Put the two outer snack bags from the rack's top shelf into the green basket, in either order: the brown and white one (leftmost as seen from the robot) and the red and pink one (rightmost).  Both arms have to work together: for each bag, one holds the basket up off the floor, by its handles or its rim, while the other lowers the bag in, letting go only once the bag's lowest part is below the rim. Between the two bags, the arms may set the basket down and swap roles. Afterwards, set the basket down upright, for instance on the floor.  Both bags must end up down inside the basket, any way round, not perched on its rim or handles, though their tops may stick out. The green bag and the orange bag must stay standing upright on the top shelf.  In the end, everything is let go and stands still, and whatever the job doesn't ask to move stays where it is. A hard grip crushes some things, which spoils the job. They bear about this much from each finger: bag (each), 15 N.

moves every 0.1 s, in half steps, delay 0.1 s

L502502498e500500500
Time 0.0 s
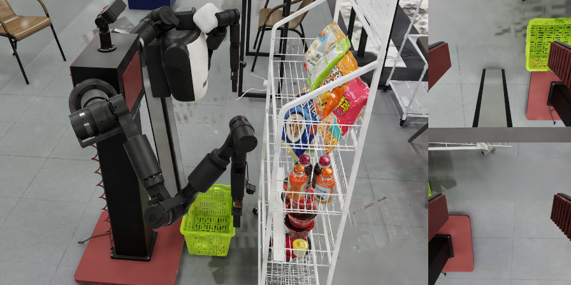C534 R521770534502600502491502400087e471738511 L525768758502600498493498400086e487741789

R496502498 L507514485502496498500e496502500
R496502498 L516526474506492495500e494502501
L523536464507490493500e494502501
L528546455507488489500e490504501
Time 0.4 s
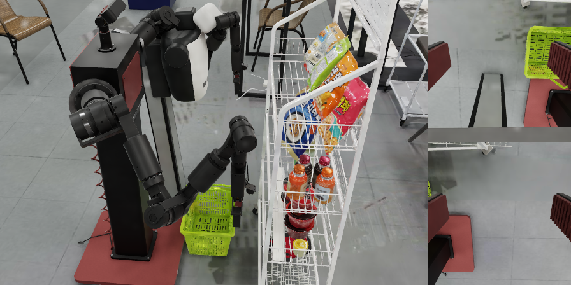C534 R521770534502600502491502400087e471738511 L528771754506600501498501400086e487741789

L531558445507488485500e488506503
L530570435506490483500e486506503
L525580425506494481500e486506501
L514588414502496480500e486508499
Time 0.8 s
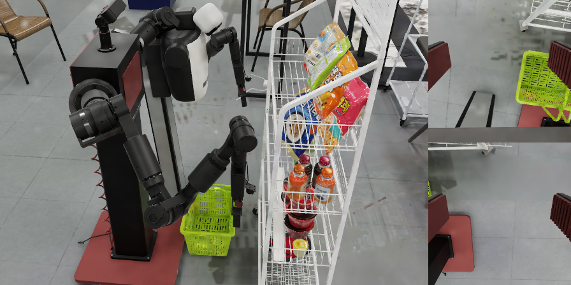C534 R521770534502600502491502400087e471738511 L537782743519598506509505401086e485741789

L501592407498500480500e484508500
L484600399496504482500e484510498
L466602393492508485500e483512494
L443604389489512489500e482512496
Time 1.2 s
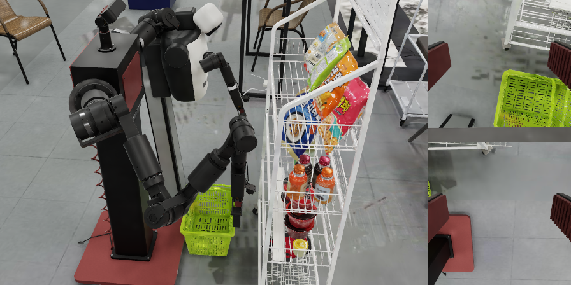C534 R521770534502600502491502400087e471738511 L538797725533594505512501401086e483742789

L419606389485516493500e480514496
L401600395484518498500e478514498
L389592406484518502500e480514496
L377584415484518504500e480512496
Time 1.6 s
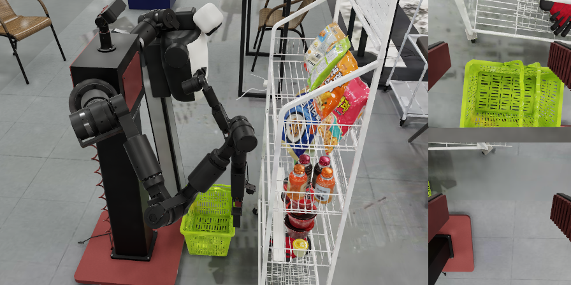C534 R521770534502600502491502400087e471738511 L522819699540591489502488401086e479745789

L377570431487518507500e482512498
L390556446489516509500e484510500
L414540464491512507500e486508499
L446526481494506505500e490504501
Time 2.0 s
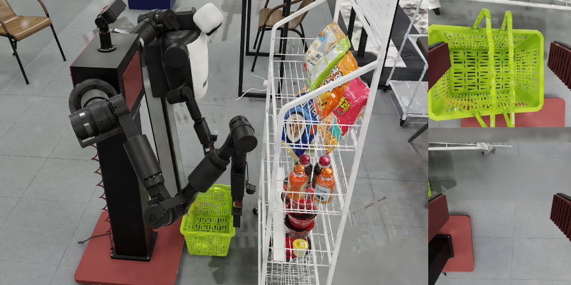C534 R521770534502600502491502400087e471738511 L501831686535591476492477403086e476747788

L473514495e496504498
L490506499
L494504499
L492506499
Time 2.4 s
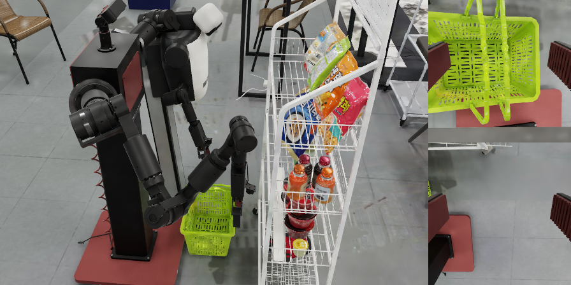C534 R521770534502600502491502400087e471738511 L496833684533591474490476404086e475747788

L492506499
L492506501
L496502500
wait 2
R504456522510498495500
R510412545517496490500
R516394557521494486500
R514394557521494486500e545450506
R509438533513496491500e520462482 Le502500500
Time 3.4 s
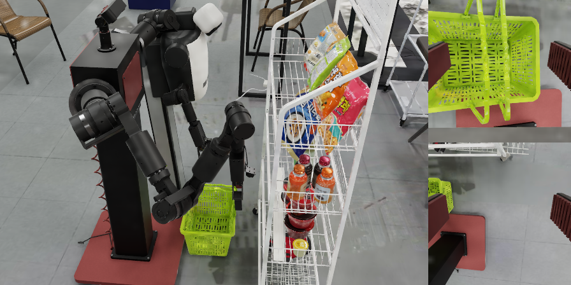C534 R522754542508599514494514401087e479733515 L496833684533591474490476404086e475747788

R505482506504496496500e502482476 Le502500500
R504454522510498495500
R504456522508498495500e516474494 Le500500500
R509436533511496491500e524464496
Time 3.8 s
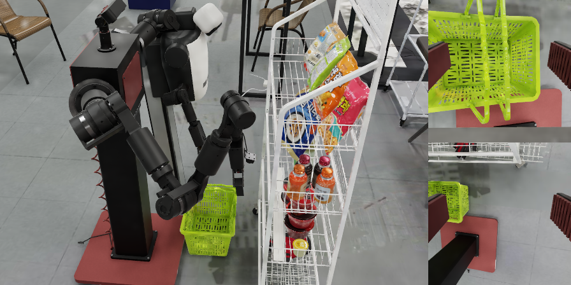C534 R523744547512597521496521402087e483727513 L496833684533591474490476404086e475747788

R504456522509496493500e513472493 Le500500500
R509436529511494491500
R512410543515496489500
R519390550516494482500e537436507
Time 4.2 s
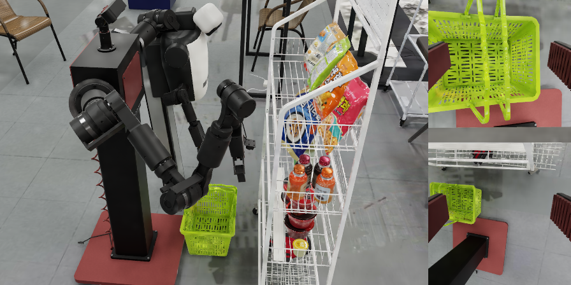C534 R525732553517594529500529404087e487720513 L496833684533591474490476404086e475747788

R521388548514494481500e529430493
R524388540510496477500
R530388537508496475500
R533388531503498474500e514418483
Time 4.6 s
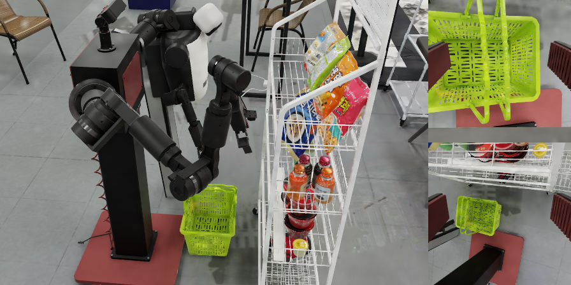C534 R529709563529588538508537408087e494706514 L496833684533591474490476404086e475747788

R537386527501500472500e507410467
R540390516495500468500
R543390512493504467500
R544386514493504467500e494412480
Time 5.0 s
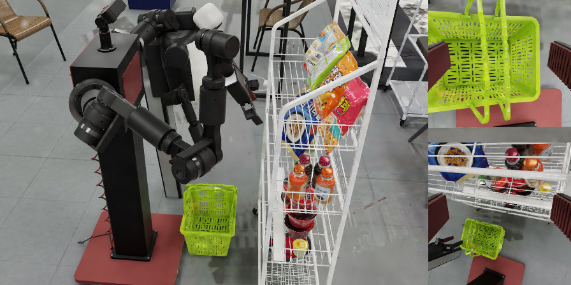C534 R537686568546580538516534407087e496689511 L496833684533591474490476404086e475747788

R544388514491504467500e490414481
R525432506494502480500
R508474501499502492500
hold
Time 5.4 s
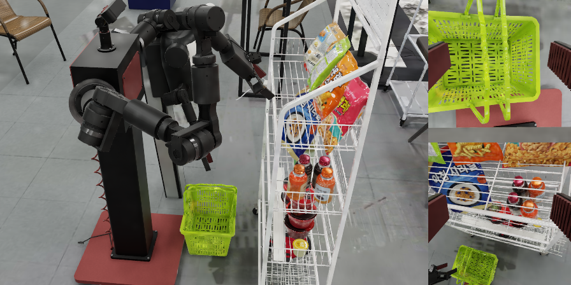C534 R544668571561572534520527406087e495675509 L496833684533591474490476404086e475747788

hold
hold
hold
R543474504492506497500
R583448506485514491500
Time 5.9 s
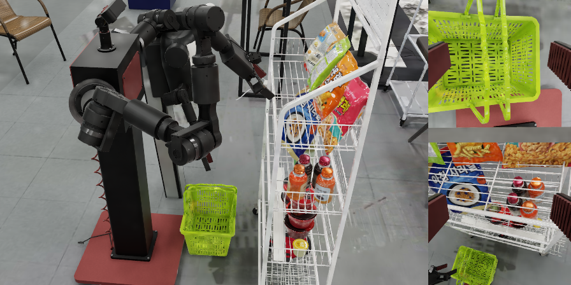C534 R545668571562572532519526405087e495674510 L496833684533591474490476404086e475747788

R597434507483518490500
R597434509483516490500
R597434511483516490500
R597432511483516490500
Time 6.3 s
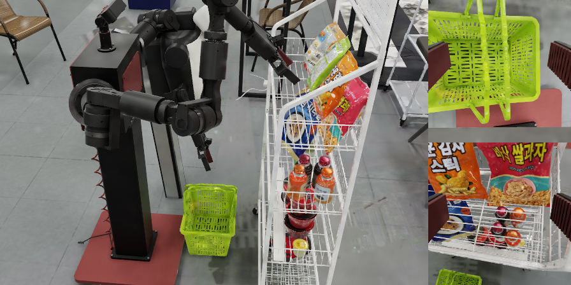C534 R565655571570570515509512401087e495660519 L496833684533591474490476404086e475747788

R595432511485516489500
R593434509485516489500
R555462509489510495500
R513488507
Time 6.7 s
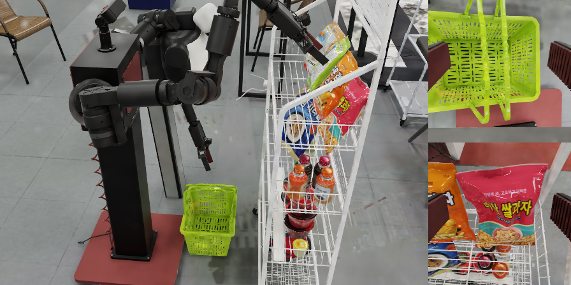C534 R585643573575566500499501400087e495649533 L496833684533591474490476404086e475747788

R500498502
R500500500
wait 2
R512506499500500500473 L496512500501500506494
R522510500500502500473 L492524499499500510494
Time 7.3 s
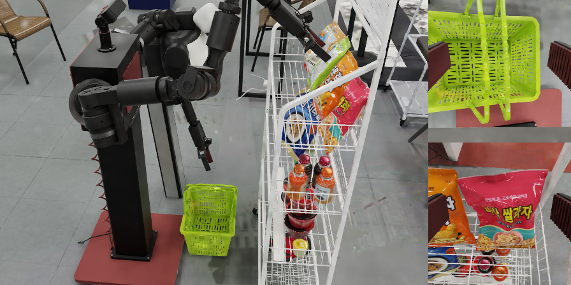C534 R586642573575566499498500400084e495648535 L495834684532591474491476403085e475747788

R526514500500502500480 L494528499497500510495
R524516500 L494528501497500510500
R524516498500500500506 L494528501499500510500
R524514500 L492528499499500510500e490506501
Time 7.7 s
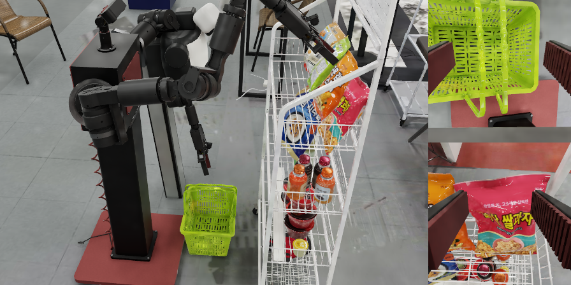C534 R591644573576565498497500400058e495649536 L493840683524593472492473404080e476747789

R526514500 L494528499499498510500e488506503
R518510498 L494520501499498508500
R518512498 L496518496499500506500
R522514498 L500524496499500506500
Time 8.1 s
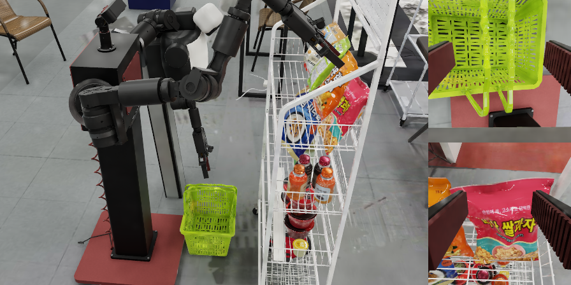C534 R595646573576566498497500400059e496650536 L492844684519594472494472404080e475747789

R524514500 L500528496
R524514500500502500500 L500528496498498504500
R524516500 L497528494499498506500
R522514498 L498524496
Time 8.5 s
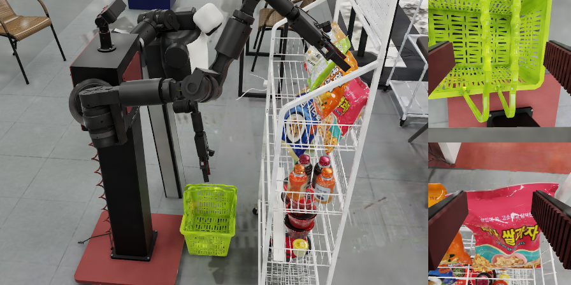C534 R600649573576565498497500400059e496651537 L492850683516594471496471404080e475747788

R522514498 L501524494
R524514500 L503526492
R526514500 L503528490500500502500
R526516498 L503526490
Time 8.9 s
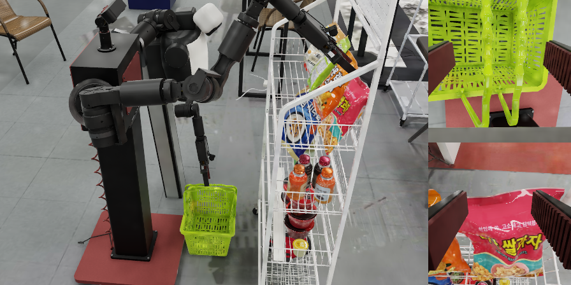C534 R605652572576565498496500400059e497652539 L493856682514595471497471404080e474748786

R526516500500502500500 L503526492
R524514500 L501526492
R524516500 L503528490
R524516500 L503528490
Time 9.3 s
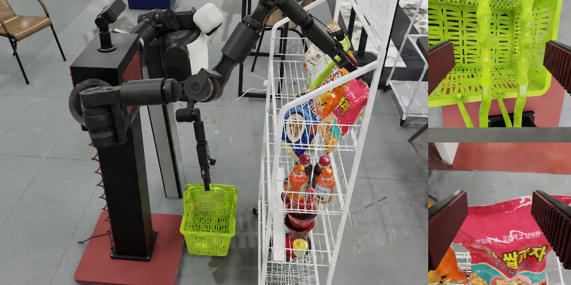C534 R610655572576565497496500400059e497653540 L493861680514595471497471404080e474750784

R516510500 L501518494
R506504499 L500508498
R502502500
R512508499 L500500498500502500460
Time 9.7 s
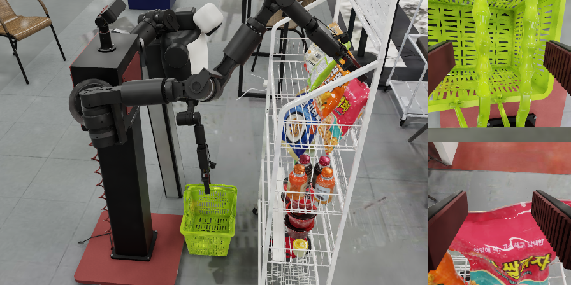C534 R613657572576565497495500400059e497653542 L493865679514595471497471404080e474751781

R520514498 L500500498500502500460
R524518500 L500500500500500500460
R524518500 L500500500500500500460
R522518500 L500500500500500500467
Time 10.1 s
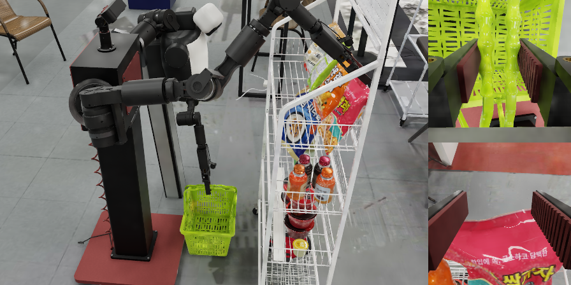C534 R617659572576565497496500400059e498653543 L494864679514595471496471404027e474751781

R522518500 L500500500500500500480
R524518498502502500500 L500500500500500500480
R518514498 L500500500500500500480
R516516500
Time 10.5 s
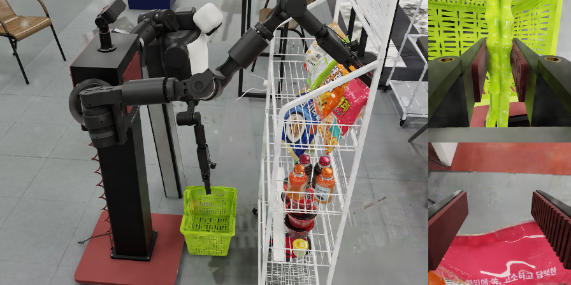C534 R622663571576565497495501400059e498654545 L494864678514595471496471404020e474751781

R518518500
R518522500
R512516499
R498512500498500504500
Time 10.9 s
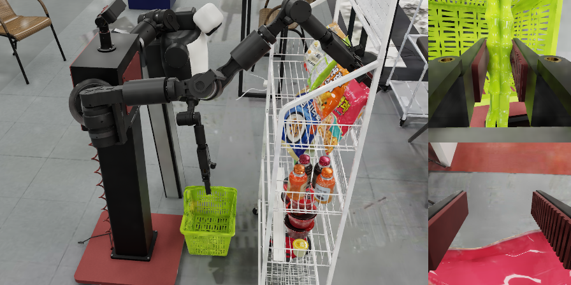C534 R625666571576565497495501400059e498654546 L494864678514595471496471404020e474751781

R486510501
R478508504501500506500e502506500 L500488500
R474504502501500508500 L502476500
R472506503501500508500 L500470500
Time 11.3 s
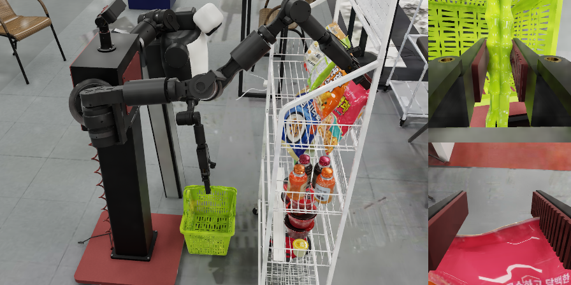C534 R623668571573568496495500400059e498655546 L492863678513595471496471404020e474751781

R470506503501500508500 L502468496
R472506503501500508500 L502472498
R472504503501500508500 L503472492
R472502503501500508500 L503472486
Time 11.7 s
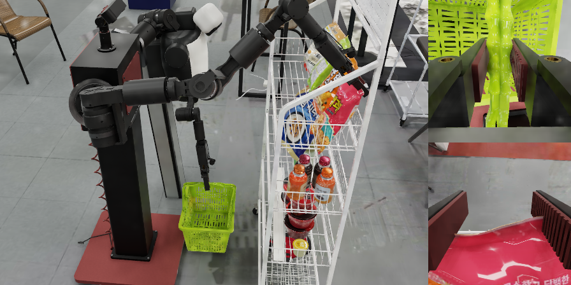C534 R617670572569572496494500400059e498654547 L492858678513595471496471404020e476750782

R478502502 L503478488
R476502504501500506500 L504482482
R474502504501500506500 L504484478
R470504503501500508500 L505482473
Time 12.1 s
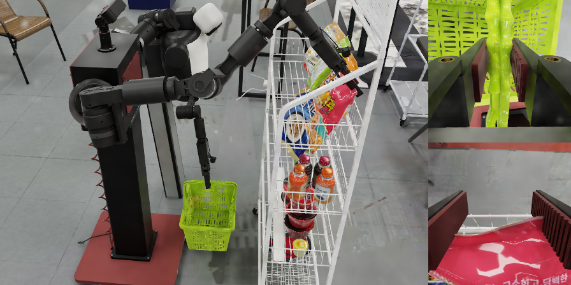C534 R612670572566575496494500400059e498653546 L494854676513595472497472404020e477749781

R480502502 L502488480
R480500502501500506500 L504490478
R474502502501500508500 L505490473
R470502503501500508500 L505488469
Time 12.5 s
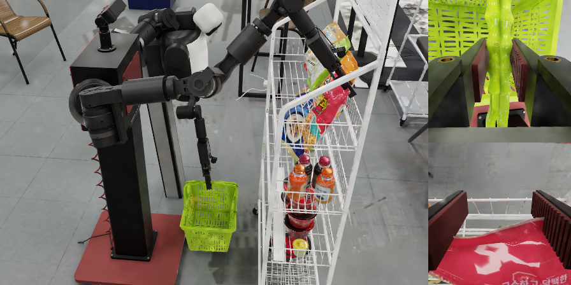C534 R607671572562578497494500400059e497652547 L495852672513595472497472404020e479749777

R470502503501500508500 L505488469498502500490
R472502503501500508500 L505488471
R472502503501500508500 L505488471
R472502505501500508500 L505488469
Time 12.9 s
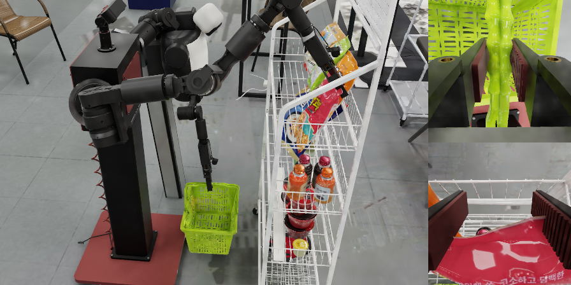C534 R601671573557582497494500400059e497650547 L496850667513595471496471404020e481750773

R470502505499500508500 L505490469
R480500504 L504492480
R482500502500498504500 L504492480
R474502502501500506500 L506490475
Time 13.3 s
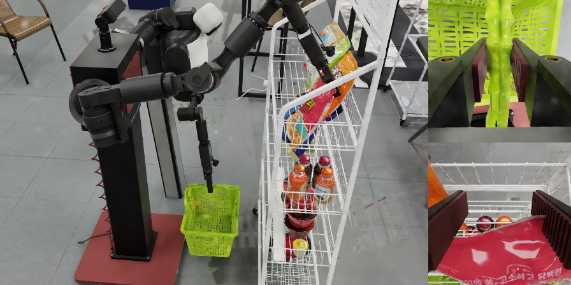C534 R595672574553585497494500400059e496649548 L496848662513595471496471404020e482750768

R470502503501500508500 L505488469500502500490
R472502503501500508500 L505488469
R472502503501500508500 L505488469
R472502503501500508500 L505488469
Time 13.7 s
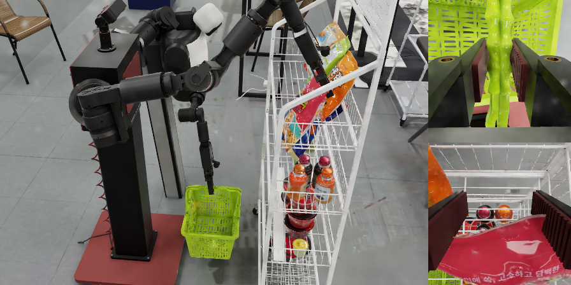C534 R590672574549587497494500400059e496648548 L497846657513595471495471404020e484750763

R472502503501500508500 L505490471
R480500502 L504492480
R492488503500494500500 L504492480
R498476502498490496500 L503490474
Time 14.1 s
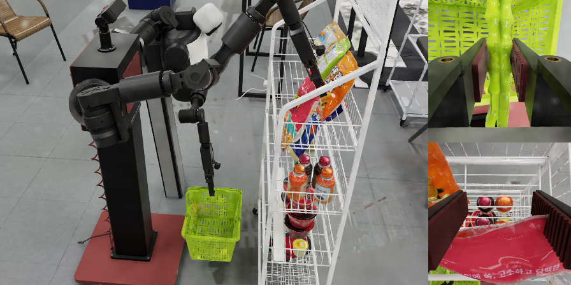C534 R585672574545589498495500400059e495646548 L498845652513595471495472404020e485749758

R498472500498492496500 L505488469
R498470500498492496500 L505488469500502500490
R500470500498490496500 L505488471
R500470500497490494500 L505488469
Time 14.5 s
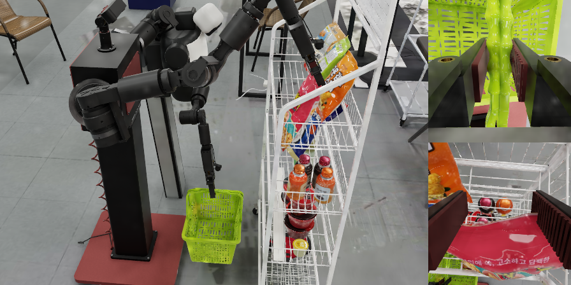C534 R585667575547588499502498400059e494644548 L499843647512595471495472404020e486749753

R500470500497492494500 L505490471
R498474500496480496526 L502492482
R494478501492468497526 L501496492
R494486499492466497519e503504488
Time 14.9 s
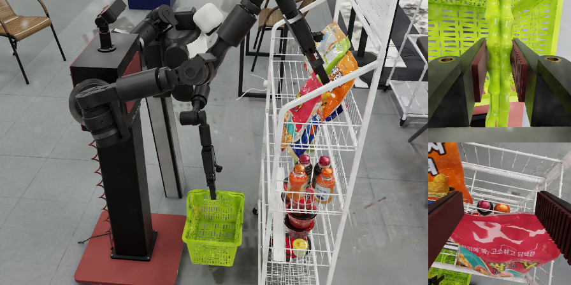C534 R584661575550587502515494401073e493642547 L500841642512595471495472404020e487748749

R494492501492464499505
R494498501490466501500
R494498501490464499500
R492500501492464499500
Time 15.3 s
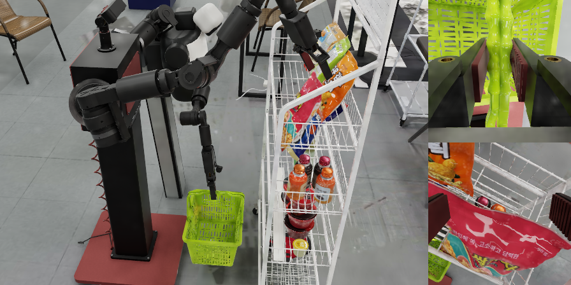C534 R583660575549587509542486410085e493642544 L500841642512595471495472404020e487748749

R490504499492466501500
R488508501492464501500
R486510501492464501500
R484512500492466503500
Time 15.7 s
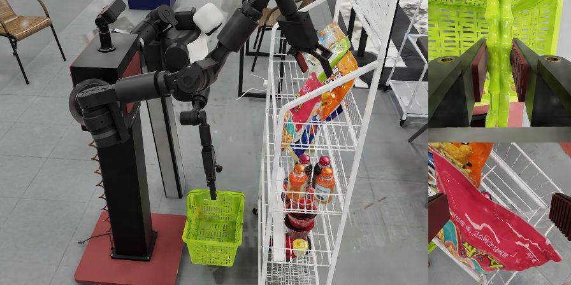C534 R581660576546587517565480427085e493642540 L500841642512595471495472404020e487748749

R484514500492468503500
R484516502494468503500
R484518502494468503500
R486524499494472503500
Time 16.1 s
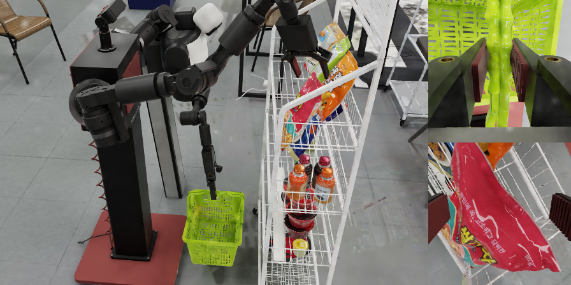C534 R577663576540589522582477447085e493643538 L500841642512595471495472404020e487748749

R488526501492474503500
R492522499494480503500
R494522501496488502500
R494526501494488503500
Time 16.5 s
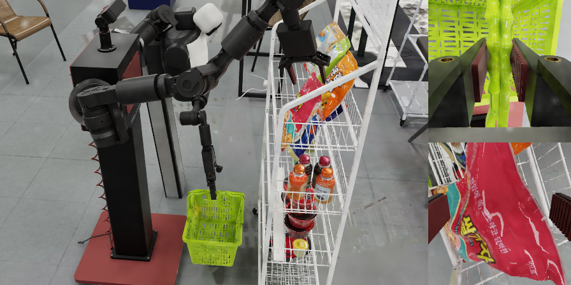C534 R575668576534591525590476463085e494644537 L500841642512595471495472404020e487748749

R494530499494486505500
R494530501494486505500
R496530500494486505500
R490526501494490503500
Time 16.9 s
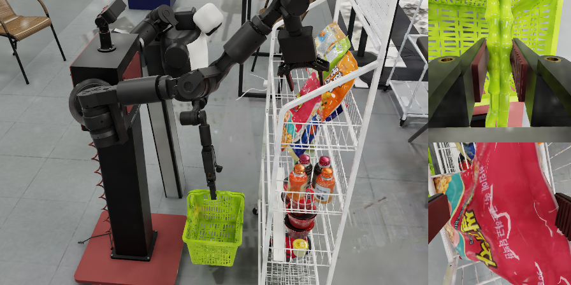C534 R574672576530592524593477472085e495646537 L500841642512595471495472404020e487748749

R486524501494494503500
R486522499494494503500
R490518499494496503500
R488514499496498502483
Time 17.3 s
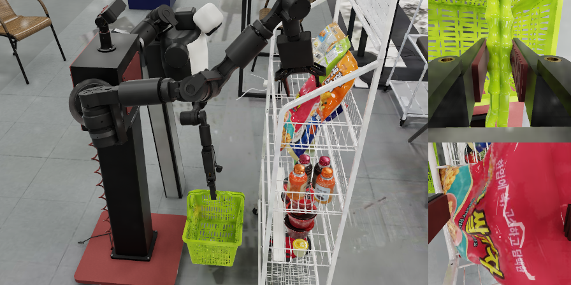C534 R572678576526594522595478480085e496650537 L500841642512595471495472404020e487748749

R484512502496500502483
R486510501496500502487
R488508501
R488508499496500502500
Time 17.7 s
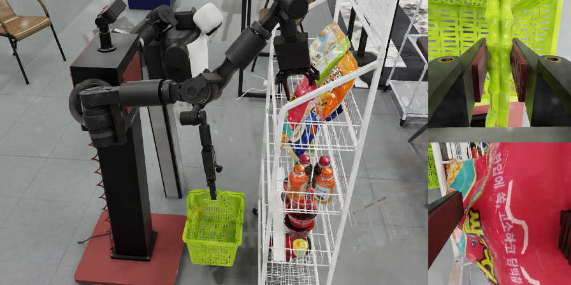C534 R569680576525595520596478480067e496651536 L500841642512595471495472404020e487748749

R488508499
R492506499e504512504
R492504499
R492502501498500500500
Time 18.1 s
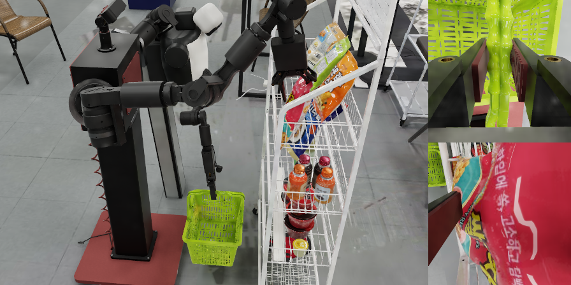C534 R567681576524595519596479481068e497653536 L500841642512595471495472404020e487748749

R492502501
R492500501498500502500
R492500501
R492500501
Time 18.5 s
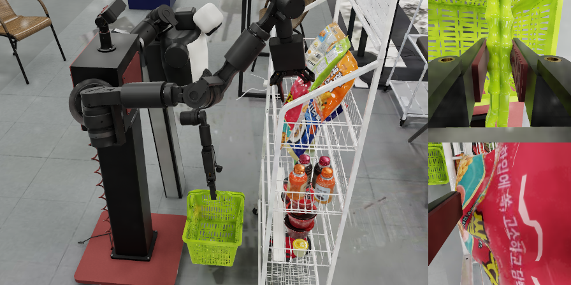C534 R565682576523596517596480481068e497654536 L500841642512595471495472404020e487748749

R494502501498502500500
R496500500
R496500500
R494500501
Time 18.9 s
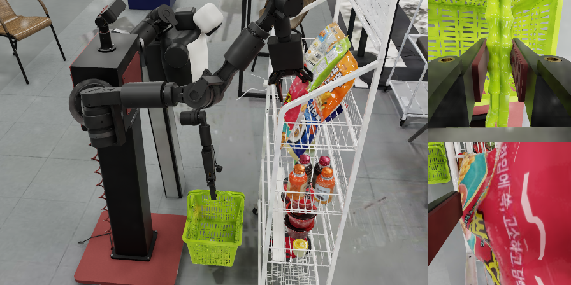C534 R564681576524596516596480481068e498654536 L500841642512595471495472404020e487748749

R494502501498500500500
R496502500
R496500500
R494500501
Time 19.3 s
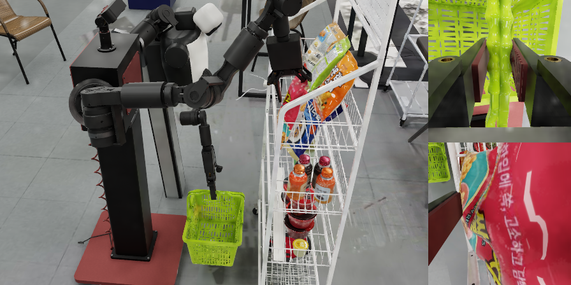C534 R563682576524596515596479481068e498654536 L500841642512595471495472404020e487748749

R494502501498500502500
R494502501
R494500501
hold
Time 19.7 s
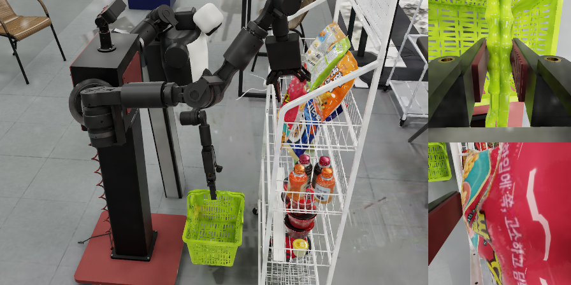C534 R562682576523596514596480481068e498654536 L500841642512595471495472404020e487748749

hold
hold
hold
R500500500500500500486
R500500500500500500486
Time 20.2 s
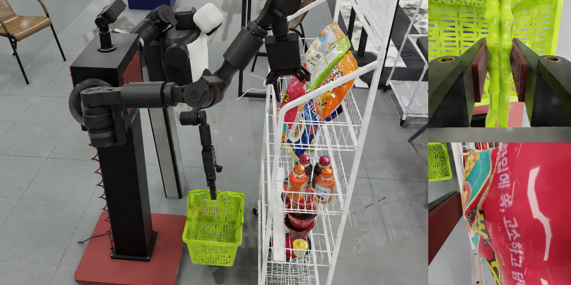C534 R562682576523596514596480481066e498654536 L500841642512595471495472404020e487748749

R500500500500500500490
R500500500
hold
hold
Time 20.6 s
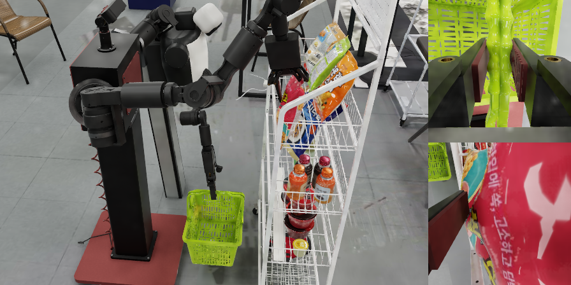C534 R562681576523596514596480481057e498654536 L500841642512595471495472404020e487748749

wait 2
R498488500500500500495
R496478500500500500507
R492458505
R493442511
R475432516500508498500
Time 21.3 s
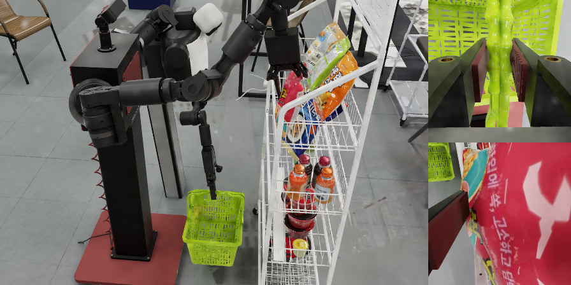C534 R560676577522597514596481481057e496649539 L500841642512595471495472404020e487748749

R460432518500516500500
R433434518500524500500
R411436519500534498500
R405438517498534498500
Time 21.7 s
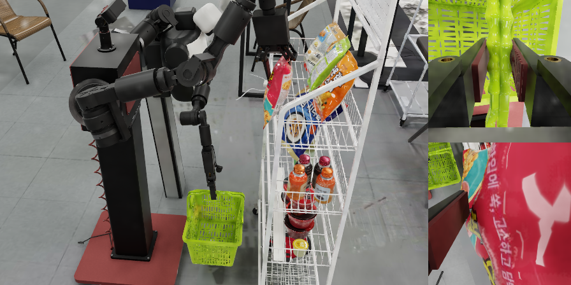C534 R549663580523597510592482465057e492640545 L500841642512595471495472404020e487748749

R407438519498536498500
R419444518500530498500
R433452514500524498500
R465474509500512498500
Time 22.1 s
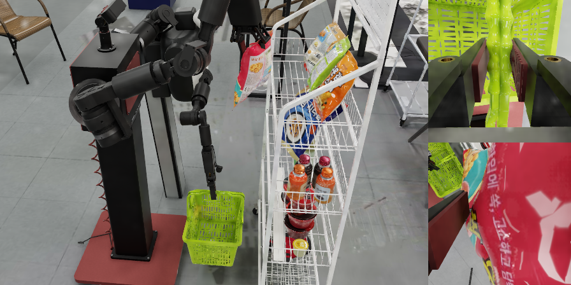C534 R531652584525597504580482443057e489634550 L500841642512595471495472404020e487748749

R490490505e491488495
Re495494490
hold
hold
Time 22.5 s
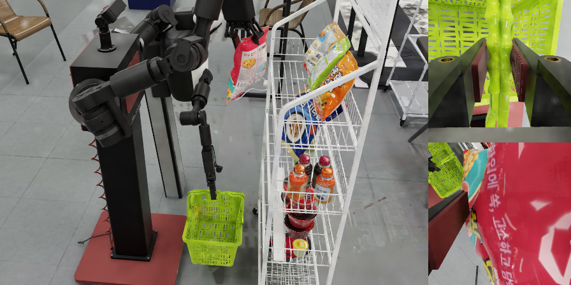C534 R528650584526597502578481441057e487632551 L500841642512595471495472404020e487748749

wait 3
R500502502e502502500
R499512508502502500500e506508499
R499524514502504502500e512518499
R500538520502506504500e516526500
R497550526503508506500e522536500
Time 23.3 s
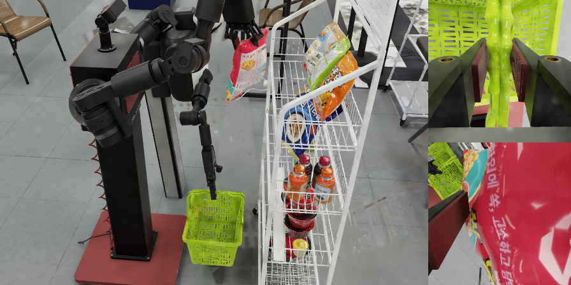C534 R528652586525597503577482438057e489634550 L500841642512595471495472404020e487748749

R491560531503506508500e526544500
R485570534505506510500e528550497
R477580532503508514500e528558495
R469588529502508516500e528562495
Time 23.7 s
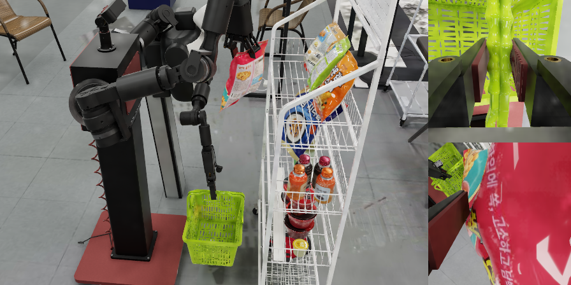C534 R526663592521598505573488433057e493642550 L500841642512595471495472404020e487748749

R460590524502508516500e525566494
R452594519500508518500e525570490
R445592513500508520500e521570490
R438590508498508520500e517570488
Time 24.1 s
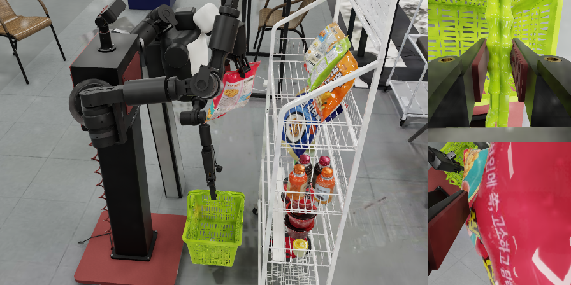C534 R517683598508600505567499426057e499656548 L500841642512595471495472404020e487748749

R434586500496508520500e513566489
R431580493494506521500e511564489
R433572488494506521500e507560487
R436562486494506519500e505554487
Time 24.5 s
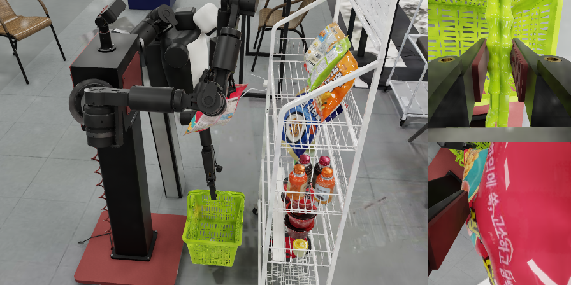C534 R505698598495600503561505421057e501668546 L500841642512595471495472404020e487748749

R442552483494504517500e503546490
R450540485493502513500e501538492
R463528488495502509500e499528494
R479516492e500516496
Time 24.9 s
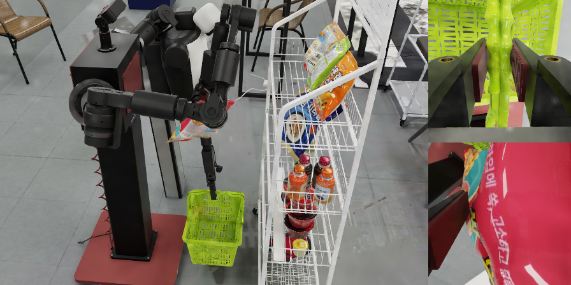C534 R492710595483599498556508418057e502678544 L500841642512595471495472404020e487748749

R492508497e500508498
hold
hold
hold
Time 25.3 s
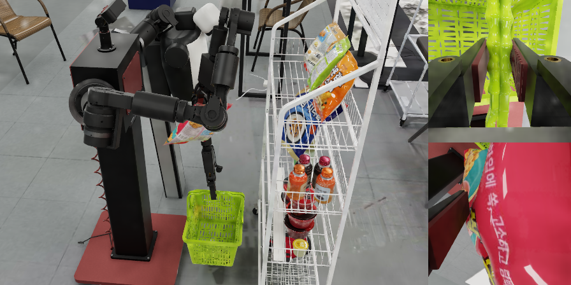C534 R491711594482598498556508418057e502681543 L500841642512595471495472404020e487748749

hold
R502508504500504502500e500506498
R507530513502510502500e499520490
R517564527502520500500e498538480
R526596536504530500500e493556471
R534624539506536499500e488572459
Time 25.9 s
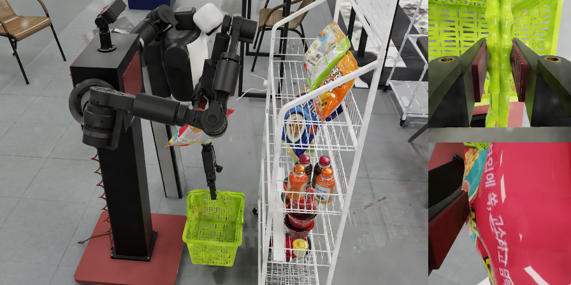C534 R493720599481598502547511413056e501686541 L500841642512595471495472404020e487748749

R540648536506540497500e481582452
R541672532504544496500e472590442
R536684523505542493500e462592439
R529692511505540491500e451594432
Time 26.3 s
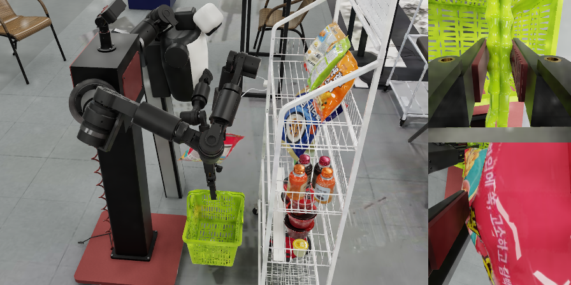C534 R501752607486598512519514403056e497703531 L500841642512595471495472404020e487748749

R518690500505538489500e443588429
R503684494507532489500e435580430
R485674487509528491500e427574429
R470656485509524493500e425562433
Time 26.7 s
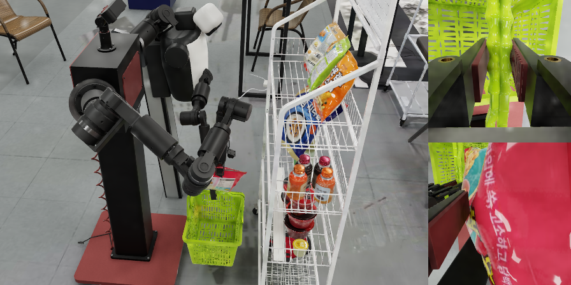C534 R506790609499598520494520402056e485720517 L500841642512595471495472404020e487748749

R456634486509518493500e426552437
R445610487510514495500e428540445
R443586491512510495500e435530450
R445566493510506497500e444522459
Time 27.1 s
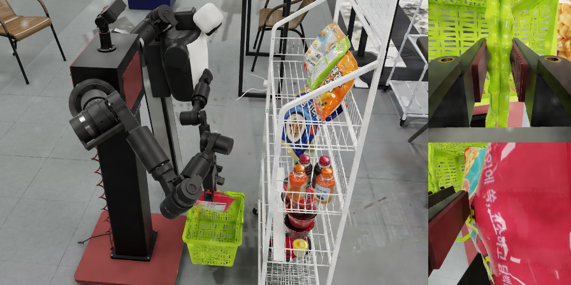C534 R498815607507596527482528406056e472730505 L500841642512595471495472404020e487748749

R457544496508504499500e459514472
R472524497e476506484
R488510499e491502493
R496502500
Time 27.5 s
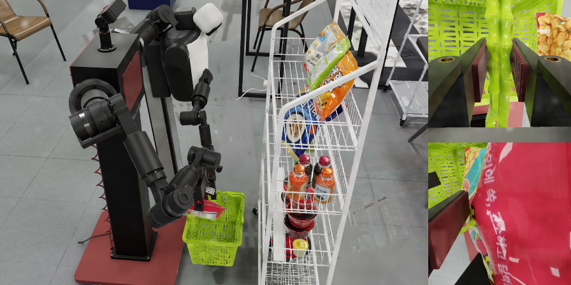C534 R490823606509595531480532408056e464733499 L500841642512595471495472404020e487748749

hold
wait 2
R504508504502502500500e498504502
R515526515502504500500e497514512
R527550528502508500500e497526528
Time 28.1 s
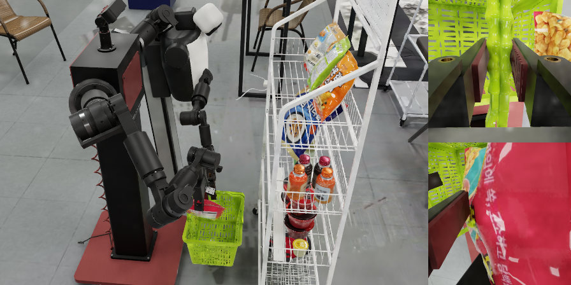C534 R491824607509594532479533408056e464734500 L500841642512595471495472404020e487748749

R534574539504510502500e494536543
R534594543504508500500e493542553
R528608542502508500507e492544561
R518616540500506500500e490544567
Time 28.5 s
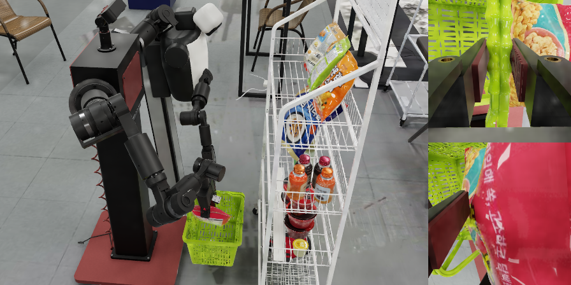C534 R498841614511594533473535410056e462741509 L500841642512595471495472404020e487748749

R507616535498504498500e489542569
R497606530496502498500e488536567
R490592525496498498500e490528559
R490568519e490520545
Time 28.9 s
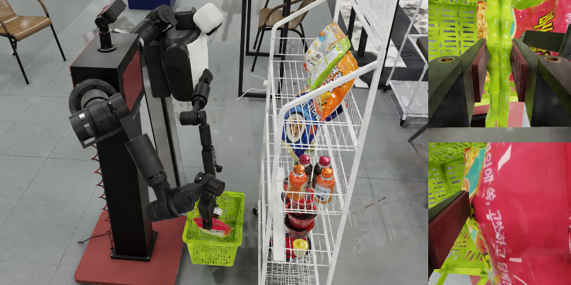C534 R500861620513594532471534411055e460748520 L500841642512595471495472404020e487748749

R491540511498498498500e493512527
R494516505e497504512
R498504500
hold
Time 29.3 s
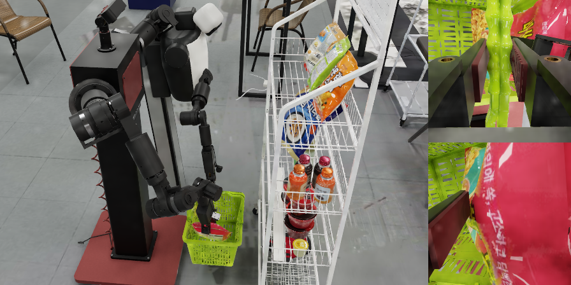C534 R499871623514594530473533409055e459751527 L500841642512595471495472404020e487748749

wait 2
R498512504494502499500
R497522506487504495500
R493526509483502496500
R493526511483500496500
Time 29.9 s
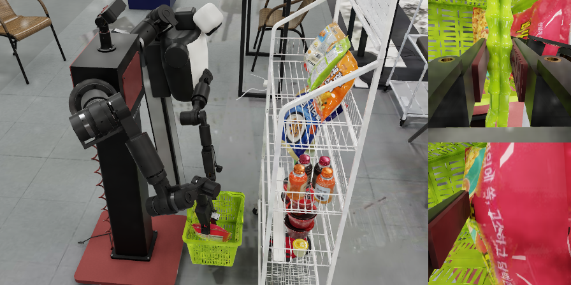C534 R498874623516596524472528408055e458752532 L500841642512595471495472404020e487748749

R495524513485502495500
R495524513488502497500
R495526511486500497500
R497526508486500497500
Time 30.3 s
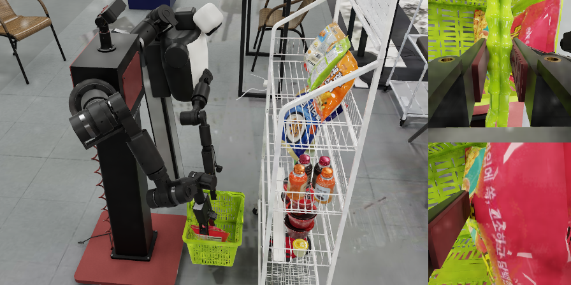C534 R498880625519597514471519406055e457755543 L500841642512595471495472404020e487748749

R496516504492500499514
R496504504498500500513
R500500500500500500510
hold
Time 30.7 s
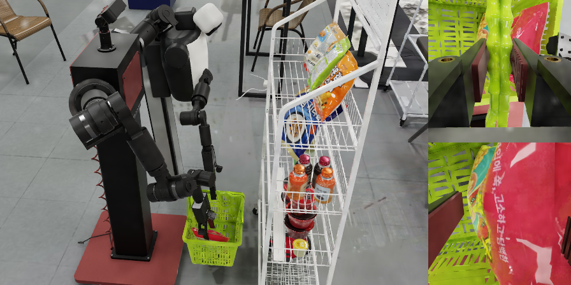C534 R497882626520598509471514405066e456755550 L500841642512595471495472404020e487748749

hold
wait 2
R502476496512500501500
R503450492524498504500
R504434478528496503500
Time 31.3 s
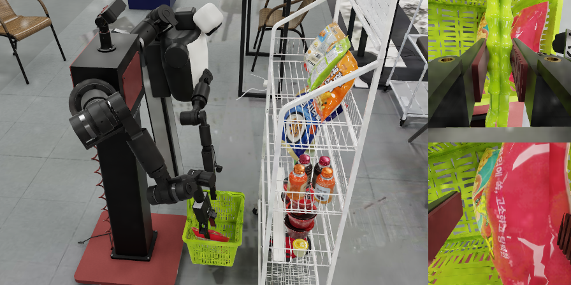C534 R498879626520597515472520406067e457754543 L500841642512595471495472404020e487748749

R503426472528496503500
R499410464518496502500
R494394458508496501500
R494388458502494498500
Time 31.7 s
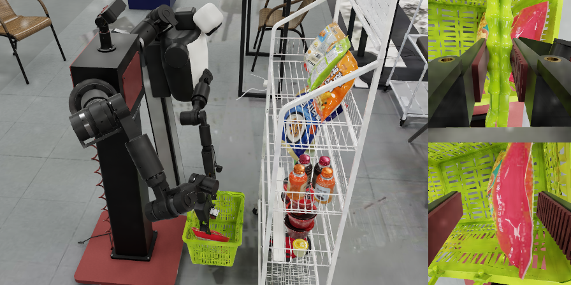C534 R497861620517594531474535410067e460748520 L500841642512595471495472404020e487748749

R496388458498492498500
R514388475497490488518
R533388491496492480518
R543388504496490474514
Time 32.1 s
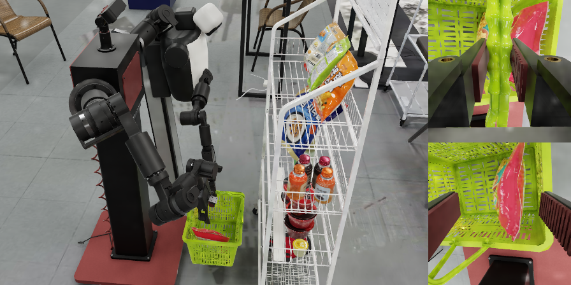C534 R497842614518593531479535409071e464739509 L500841642512595471495472404020e487748749

R549388511495490472500
R533426509498494482500
R517464506499496490500e526474501
R504490502e518482502
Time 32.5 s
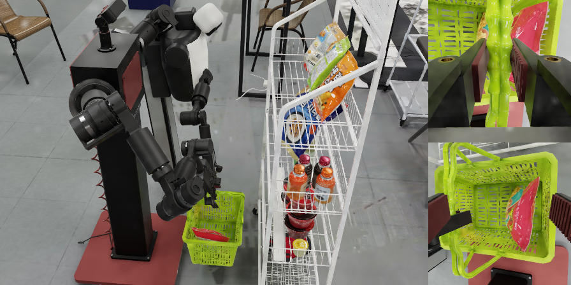C534 R505821616531590530490535407085e470733508 L500841642512595471495472404020e487748749

R504496500
hold
hold
hold
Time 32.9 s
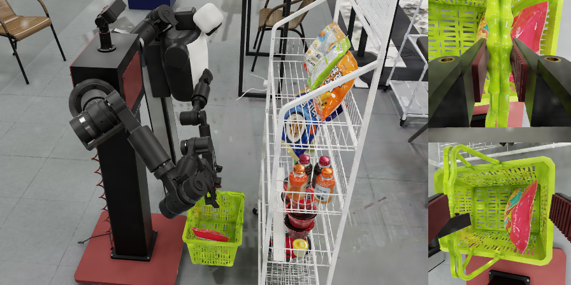C534 R506820616533590530491534407085e472731508 L500841642512595471495472404020e486748749

hold
L500526498e494504499
L500580496e477514490
L500620500e464522483
L497602506e469518487
L496546504e485508495
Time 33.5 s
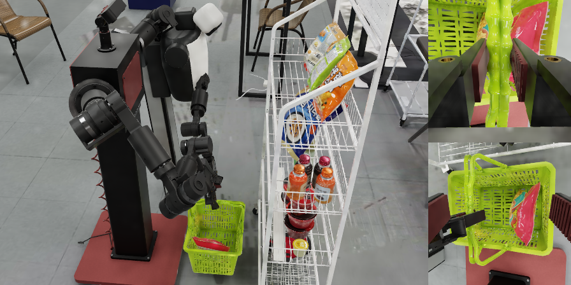C534 R506820616533590530491534407085e472731508 L501857642513595471494472404020e483750746

L500508500
hold
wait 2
L500506500
L498512500
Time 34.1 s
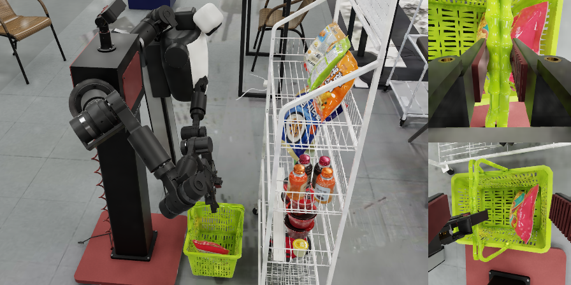C534 R506820616533590530491534407085e472731508 L500861642512595471495472404020e481751746

L498514500
L498516500498500498490
L500514500
L498512500
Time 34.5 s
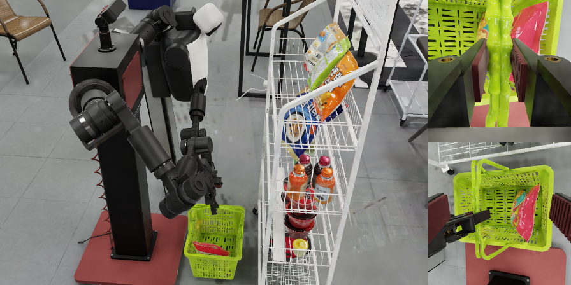C534 R506820616533590530491534407085e472731508 L500864642513595470494471405020e480752745

L500506500500500500539
L498502500500500500539e508494497
L498502500500500502535e508494499
L500502502500502500516
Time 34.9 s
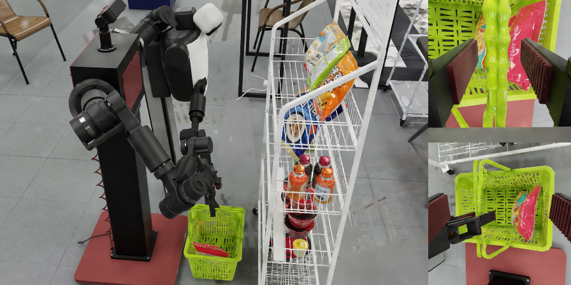C534 R506820616533590530491534407085e472731508 L499864641513594469494470405048e480752745

hold
hold
hold
hold
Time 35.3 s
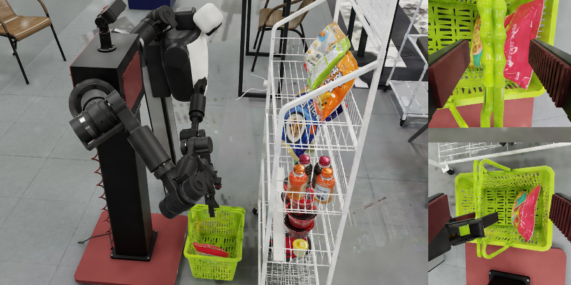C534 R506820616533590530491534407085e472731508 L499864640513594469493470405056e480752745

L499474508
L494450517
L496436520500500500529
L498434522500500500529
L515418529498500502522
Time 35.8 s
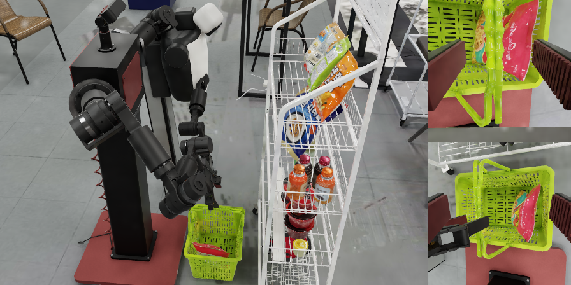C534 R506820616533590530491534407085e472731508 L498854644512594469493470405071e483750751

L529404533496500504507
L542398536494500503500
L544394536494500503500
L544394538496500504500
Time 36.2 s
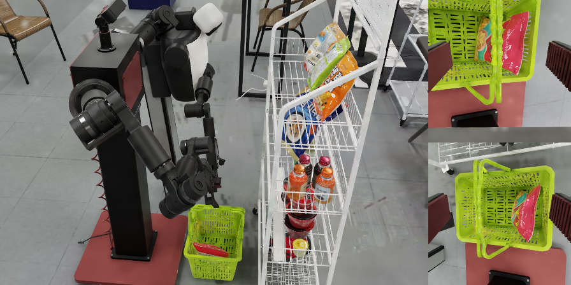C534 R506820616533590530491534407085e472731508 L503835651510594467494467406083e490745761

L546394536496500504500
L544396536494500503500
L544392536494500503500
L544392538496500502500
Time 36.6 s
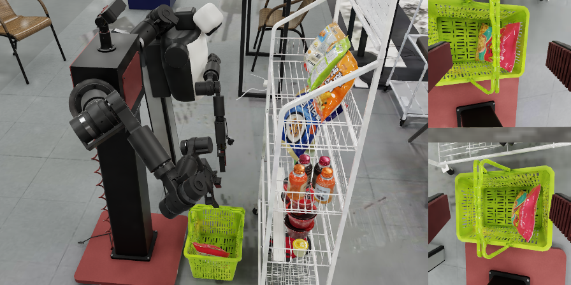C534 R506820616533590530491534407085e472731508 L512813658507593464494464407083e497737771

L544392536494500503500
L542392536
L538390537496500500500
L531390533496500498500
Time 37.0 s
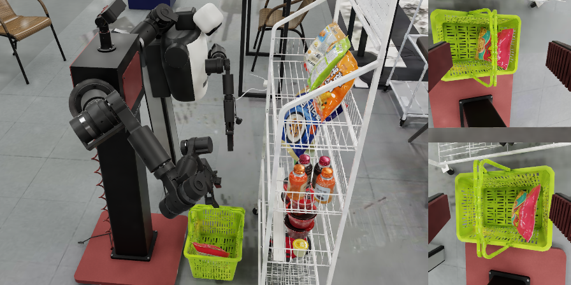C534 R506820616533590530491534407085e472731508 L519791666505592461495461408083e503727778

L531388533496500496500
L525388532496500496500
L523386532495500494500
L519384532497500492500
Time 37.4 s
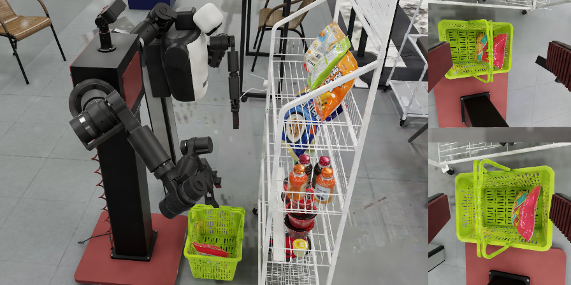C534 R506820616533590530491534407085e472731508 L525768673506591459494459409083e507718783

L515384531497500490500
L513384529497502488500e518460500
L511384531497500488500e520458496
L511382527497500488500
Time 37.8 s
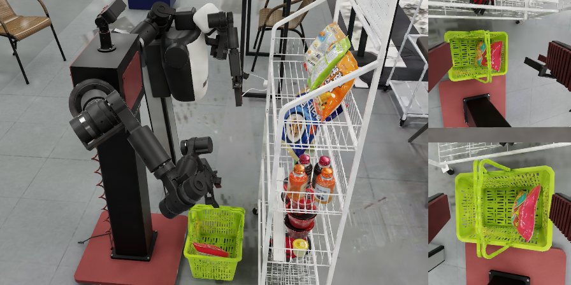C534 R506820616533590530491534407085e472731508 L528745680512590457491458410083e511708784

L513382529499500486500
L517384529498500484500
L519384526498500482500
L525382528500498478500
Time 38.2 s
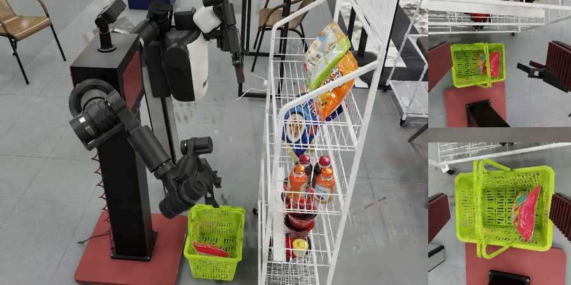C534 R506820616533590530491534407085e472731508 L530721686521588456487458410083e515696783

L529384525502498476500
L533386525503498474500
L537386525503498472500
L541388524503498470500
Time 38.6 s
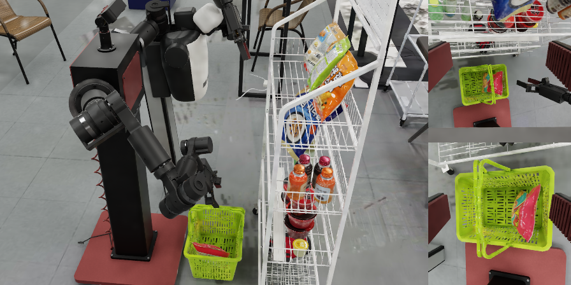C534 R506820616533590530491534407085e472731508 L536698692536583458481463409083e518681780

L542388524505496465500
L542392524505496467500
L540398522505496469500
L523440512502496482500
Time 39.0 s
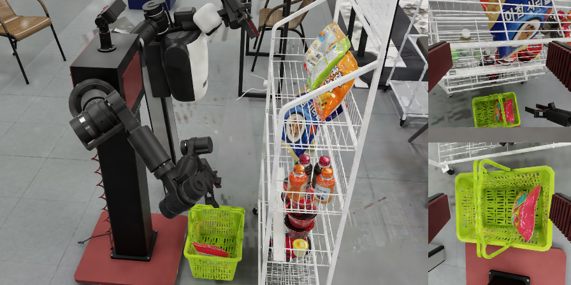C534 R506820616533590530491534407085e472731508 L545676697556574462475472407083e518669777

L506480503
hold
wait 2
L542474494506494495500
L583448490513486491500
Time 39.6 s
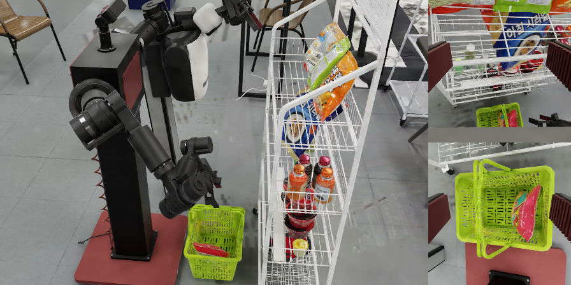C534 R506820616533590530491534407085e472731508 L549670698561571465476475406083e517664775

L597436487515482491500
L595436485515484491500
L595434483515484489500
L597434483515482489500
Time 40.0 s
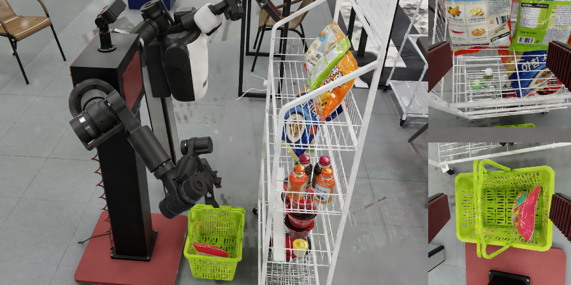C534 R506820616533590530491534407085e472731508 L569657697569570481485487402083e516654765

L597434483515482489500
L595436485515482491500
L555460491509490493500
L520484494
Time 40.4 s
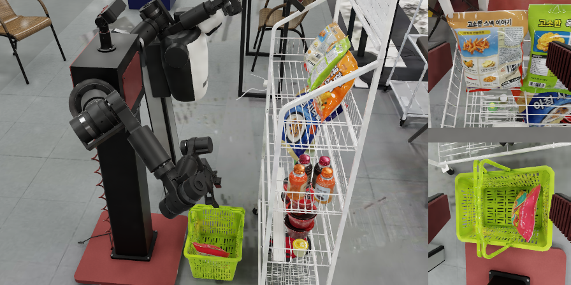C534 R506820616533590530491534407085e472731508 L588645693575566496496499400083e513644751

L504496498
hold
hold
hold
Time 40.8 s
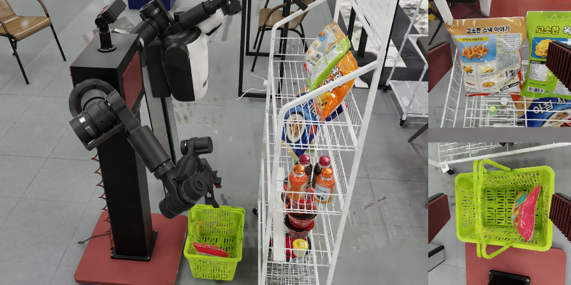C534 R506820616533590530491534407085e472731509 L589644692576565497496500400083e512643749

hold
R497508508500500502495 L510504501500500500476
R496518517500500504495 L522510502500500502476
R494522521500498504495 L526514503500498502481
R494522521 L526514503
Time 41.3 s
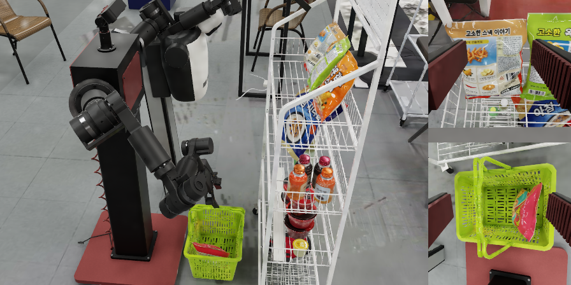C534 R506822618531590530491534406080e473732510 L591645693576565497496500400058e512643749

R496520518498498504500e514500523 L524514504
R494522519e516496525 L526514503
R498520520498498502500 L526514501
R494520521498496504500 L524514502
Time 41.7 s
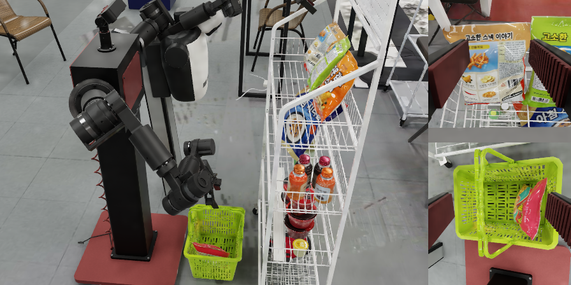C534 R504826621529591529491533406080e474733514 L597647693575566497497500400057e513645749

R495516515 L518510502
R497514514 L518510502500500502500
R496518517500500502500 L522510504
R494520519500498504500 L524512502
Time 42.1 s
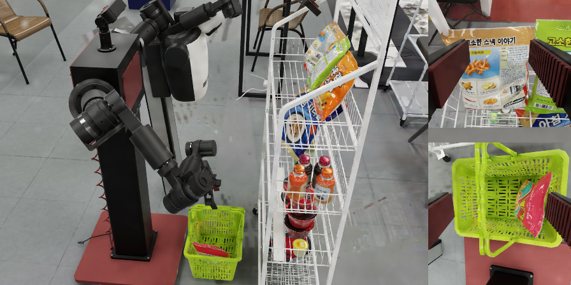C534 R503830625526592529492532406080e474735518 L601649694575566498497500400057e513646749

R494522519 L524514502
R494522521498498504500 L526514503
R494522521e506504525 L526514503500500502500
R496522518498498504500 L524514504
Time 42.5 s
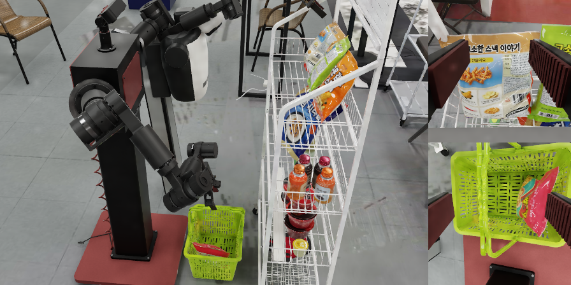C534 R503834628524593529493532405080e474737522 L606652695575566498497500400057e514647749

R494522521 L526514501
R495514515 L518510500
R495514515500498502500 L516510502
R498518516 L522512502500500502500
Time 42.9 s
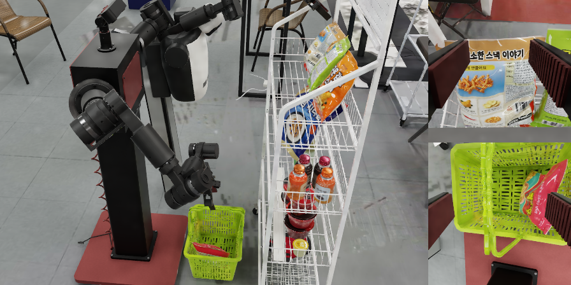C534 R501838632522593529493531405080e474739527 L611654695574567498497500400057e514648748

R498522516500498504500 L526514503
R494524519 L524512502
R496524518498500504500 L524514502
R496522518 L524514502
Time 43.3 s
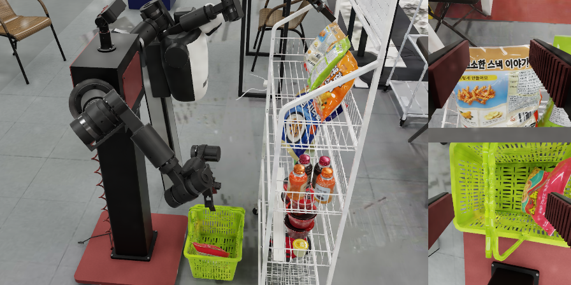C534 R501842635520594529494531405080e474740530 L616656696574567498497500400057e514648746

R496520518500498502500 L526514501500498502500
R496518517 L522512502
R499520514498500502500 L520514500
R499524512 L520514500
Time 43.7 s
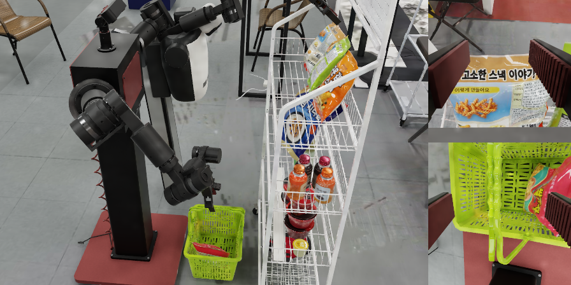C534 R500847639518594529494530405080e473742535 L622659697573568499498500400057e514649743

R501526512500500502500 L522516500
R501526514 L524518500
R501526512 L524518502
R501524512500498502500 L522514502500500502500
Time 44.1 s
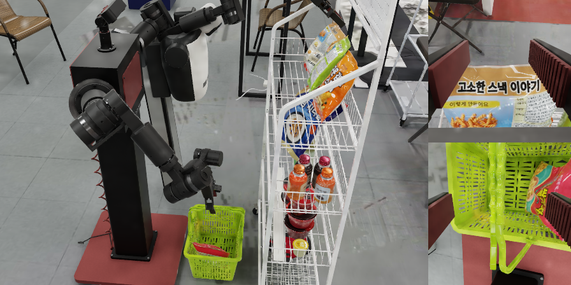C534 R501852641517594528494530405080e472744539 L627662697574568498498500400057e514650741

R501524510 L518516500e496502480
R503526510 L518520498
R503528510 L520522498
R503526508 L518522498
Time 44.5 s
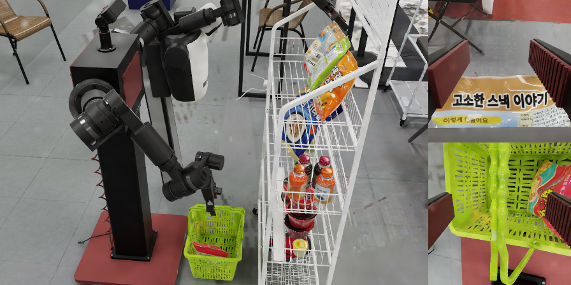C534 R501858643516595529495530405080e471745542 L631666697573568498498500400057e514651738

R503526510 L518522498
R503524508 L502518500500500504500
R503524508 L488516499501500506500
R502514504500502500460 L478510498501500506500
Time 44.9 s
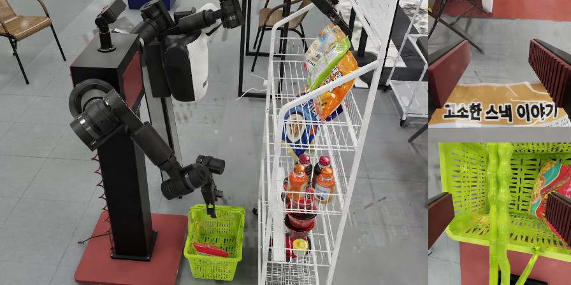C534 R502863645516595529495530405080e469746546 L633670697572570499498500400057e514652737

R500504502500502500460 L474506499499500506500
R500500502500500500460 L472504497499500508500
R500500500500500500460 L472504499501500508500
R500500500500500500470 L470504497501500508500
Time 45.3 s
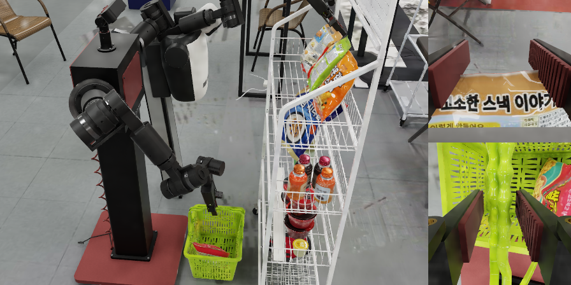C534 R502864645516595529494530405024e469747547 L627671696568573499498501400057e514651737

R500500500500500500482 L470504497501500508500
R500500500500500500482 L469504495499500506500
R500500500500500500482 L471504495499500506500
L482504498
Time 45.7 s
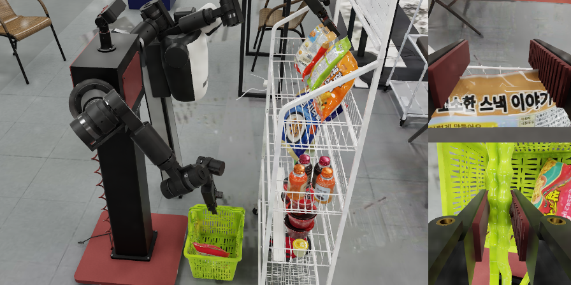C534 R502864645516595529494530405018e469747547 L621672695565576499497500400057e514650737

L480504498501500506500
L474502499501500508500
L470502497501500508500
L469502495501500508500
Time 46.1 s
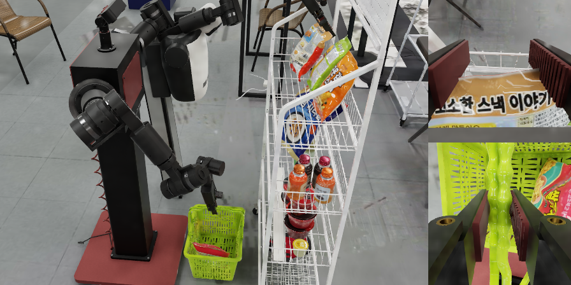C534 R502864645516595529494530405018e469747547 L617672696562579499498500400057e513649737

L482502498
R500488500 L482500498498500504500
R498476500 L474502499499500506500
R498472500 L470504497501500508500
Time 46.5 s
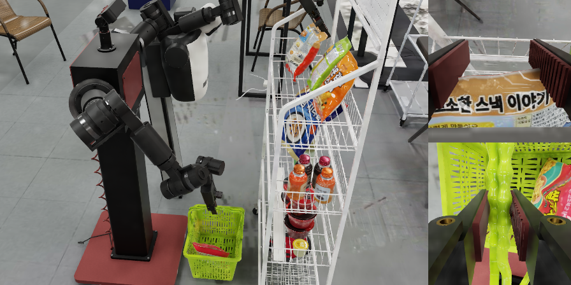C534 R501863645515595528494529405018e469747547 L612673695558582499498500400057e513648737

R502470502 L470502497501500508500
R500470502 L470500497501500508500
R500470502 L472502497501502508500
R500470502 L472502497499500508500
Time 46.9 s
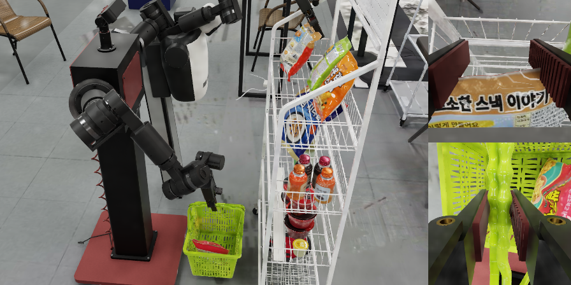C534 R502857645516595528494529404018e471745544 L606673695553585500498501400057e512647736

R500470502 L470502497499500506500
R500478500 L480500498
R500478502 L480500498500502504500
R498474504 L474502499501500508500
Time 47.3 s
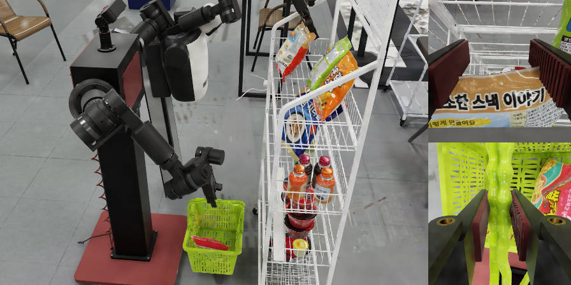C534 R501852645516595528494529404018e472744543 L600674693550587499497500400057e512646736

R498470504 L470502499501500508500
R498470504 L470502499501500508500
R498470504 L470502497501500508500
R498472504 L474502499501500508500
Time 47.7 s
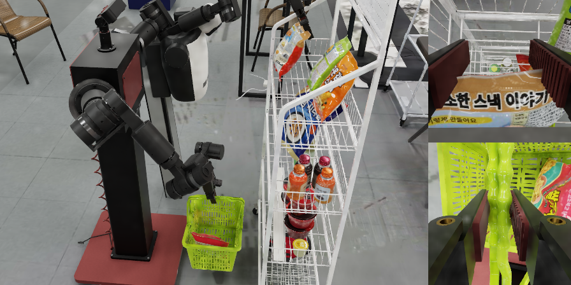C534 R501847645516595528494529404018e474742542 L595674694545589499497500400057e511645736

R498474504 L482496500500502504500
R498476504 L490488499500504500500
R498484504 L496480498500508498500
R500494502 L502474500502510496500
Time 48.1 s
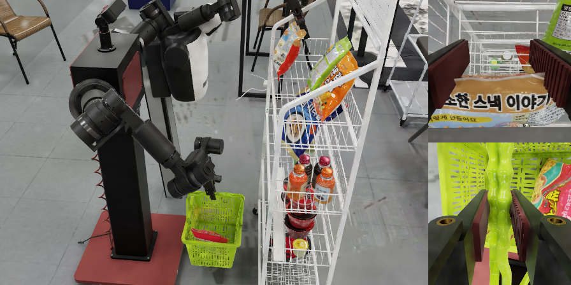C534 R500842646516595528494529405018e475741542 L592673693543590499495501400057e510644735

L504470500502510496500
R502496500 L504470500502510496500
R500496502 L504470500500510496500
L502474498500510496500
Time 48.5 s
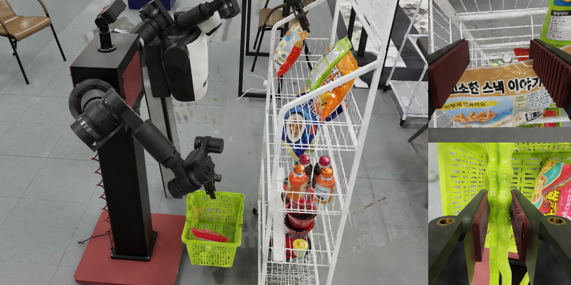C534 R500841646516595528494529405018e475741542 L592667693545589496487503401057e509641735

L500476498504520496528
L498478500506530495528
L496484500506534497521
L496490500508536499506
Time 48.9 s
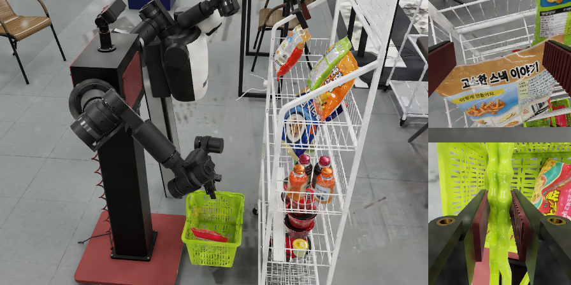C534 R500841646516595528494529405018e475741542 L592662693547588491469507405081e508639737

L494496499508536499500
L492498499506536499500
L492500501506536501500
L490502501506536501500
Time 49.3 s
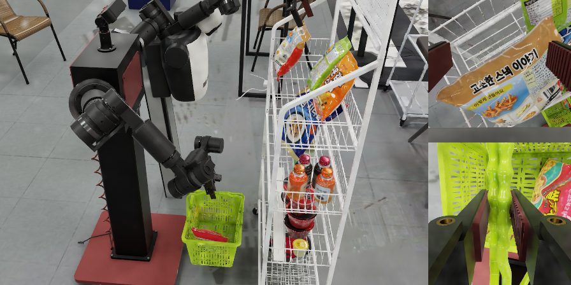C534 R500841646516595528494529405018e475741542 L591661693544588484443513419083e509639741

L486506499506534501500
L486508501506536501500
L484510500506536501500
L480514500506536501500
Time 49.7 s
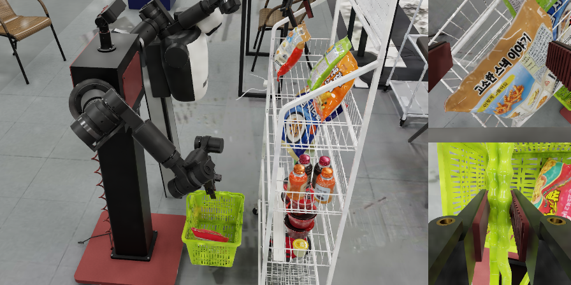C534 R500841646516595528494529405018e475741542 L588662692538590477423517439083e509639743

L480516500506536501500
L482516502504532502500
L484520502504530504500
L486524501506528503500
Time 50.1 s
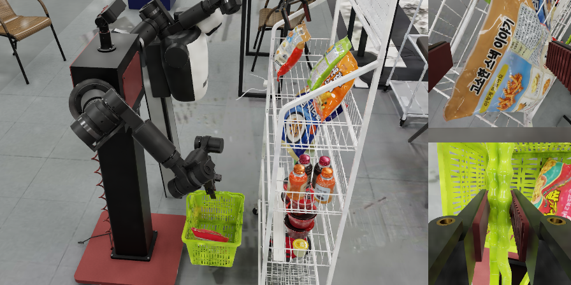C534 R500841646516595528494529405018e475741542 L584666692531591473410519462083e511641745

L490520501504518502500
L492522499504514502500
L494526501506514503500
L494530501506514503500
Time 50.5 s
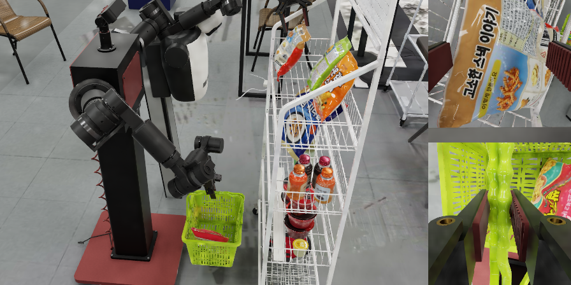C534 R500841646516595528494529405018e475741542 L583669693526592472405519475083e512642746

L494530503504514504500
L494530501504514504500
L490526501506510501500
L488524501506508501500
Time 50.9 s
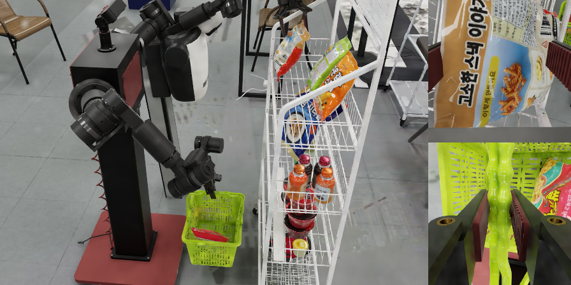C534 R500841646516595528494529405018e475741542 L582676694521594474403518486083e513645746

L488520501506508501500
L486516499504504502494
L482512500504500500494
L484510502504500500495
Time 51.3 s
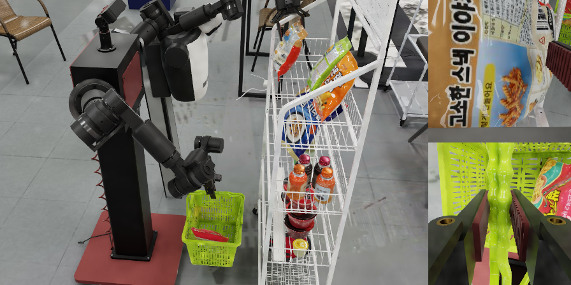C534 R500841646516595528494529405018e475741542 L579680693519595477402518491081e514647747

L486508503504502500500
L486508501504500500500
L488506501
L488506501504502500500
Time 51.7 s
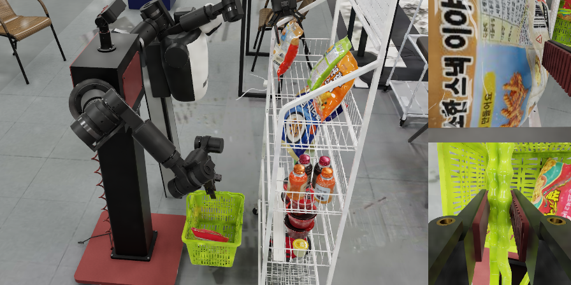C534 R500841646516595528494529405018e475741542 L576681693520596479402518492078e515650748

L490506501
L494504501
L494502501502500500500
L492500501
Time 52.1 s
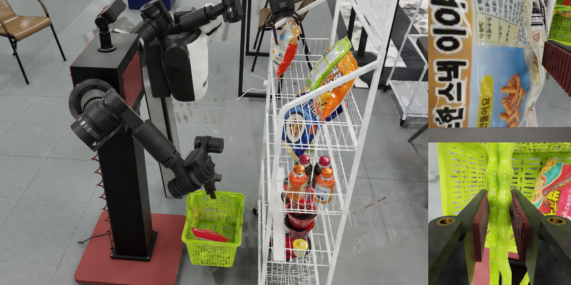C534 R500841646516595528494529405018e475741542 L574682693520596481402519493078e516651749

L492500501
L492500501502500500500
L494500501
L494502501
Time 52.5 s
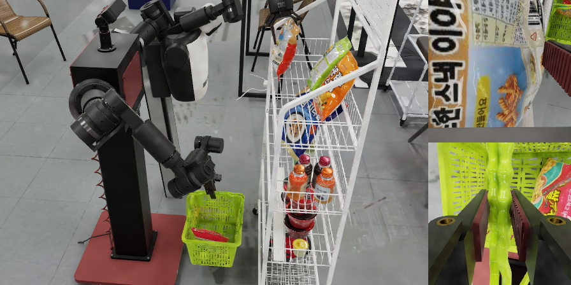C534 R500841646516595528494529405018e475741542 L573682693520596481402519493078e516651749

L494502501502498500500
L494500501
L494500501
L494500501
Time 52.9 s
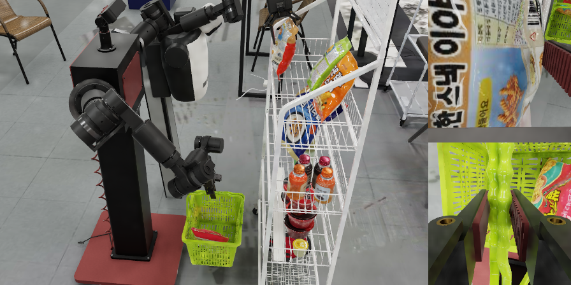C534 R500841646516595528494529405018e475741542 L572682693521596482402520492078e516651750

L494500499502500500500
L494502501
L494500501
L494500501
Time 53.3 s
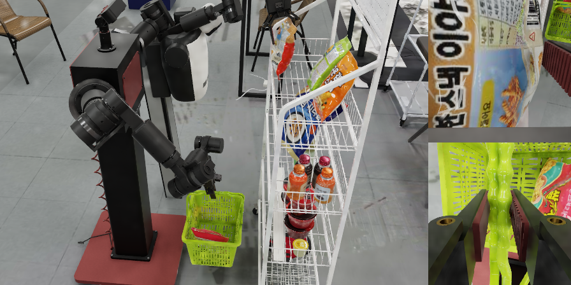C534 R500841646516595528494529405018e475741542 L571682693521596483402520492078e516651750

L492502501502500502500
L494502501
hold
hold
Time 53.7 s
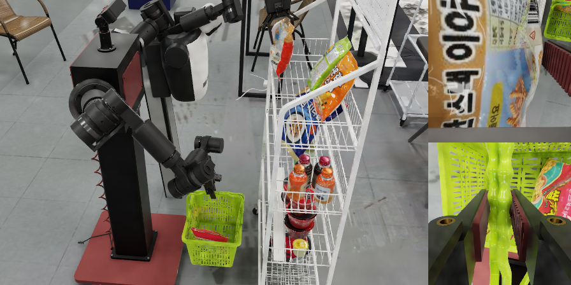C534 R500841646516595528494529405018e475741542 L570682694520597484402519492078e516651750

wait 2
L500498500500500500486
L500498500500500500486
L500500500500500500489
L498500500
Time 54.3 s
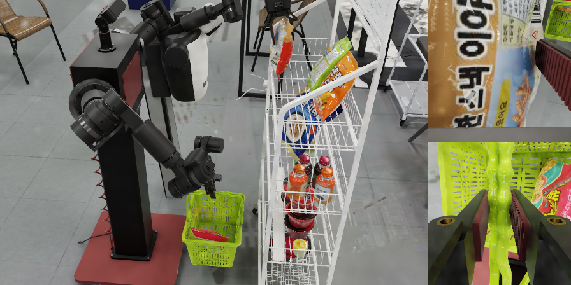C534 R500841646516595528494529405018e475741542 L570681694521596484402520492067e516651750

hold
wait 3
L498500500500500500504
hold
hold
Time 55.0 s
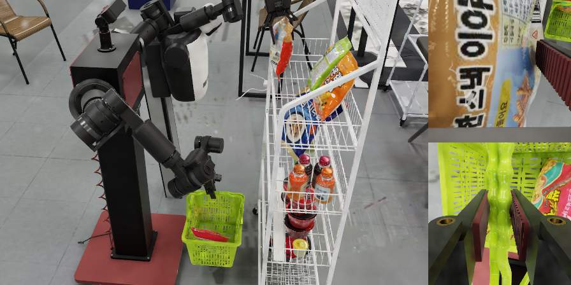C534 R500841646516595528494529405018e475741542 L570681694521596484402520492068e516651750

hold
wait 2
L500500500500500500494
L500500500500500500494
L500500500500500500494
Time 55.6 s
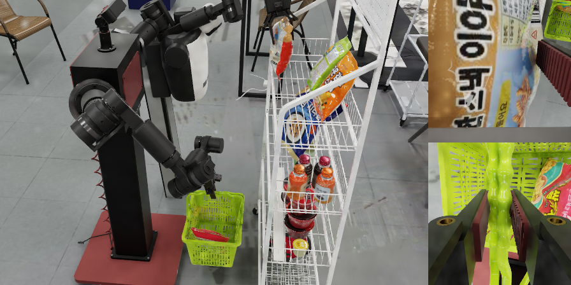C534 R500841646516595528494529405018e475741542 L570681694521596484402520492068e516651750

hold
hold
hold
L500500500500500500507
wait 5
L498490500
L498478498
L493458495
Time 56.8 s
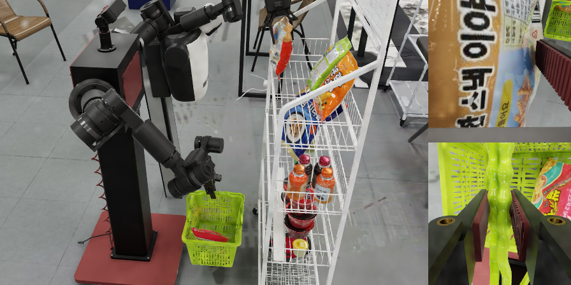C534 R500841646516595528494529405018e475741542 L570681694521597484402520492067e516650750

L491442489
L475436486500492498500
L458432486500484500500
L430432487500476498500
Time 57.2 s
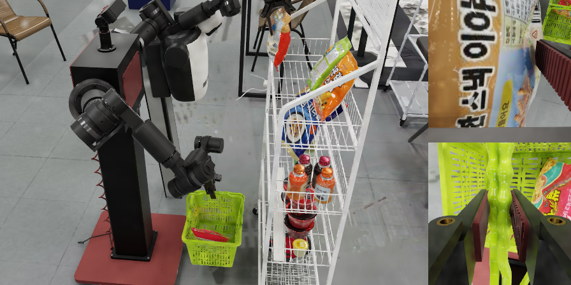C534 R500841646516595528494529405018e475741542 L565669692520597485403519488067e511641743

L410434487500466498500
L404436487502466498500
L404438487500464498500
L416446488500472498500
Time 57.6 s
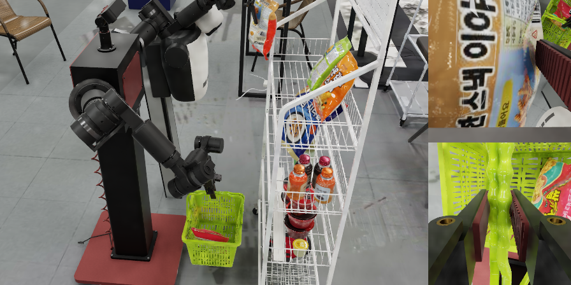C534 R500841646516595528494529405018e475741542 L547657690524597491410519461067e505633739

L431452491502478498500
L463474493500488498500
L490492497
hold
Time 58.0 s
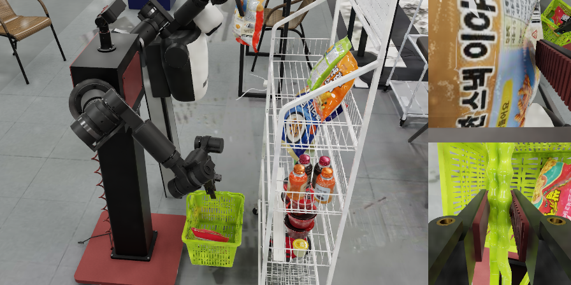C534 R500841646516595528494529405018e475741542 L536649688526596495416520450067e499627734

hold
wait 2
L499510494500502502500e504506496
L496540478501506506500e520526494
L490580463501510512500e540552494
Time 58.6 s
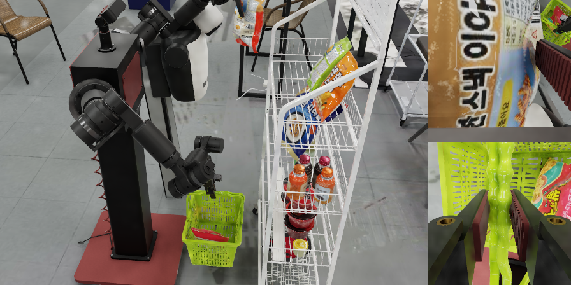C534 R500841646516595528494529405018e475741542 L535651687525597494415519450067e501630734

L480616456502514520500e554580497
L463642453499516526500e562604502
L446652461497516528500e563624510
L427656475495516531500e558638517
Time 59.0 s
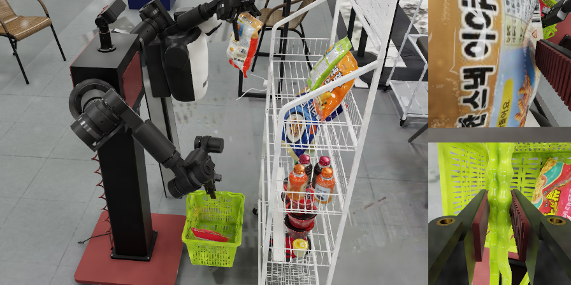C534 R500841646516595528494529405018e475741542 L530675679510599492410505458067e511646735

L413644490493514533500e547642526
L406630505491512533500e535642531
L407608515491508531500e521632534
L420582520493504527500e509610533
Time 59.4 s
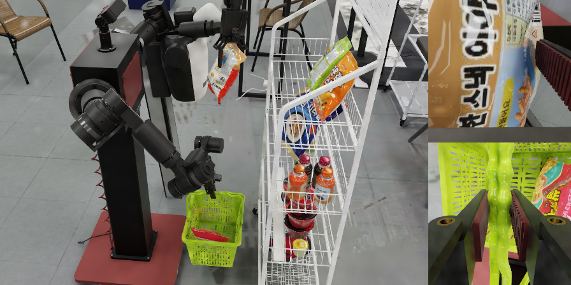C534 R500841646516595528494529405018e475741542 L512703677487598487408483465066e520673739

L436560520494502521500e503584528
L461534514495502513500e500550518
L484514506e499522508
L496502500
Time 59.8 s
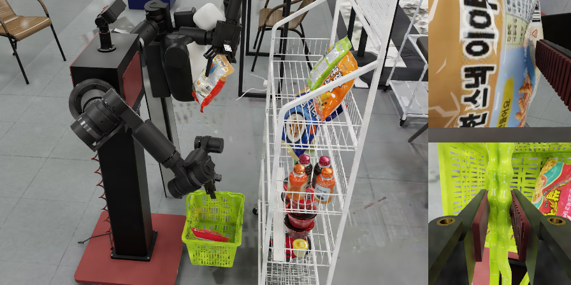C534 R500841646516595528494529405018e475741542 L501714680474595483410470468066e521689744

hold
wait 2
L504506498500498500500e500504502
L511526491500490500500e499520508
L520554480500478502500e496540518
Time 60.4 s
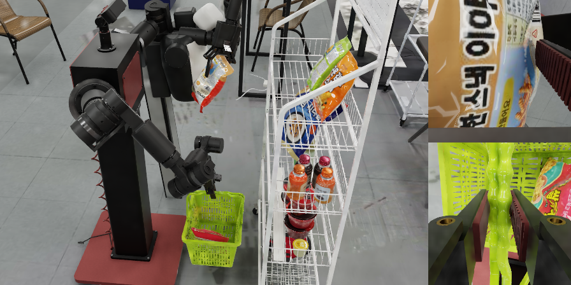C534 R500841646516595528494529405018e475741542 L501714680474595483411469467066e521689744

L532580473498468504500e493562529
L542606474498462504500e486578538
L548628475498456504500e477592548
L550644481500450502500e467598557
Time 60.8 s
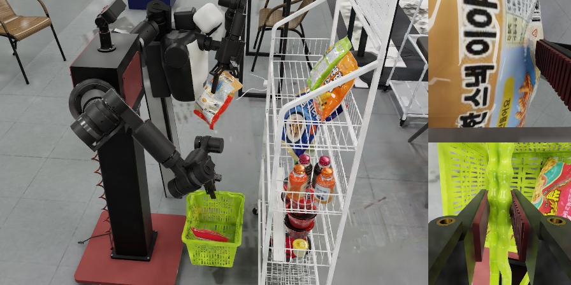C534 R500841646516595528494529405018e475741542 L508733673477594475422467447066e518703751

L551660491500448500500e456604566
L549666503498450498500e443604576
L542670520498452496500e431600581
L531666531497456494500e420594586
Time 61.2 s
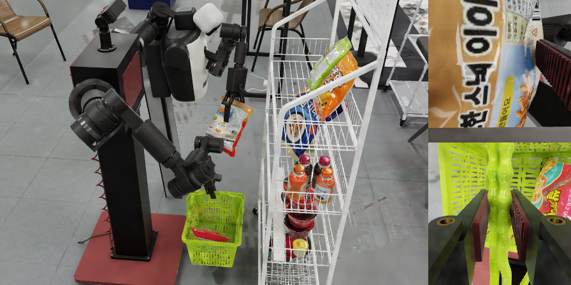C534 R500841646516595528494529405018e475741542 L519764671489593466447466422066e509724764

L518654540497460492500e412582585
L504638546497464490500e406568583
L490622547495468490500e400556584
L478602546493474493500e399542580
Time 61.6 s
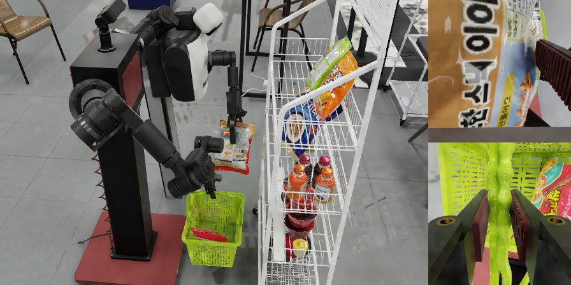C534 R500841646516595528494529405018e475741542 L524794678506592462470465411066e491740781

L468584545493480493500e403530574
L464564540493484493500e412518563
L463548532493486495500e421510554
L466532523494490497500e436504542
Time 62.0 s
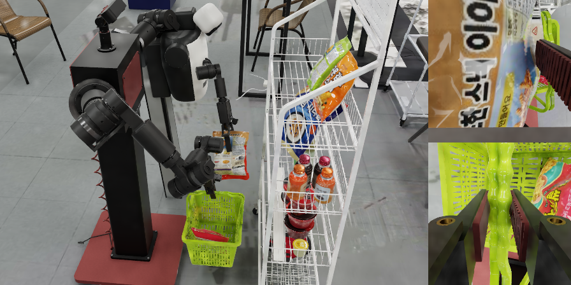C534 R500841646516595528494529405018e475741542 L519809686518589458482461410066e472746795

L472522519496494498500e453500531
L481512512e472500519
L492506505e489500507
hold
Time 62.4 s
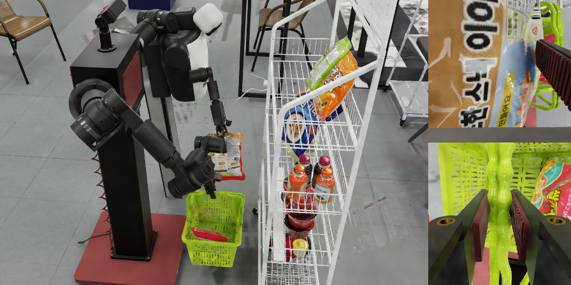C534 R500841646516595528494529405018e475741542 L514813689520588457485459410066e464746801

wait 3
L497510492e500502496
L487538473499500506500e506508483
L473576450499502512500e519514466
L463606433499502514500e527518449
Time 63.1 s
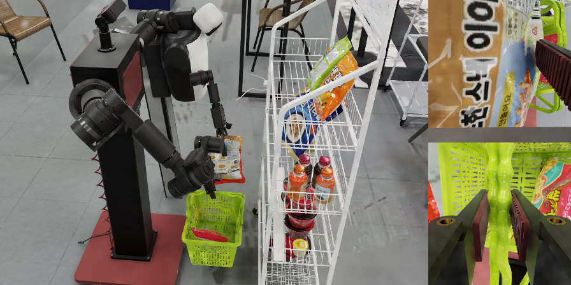C534 R500841646516595528494529405018e475741542 L513818686519588457486459410066e465747798

L459628430502502516500e534518438
L459640432503502514500e537518428
L466640437505502512500e539516422
L475630450507504507500e537512422
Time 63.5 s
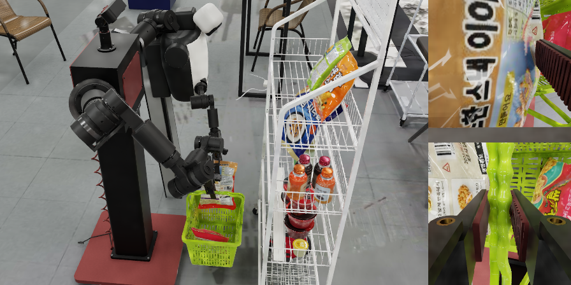C534 R500841646516595528494529405018e475741542 L506841673510590457489458410066e471750788

L490616463506502503500e533506426
L503594474506502499500e526504437
L511568485e519500450
L509540493502500498500e511500473
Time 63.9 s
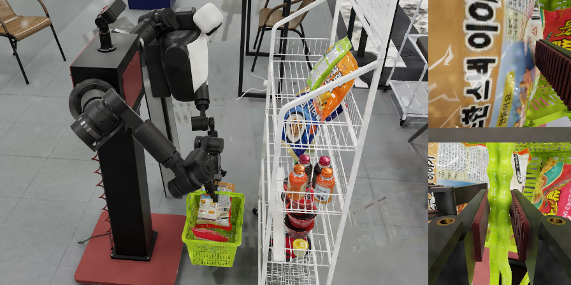C534 R500841646516595528494529405018e475741542 L503868665506592461489462408066e477752773

L506514495e505500487
hold
hold
hold
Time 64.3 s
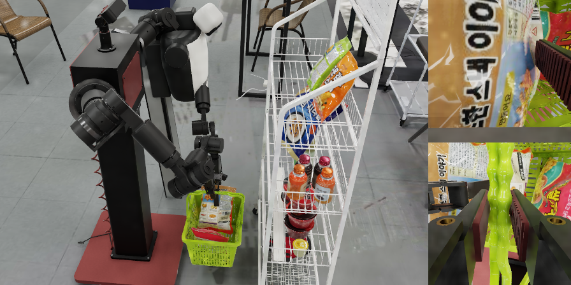C534 R500841646516595528494529405018e475741542 L504871664507592462489463408066e479752769

hold
L496512498508500497500
L494524497514500497500
L491526493516500496500
L493526493516500496500
L495516492510502497500
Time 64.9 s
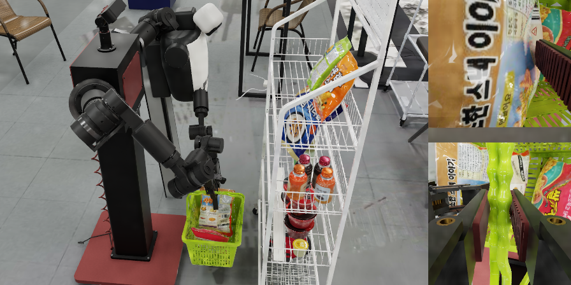C534 R500841646516595528494529405018e475741542 L503875664509595471489471405066e478753762

L497516494508500497500
L496524496510498495500
L494528497512500495500
L491528495512500495500
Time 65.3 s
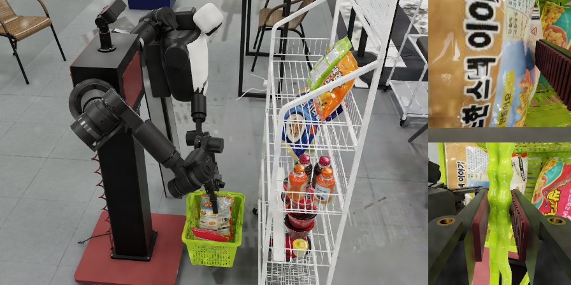C534 R500841646516595528494529405018e475741542 L503880663512597478489479403066e476754754

L494526497510500495500
L493516495506502497500
L498506498502500500514
L500500500500500500512
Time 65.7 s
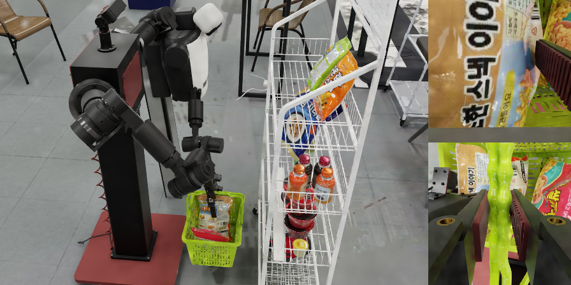C534 R500841646516595528494529405018e475741542 L502884662514597483488484402067e474755747

L500500500500500500510
hold
hold
hold
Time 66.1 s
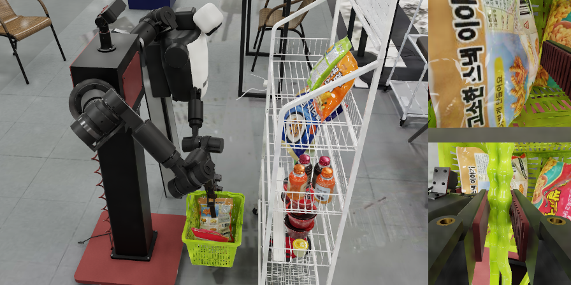C534 R500841646516595528494529405018e475741542 L502884662514597483488485402076e474755747

hold
L504476502492500505500
L506452503485502508500
L511438511477502510500
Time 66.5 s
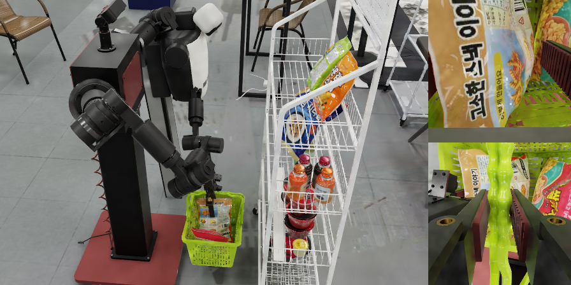C534 R500841646516595528494529405018e475741542 L500881661512597479488480403076e475755751

L514434521473500513500
L513416529481500508500
L510402537488502503500
L508394543492504501500
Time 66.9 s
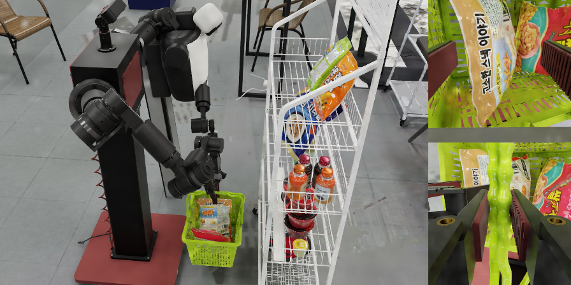C534 R500841646516595528494529405018e475741542 L503868664505593465488466407076e480751768

L511394553e524454582
L516392541501498492509
L522390524501494486509
L524386502500490480508
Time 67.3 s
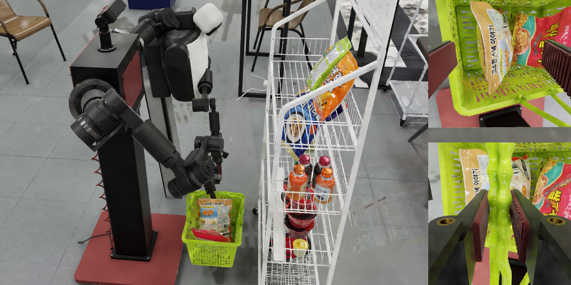C534 R500841646516595528494529405018e475741542 L506843674508592463488464408079e484743785

L525386484502486476500
L518410480502490480500
L512436483501494486500
L505468491499498494500
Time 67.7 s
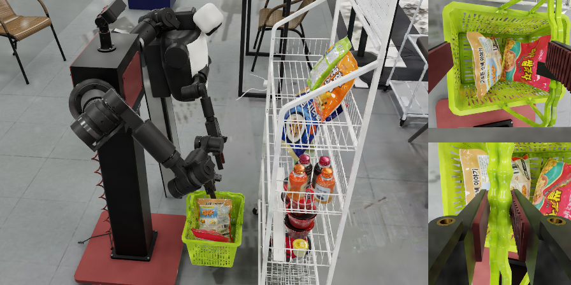C534 R500841646516595528494529405018e475741542 L510822672525590465491466406082e484743785

L499488494
hold
hold
hold
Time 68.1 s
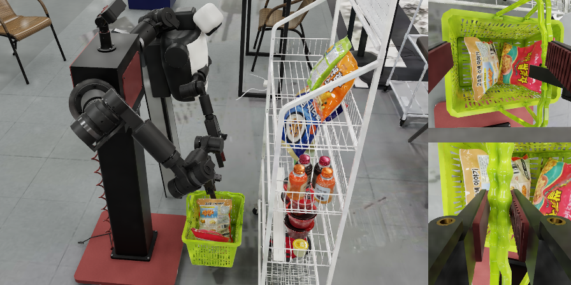C534 R500841646516595528494529405018e475741542 L510820671526590465491466406082e485743783

R502524502e493508507
R502578504e476524518
R498618500e463534530
R493600493e468528523
R493548491e483514512
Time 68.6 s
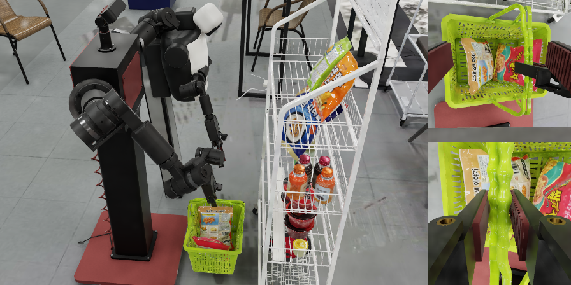C534 R501857646516595528494529405018e471745545 L510820671526590465491466406082e485743783

R496510500
hold
hold
hold
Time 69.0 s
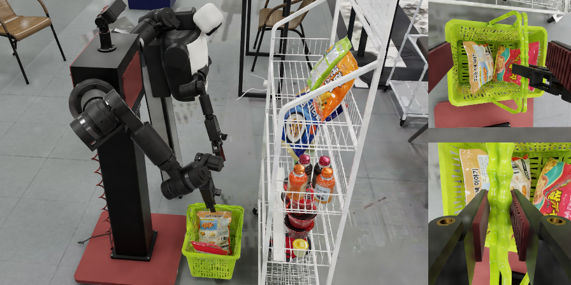C534 R500861645515595528494529405018e469746546 L510820671526590465491466406082e485743783

hold
R500506500
R500512502
R500514500
R500514500
R500514500498500498490
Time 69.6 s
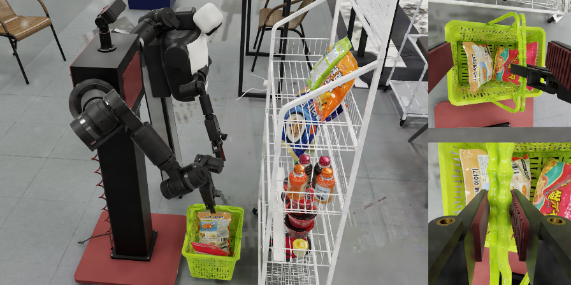C534 R500863646515595528494529405018e469747547 L510820671526590465491466406082e485743783

R500512500
R500506500500500500540
R500502498500500500540
R500502498500500500536
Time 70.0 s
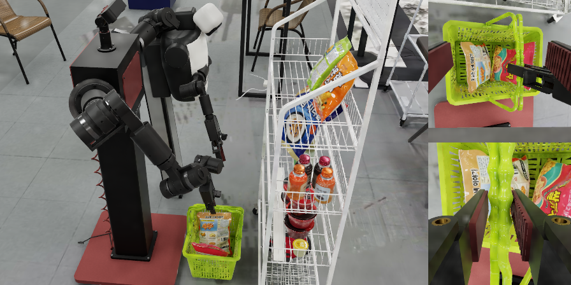C534 R500864647516595528494529405031e468747548 L510820671526590465491466406082e485743783

R500502498500500500516
hold
hold
hold
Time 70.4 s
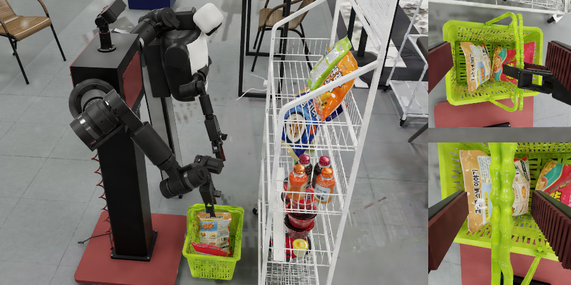C534 R501864647516595528494529405058e468747547 L510820671526590465491466406082e485743783

hold
R495476492
R491450487
R492438481500500500528
R492434477500500500528
R495416468500498498520
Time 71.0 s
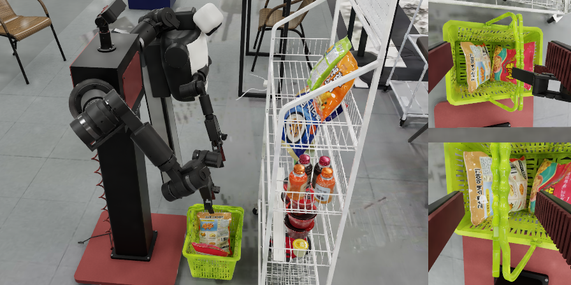C534 R499856644516595528494530405064e470746543 L510820671526590465491466406082e485743783

R496400460
R498414462
R501432468
R500464484
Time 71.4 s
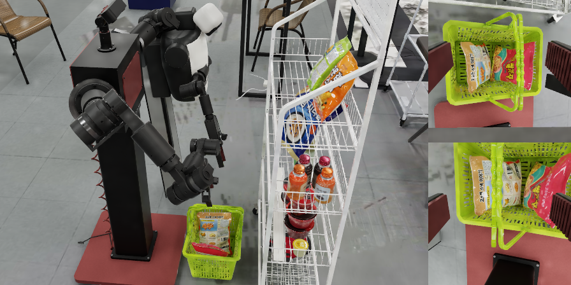C534 R498837637517594528495530405086e475739532 L510820671526590465491466406082e485743783

R502490496
hold
hold
hold
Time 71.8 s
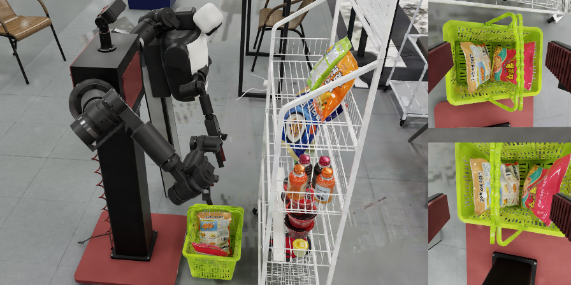C534 R498834635517594528495530405086e477737530 L510820671526590465491466406082e485743783

hold
hold
hold
hold
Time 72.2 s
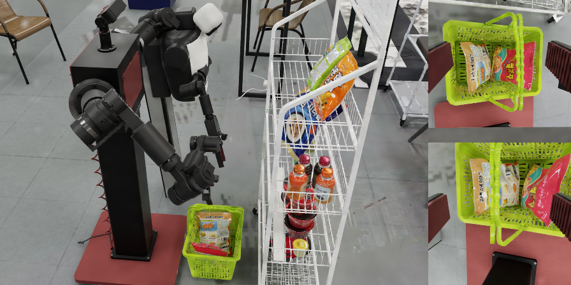C534 R498834635517594528495530405086e477737530 L510820671526590465491466406082e485743783

hold
hold
hold
hold
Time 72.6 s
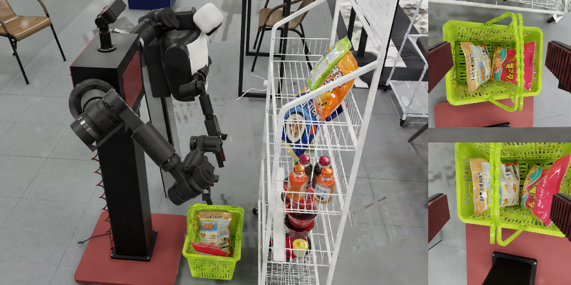C534 R498834635517594528495530405086e477737530 L510820671526590465491466406082e485743783

hold
hold
hold
hold
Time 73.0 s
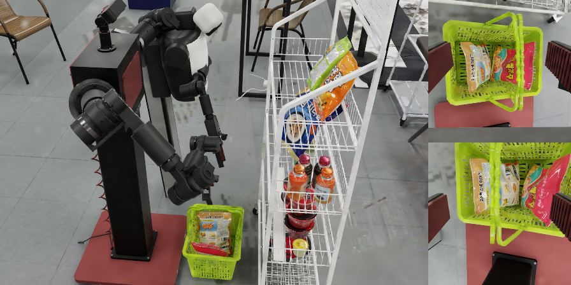C534 R498834635517594528495530405086e477737530 L510820671526590465491466406082e485743783

done
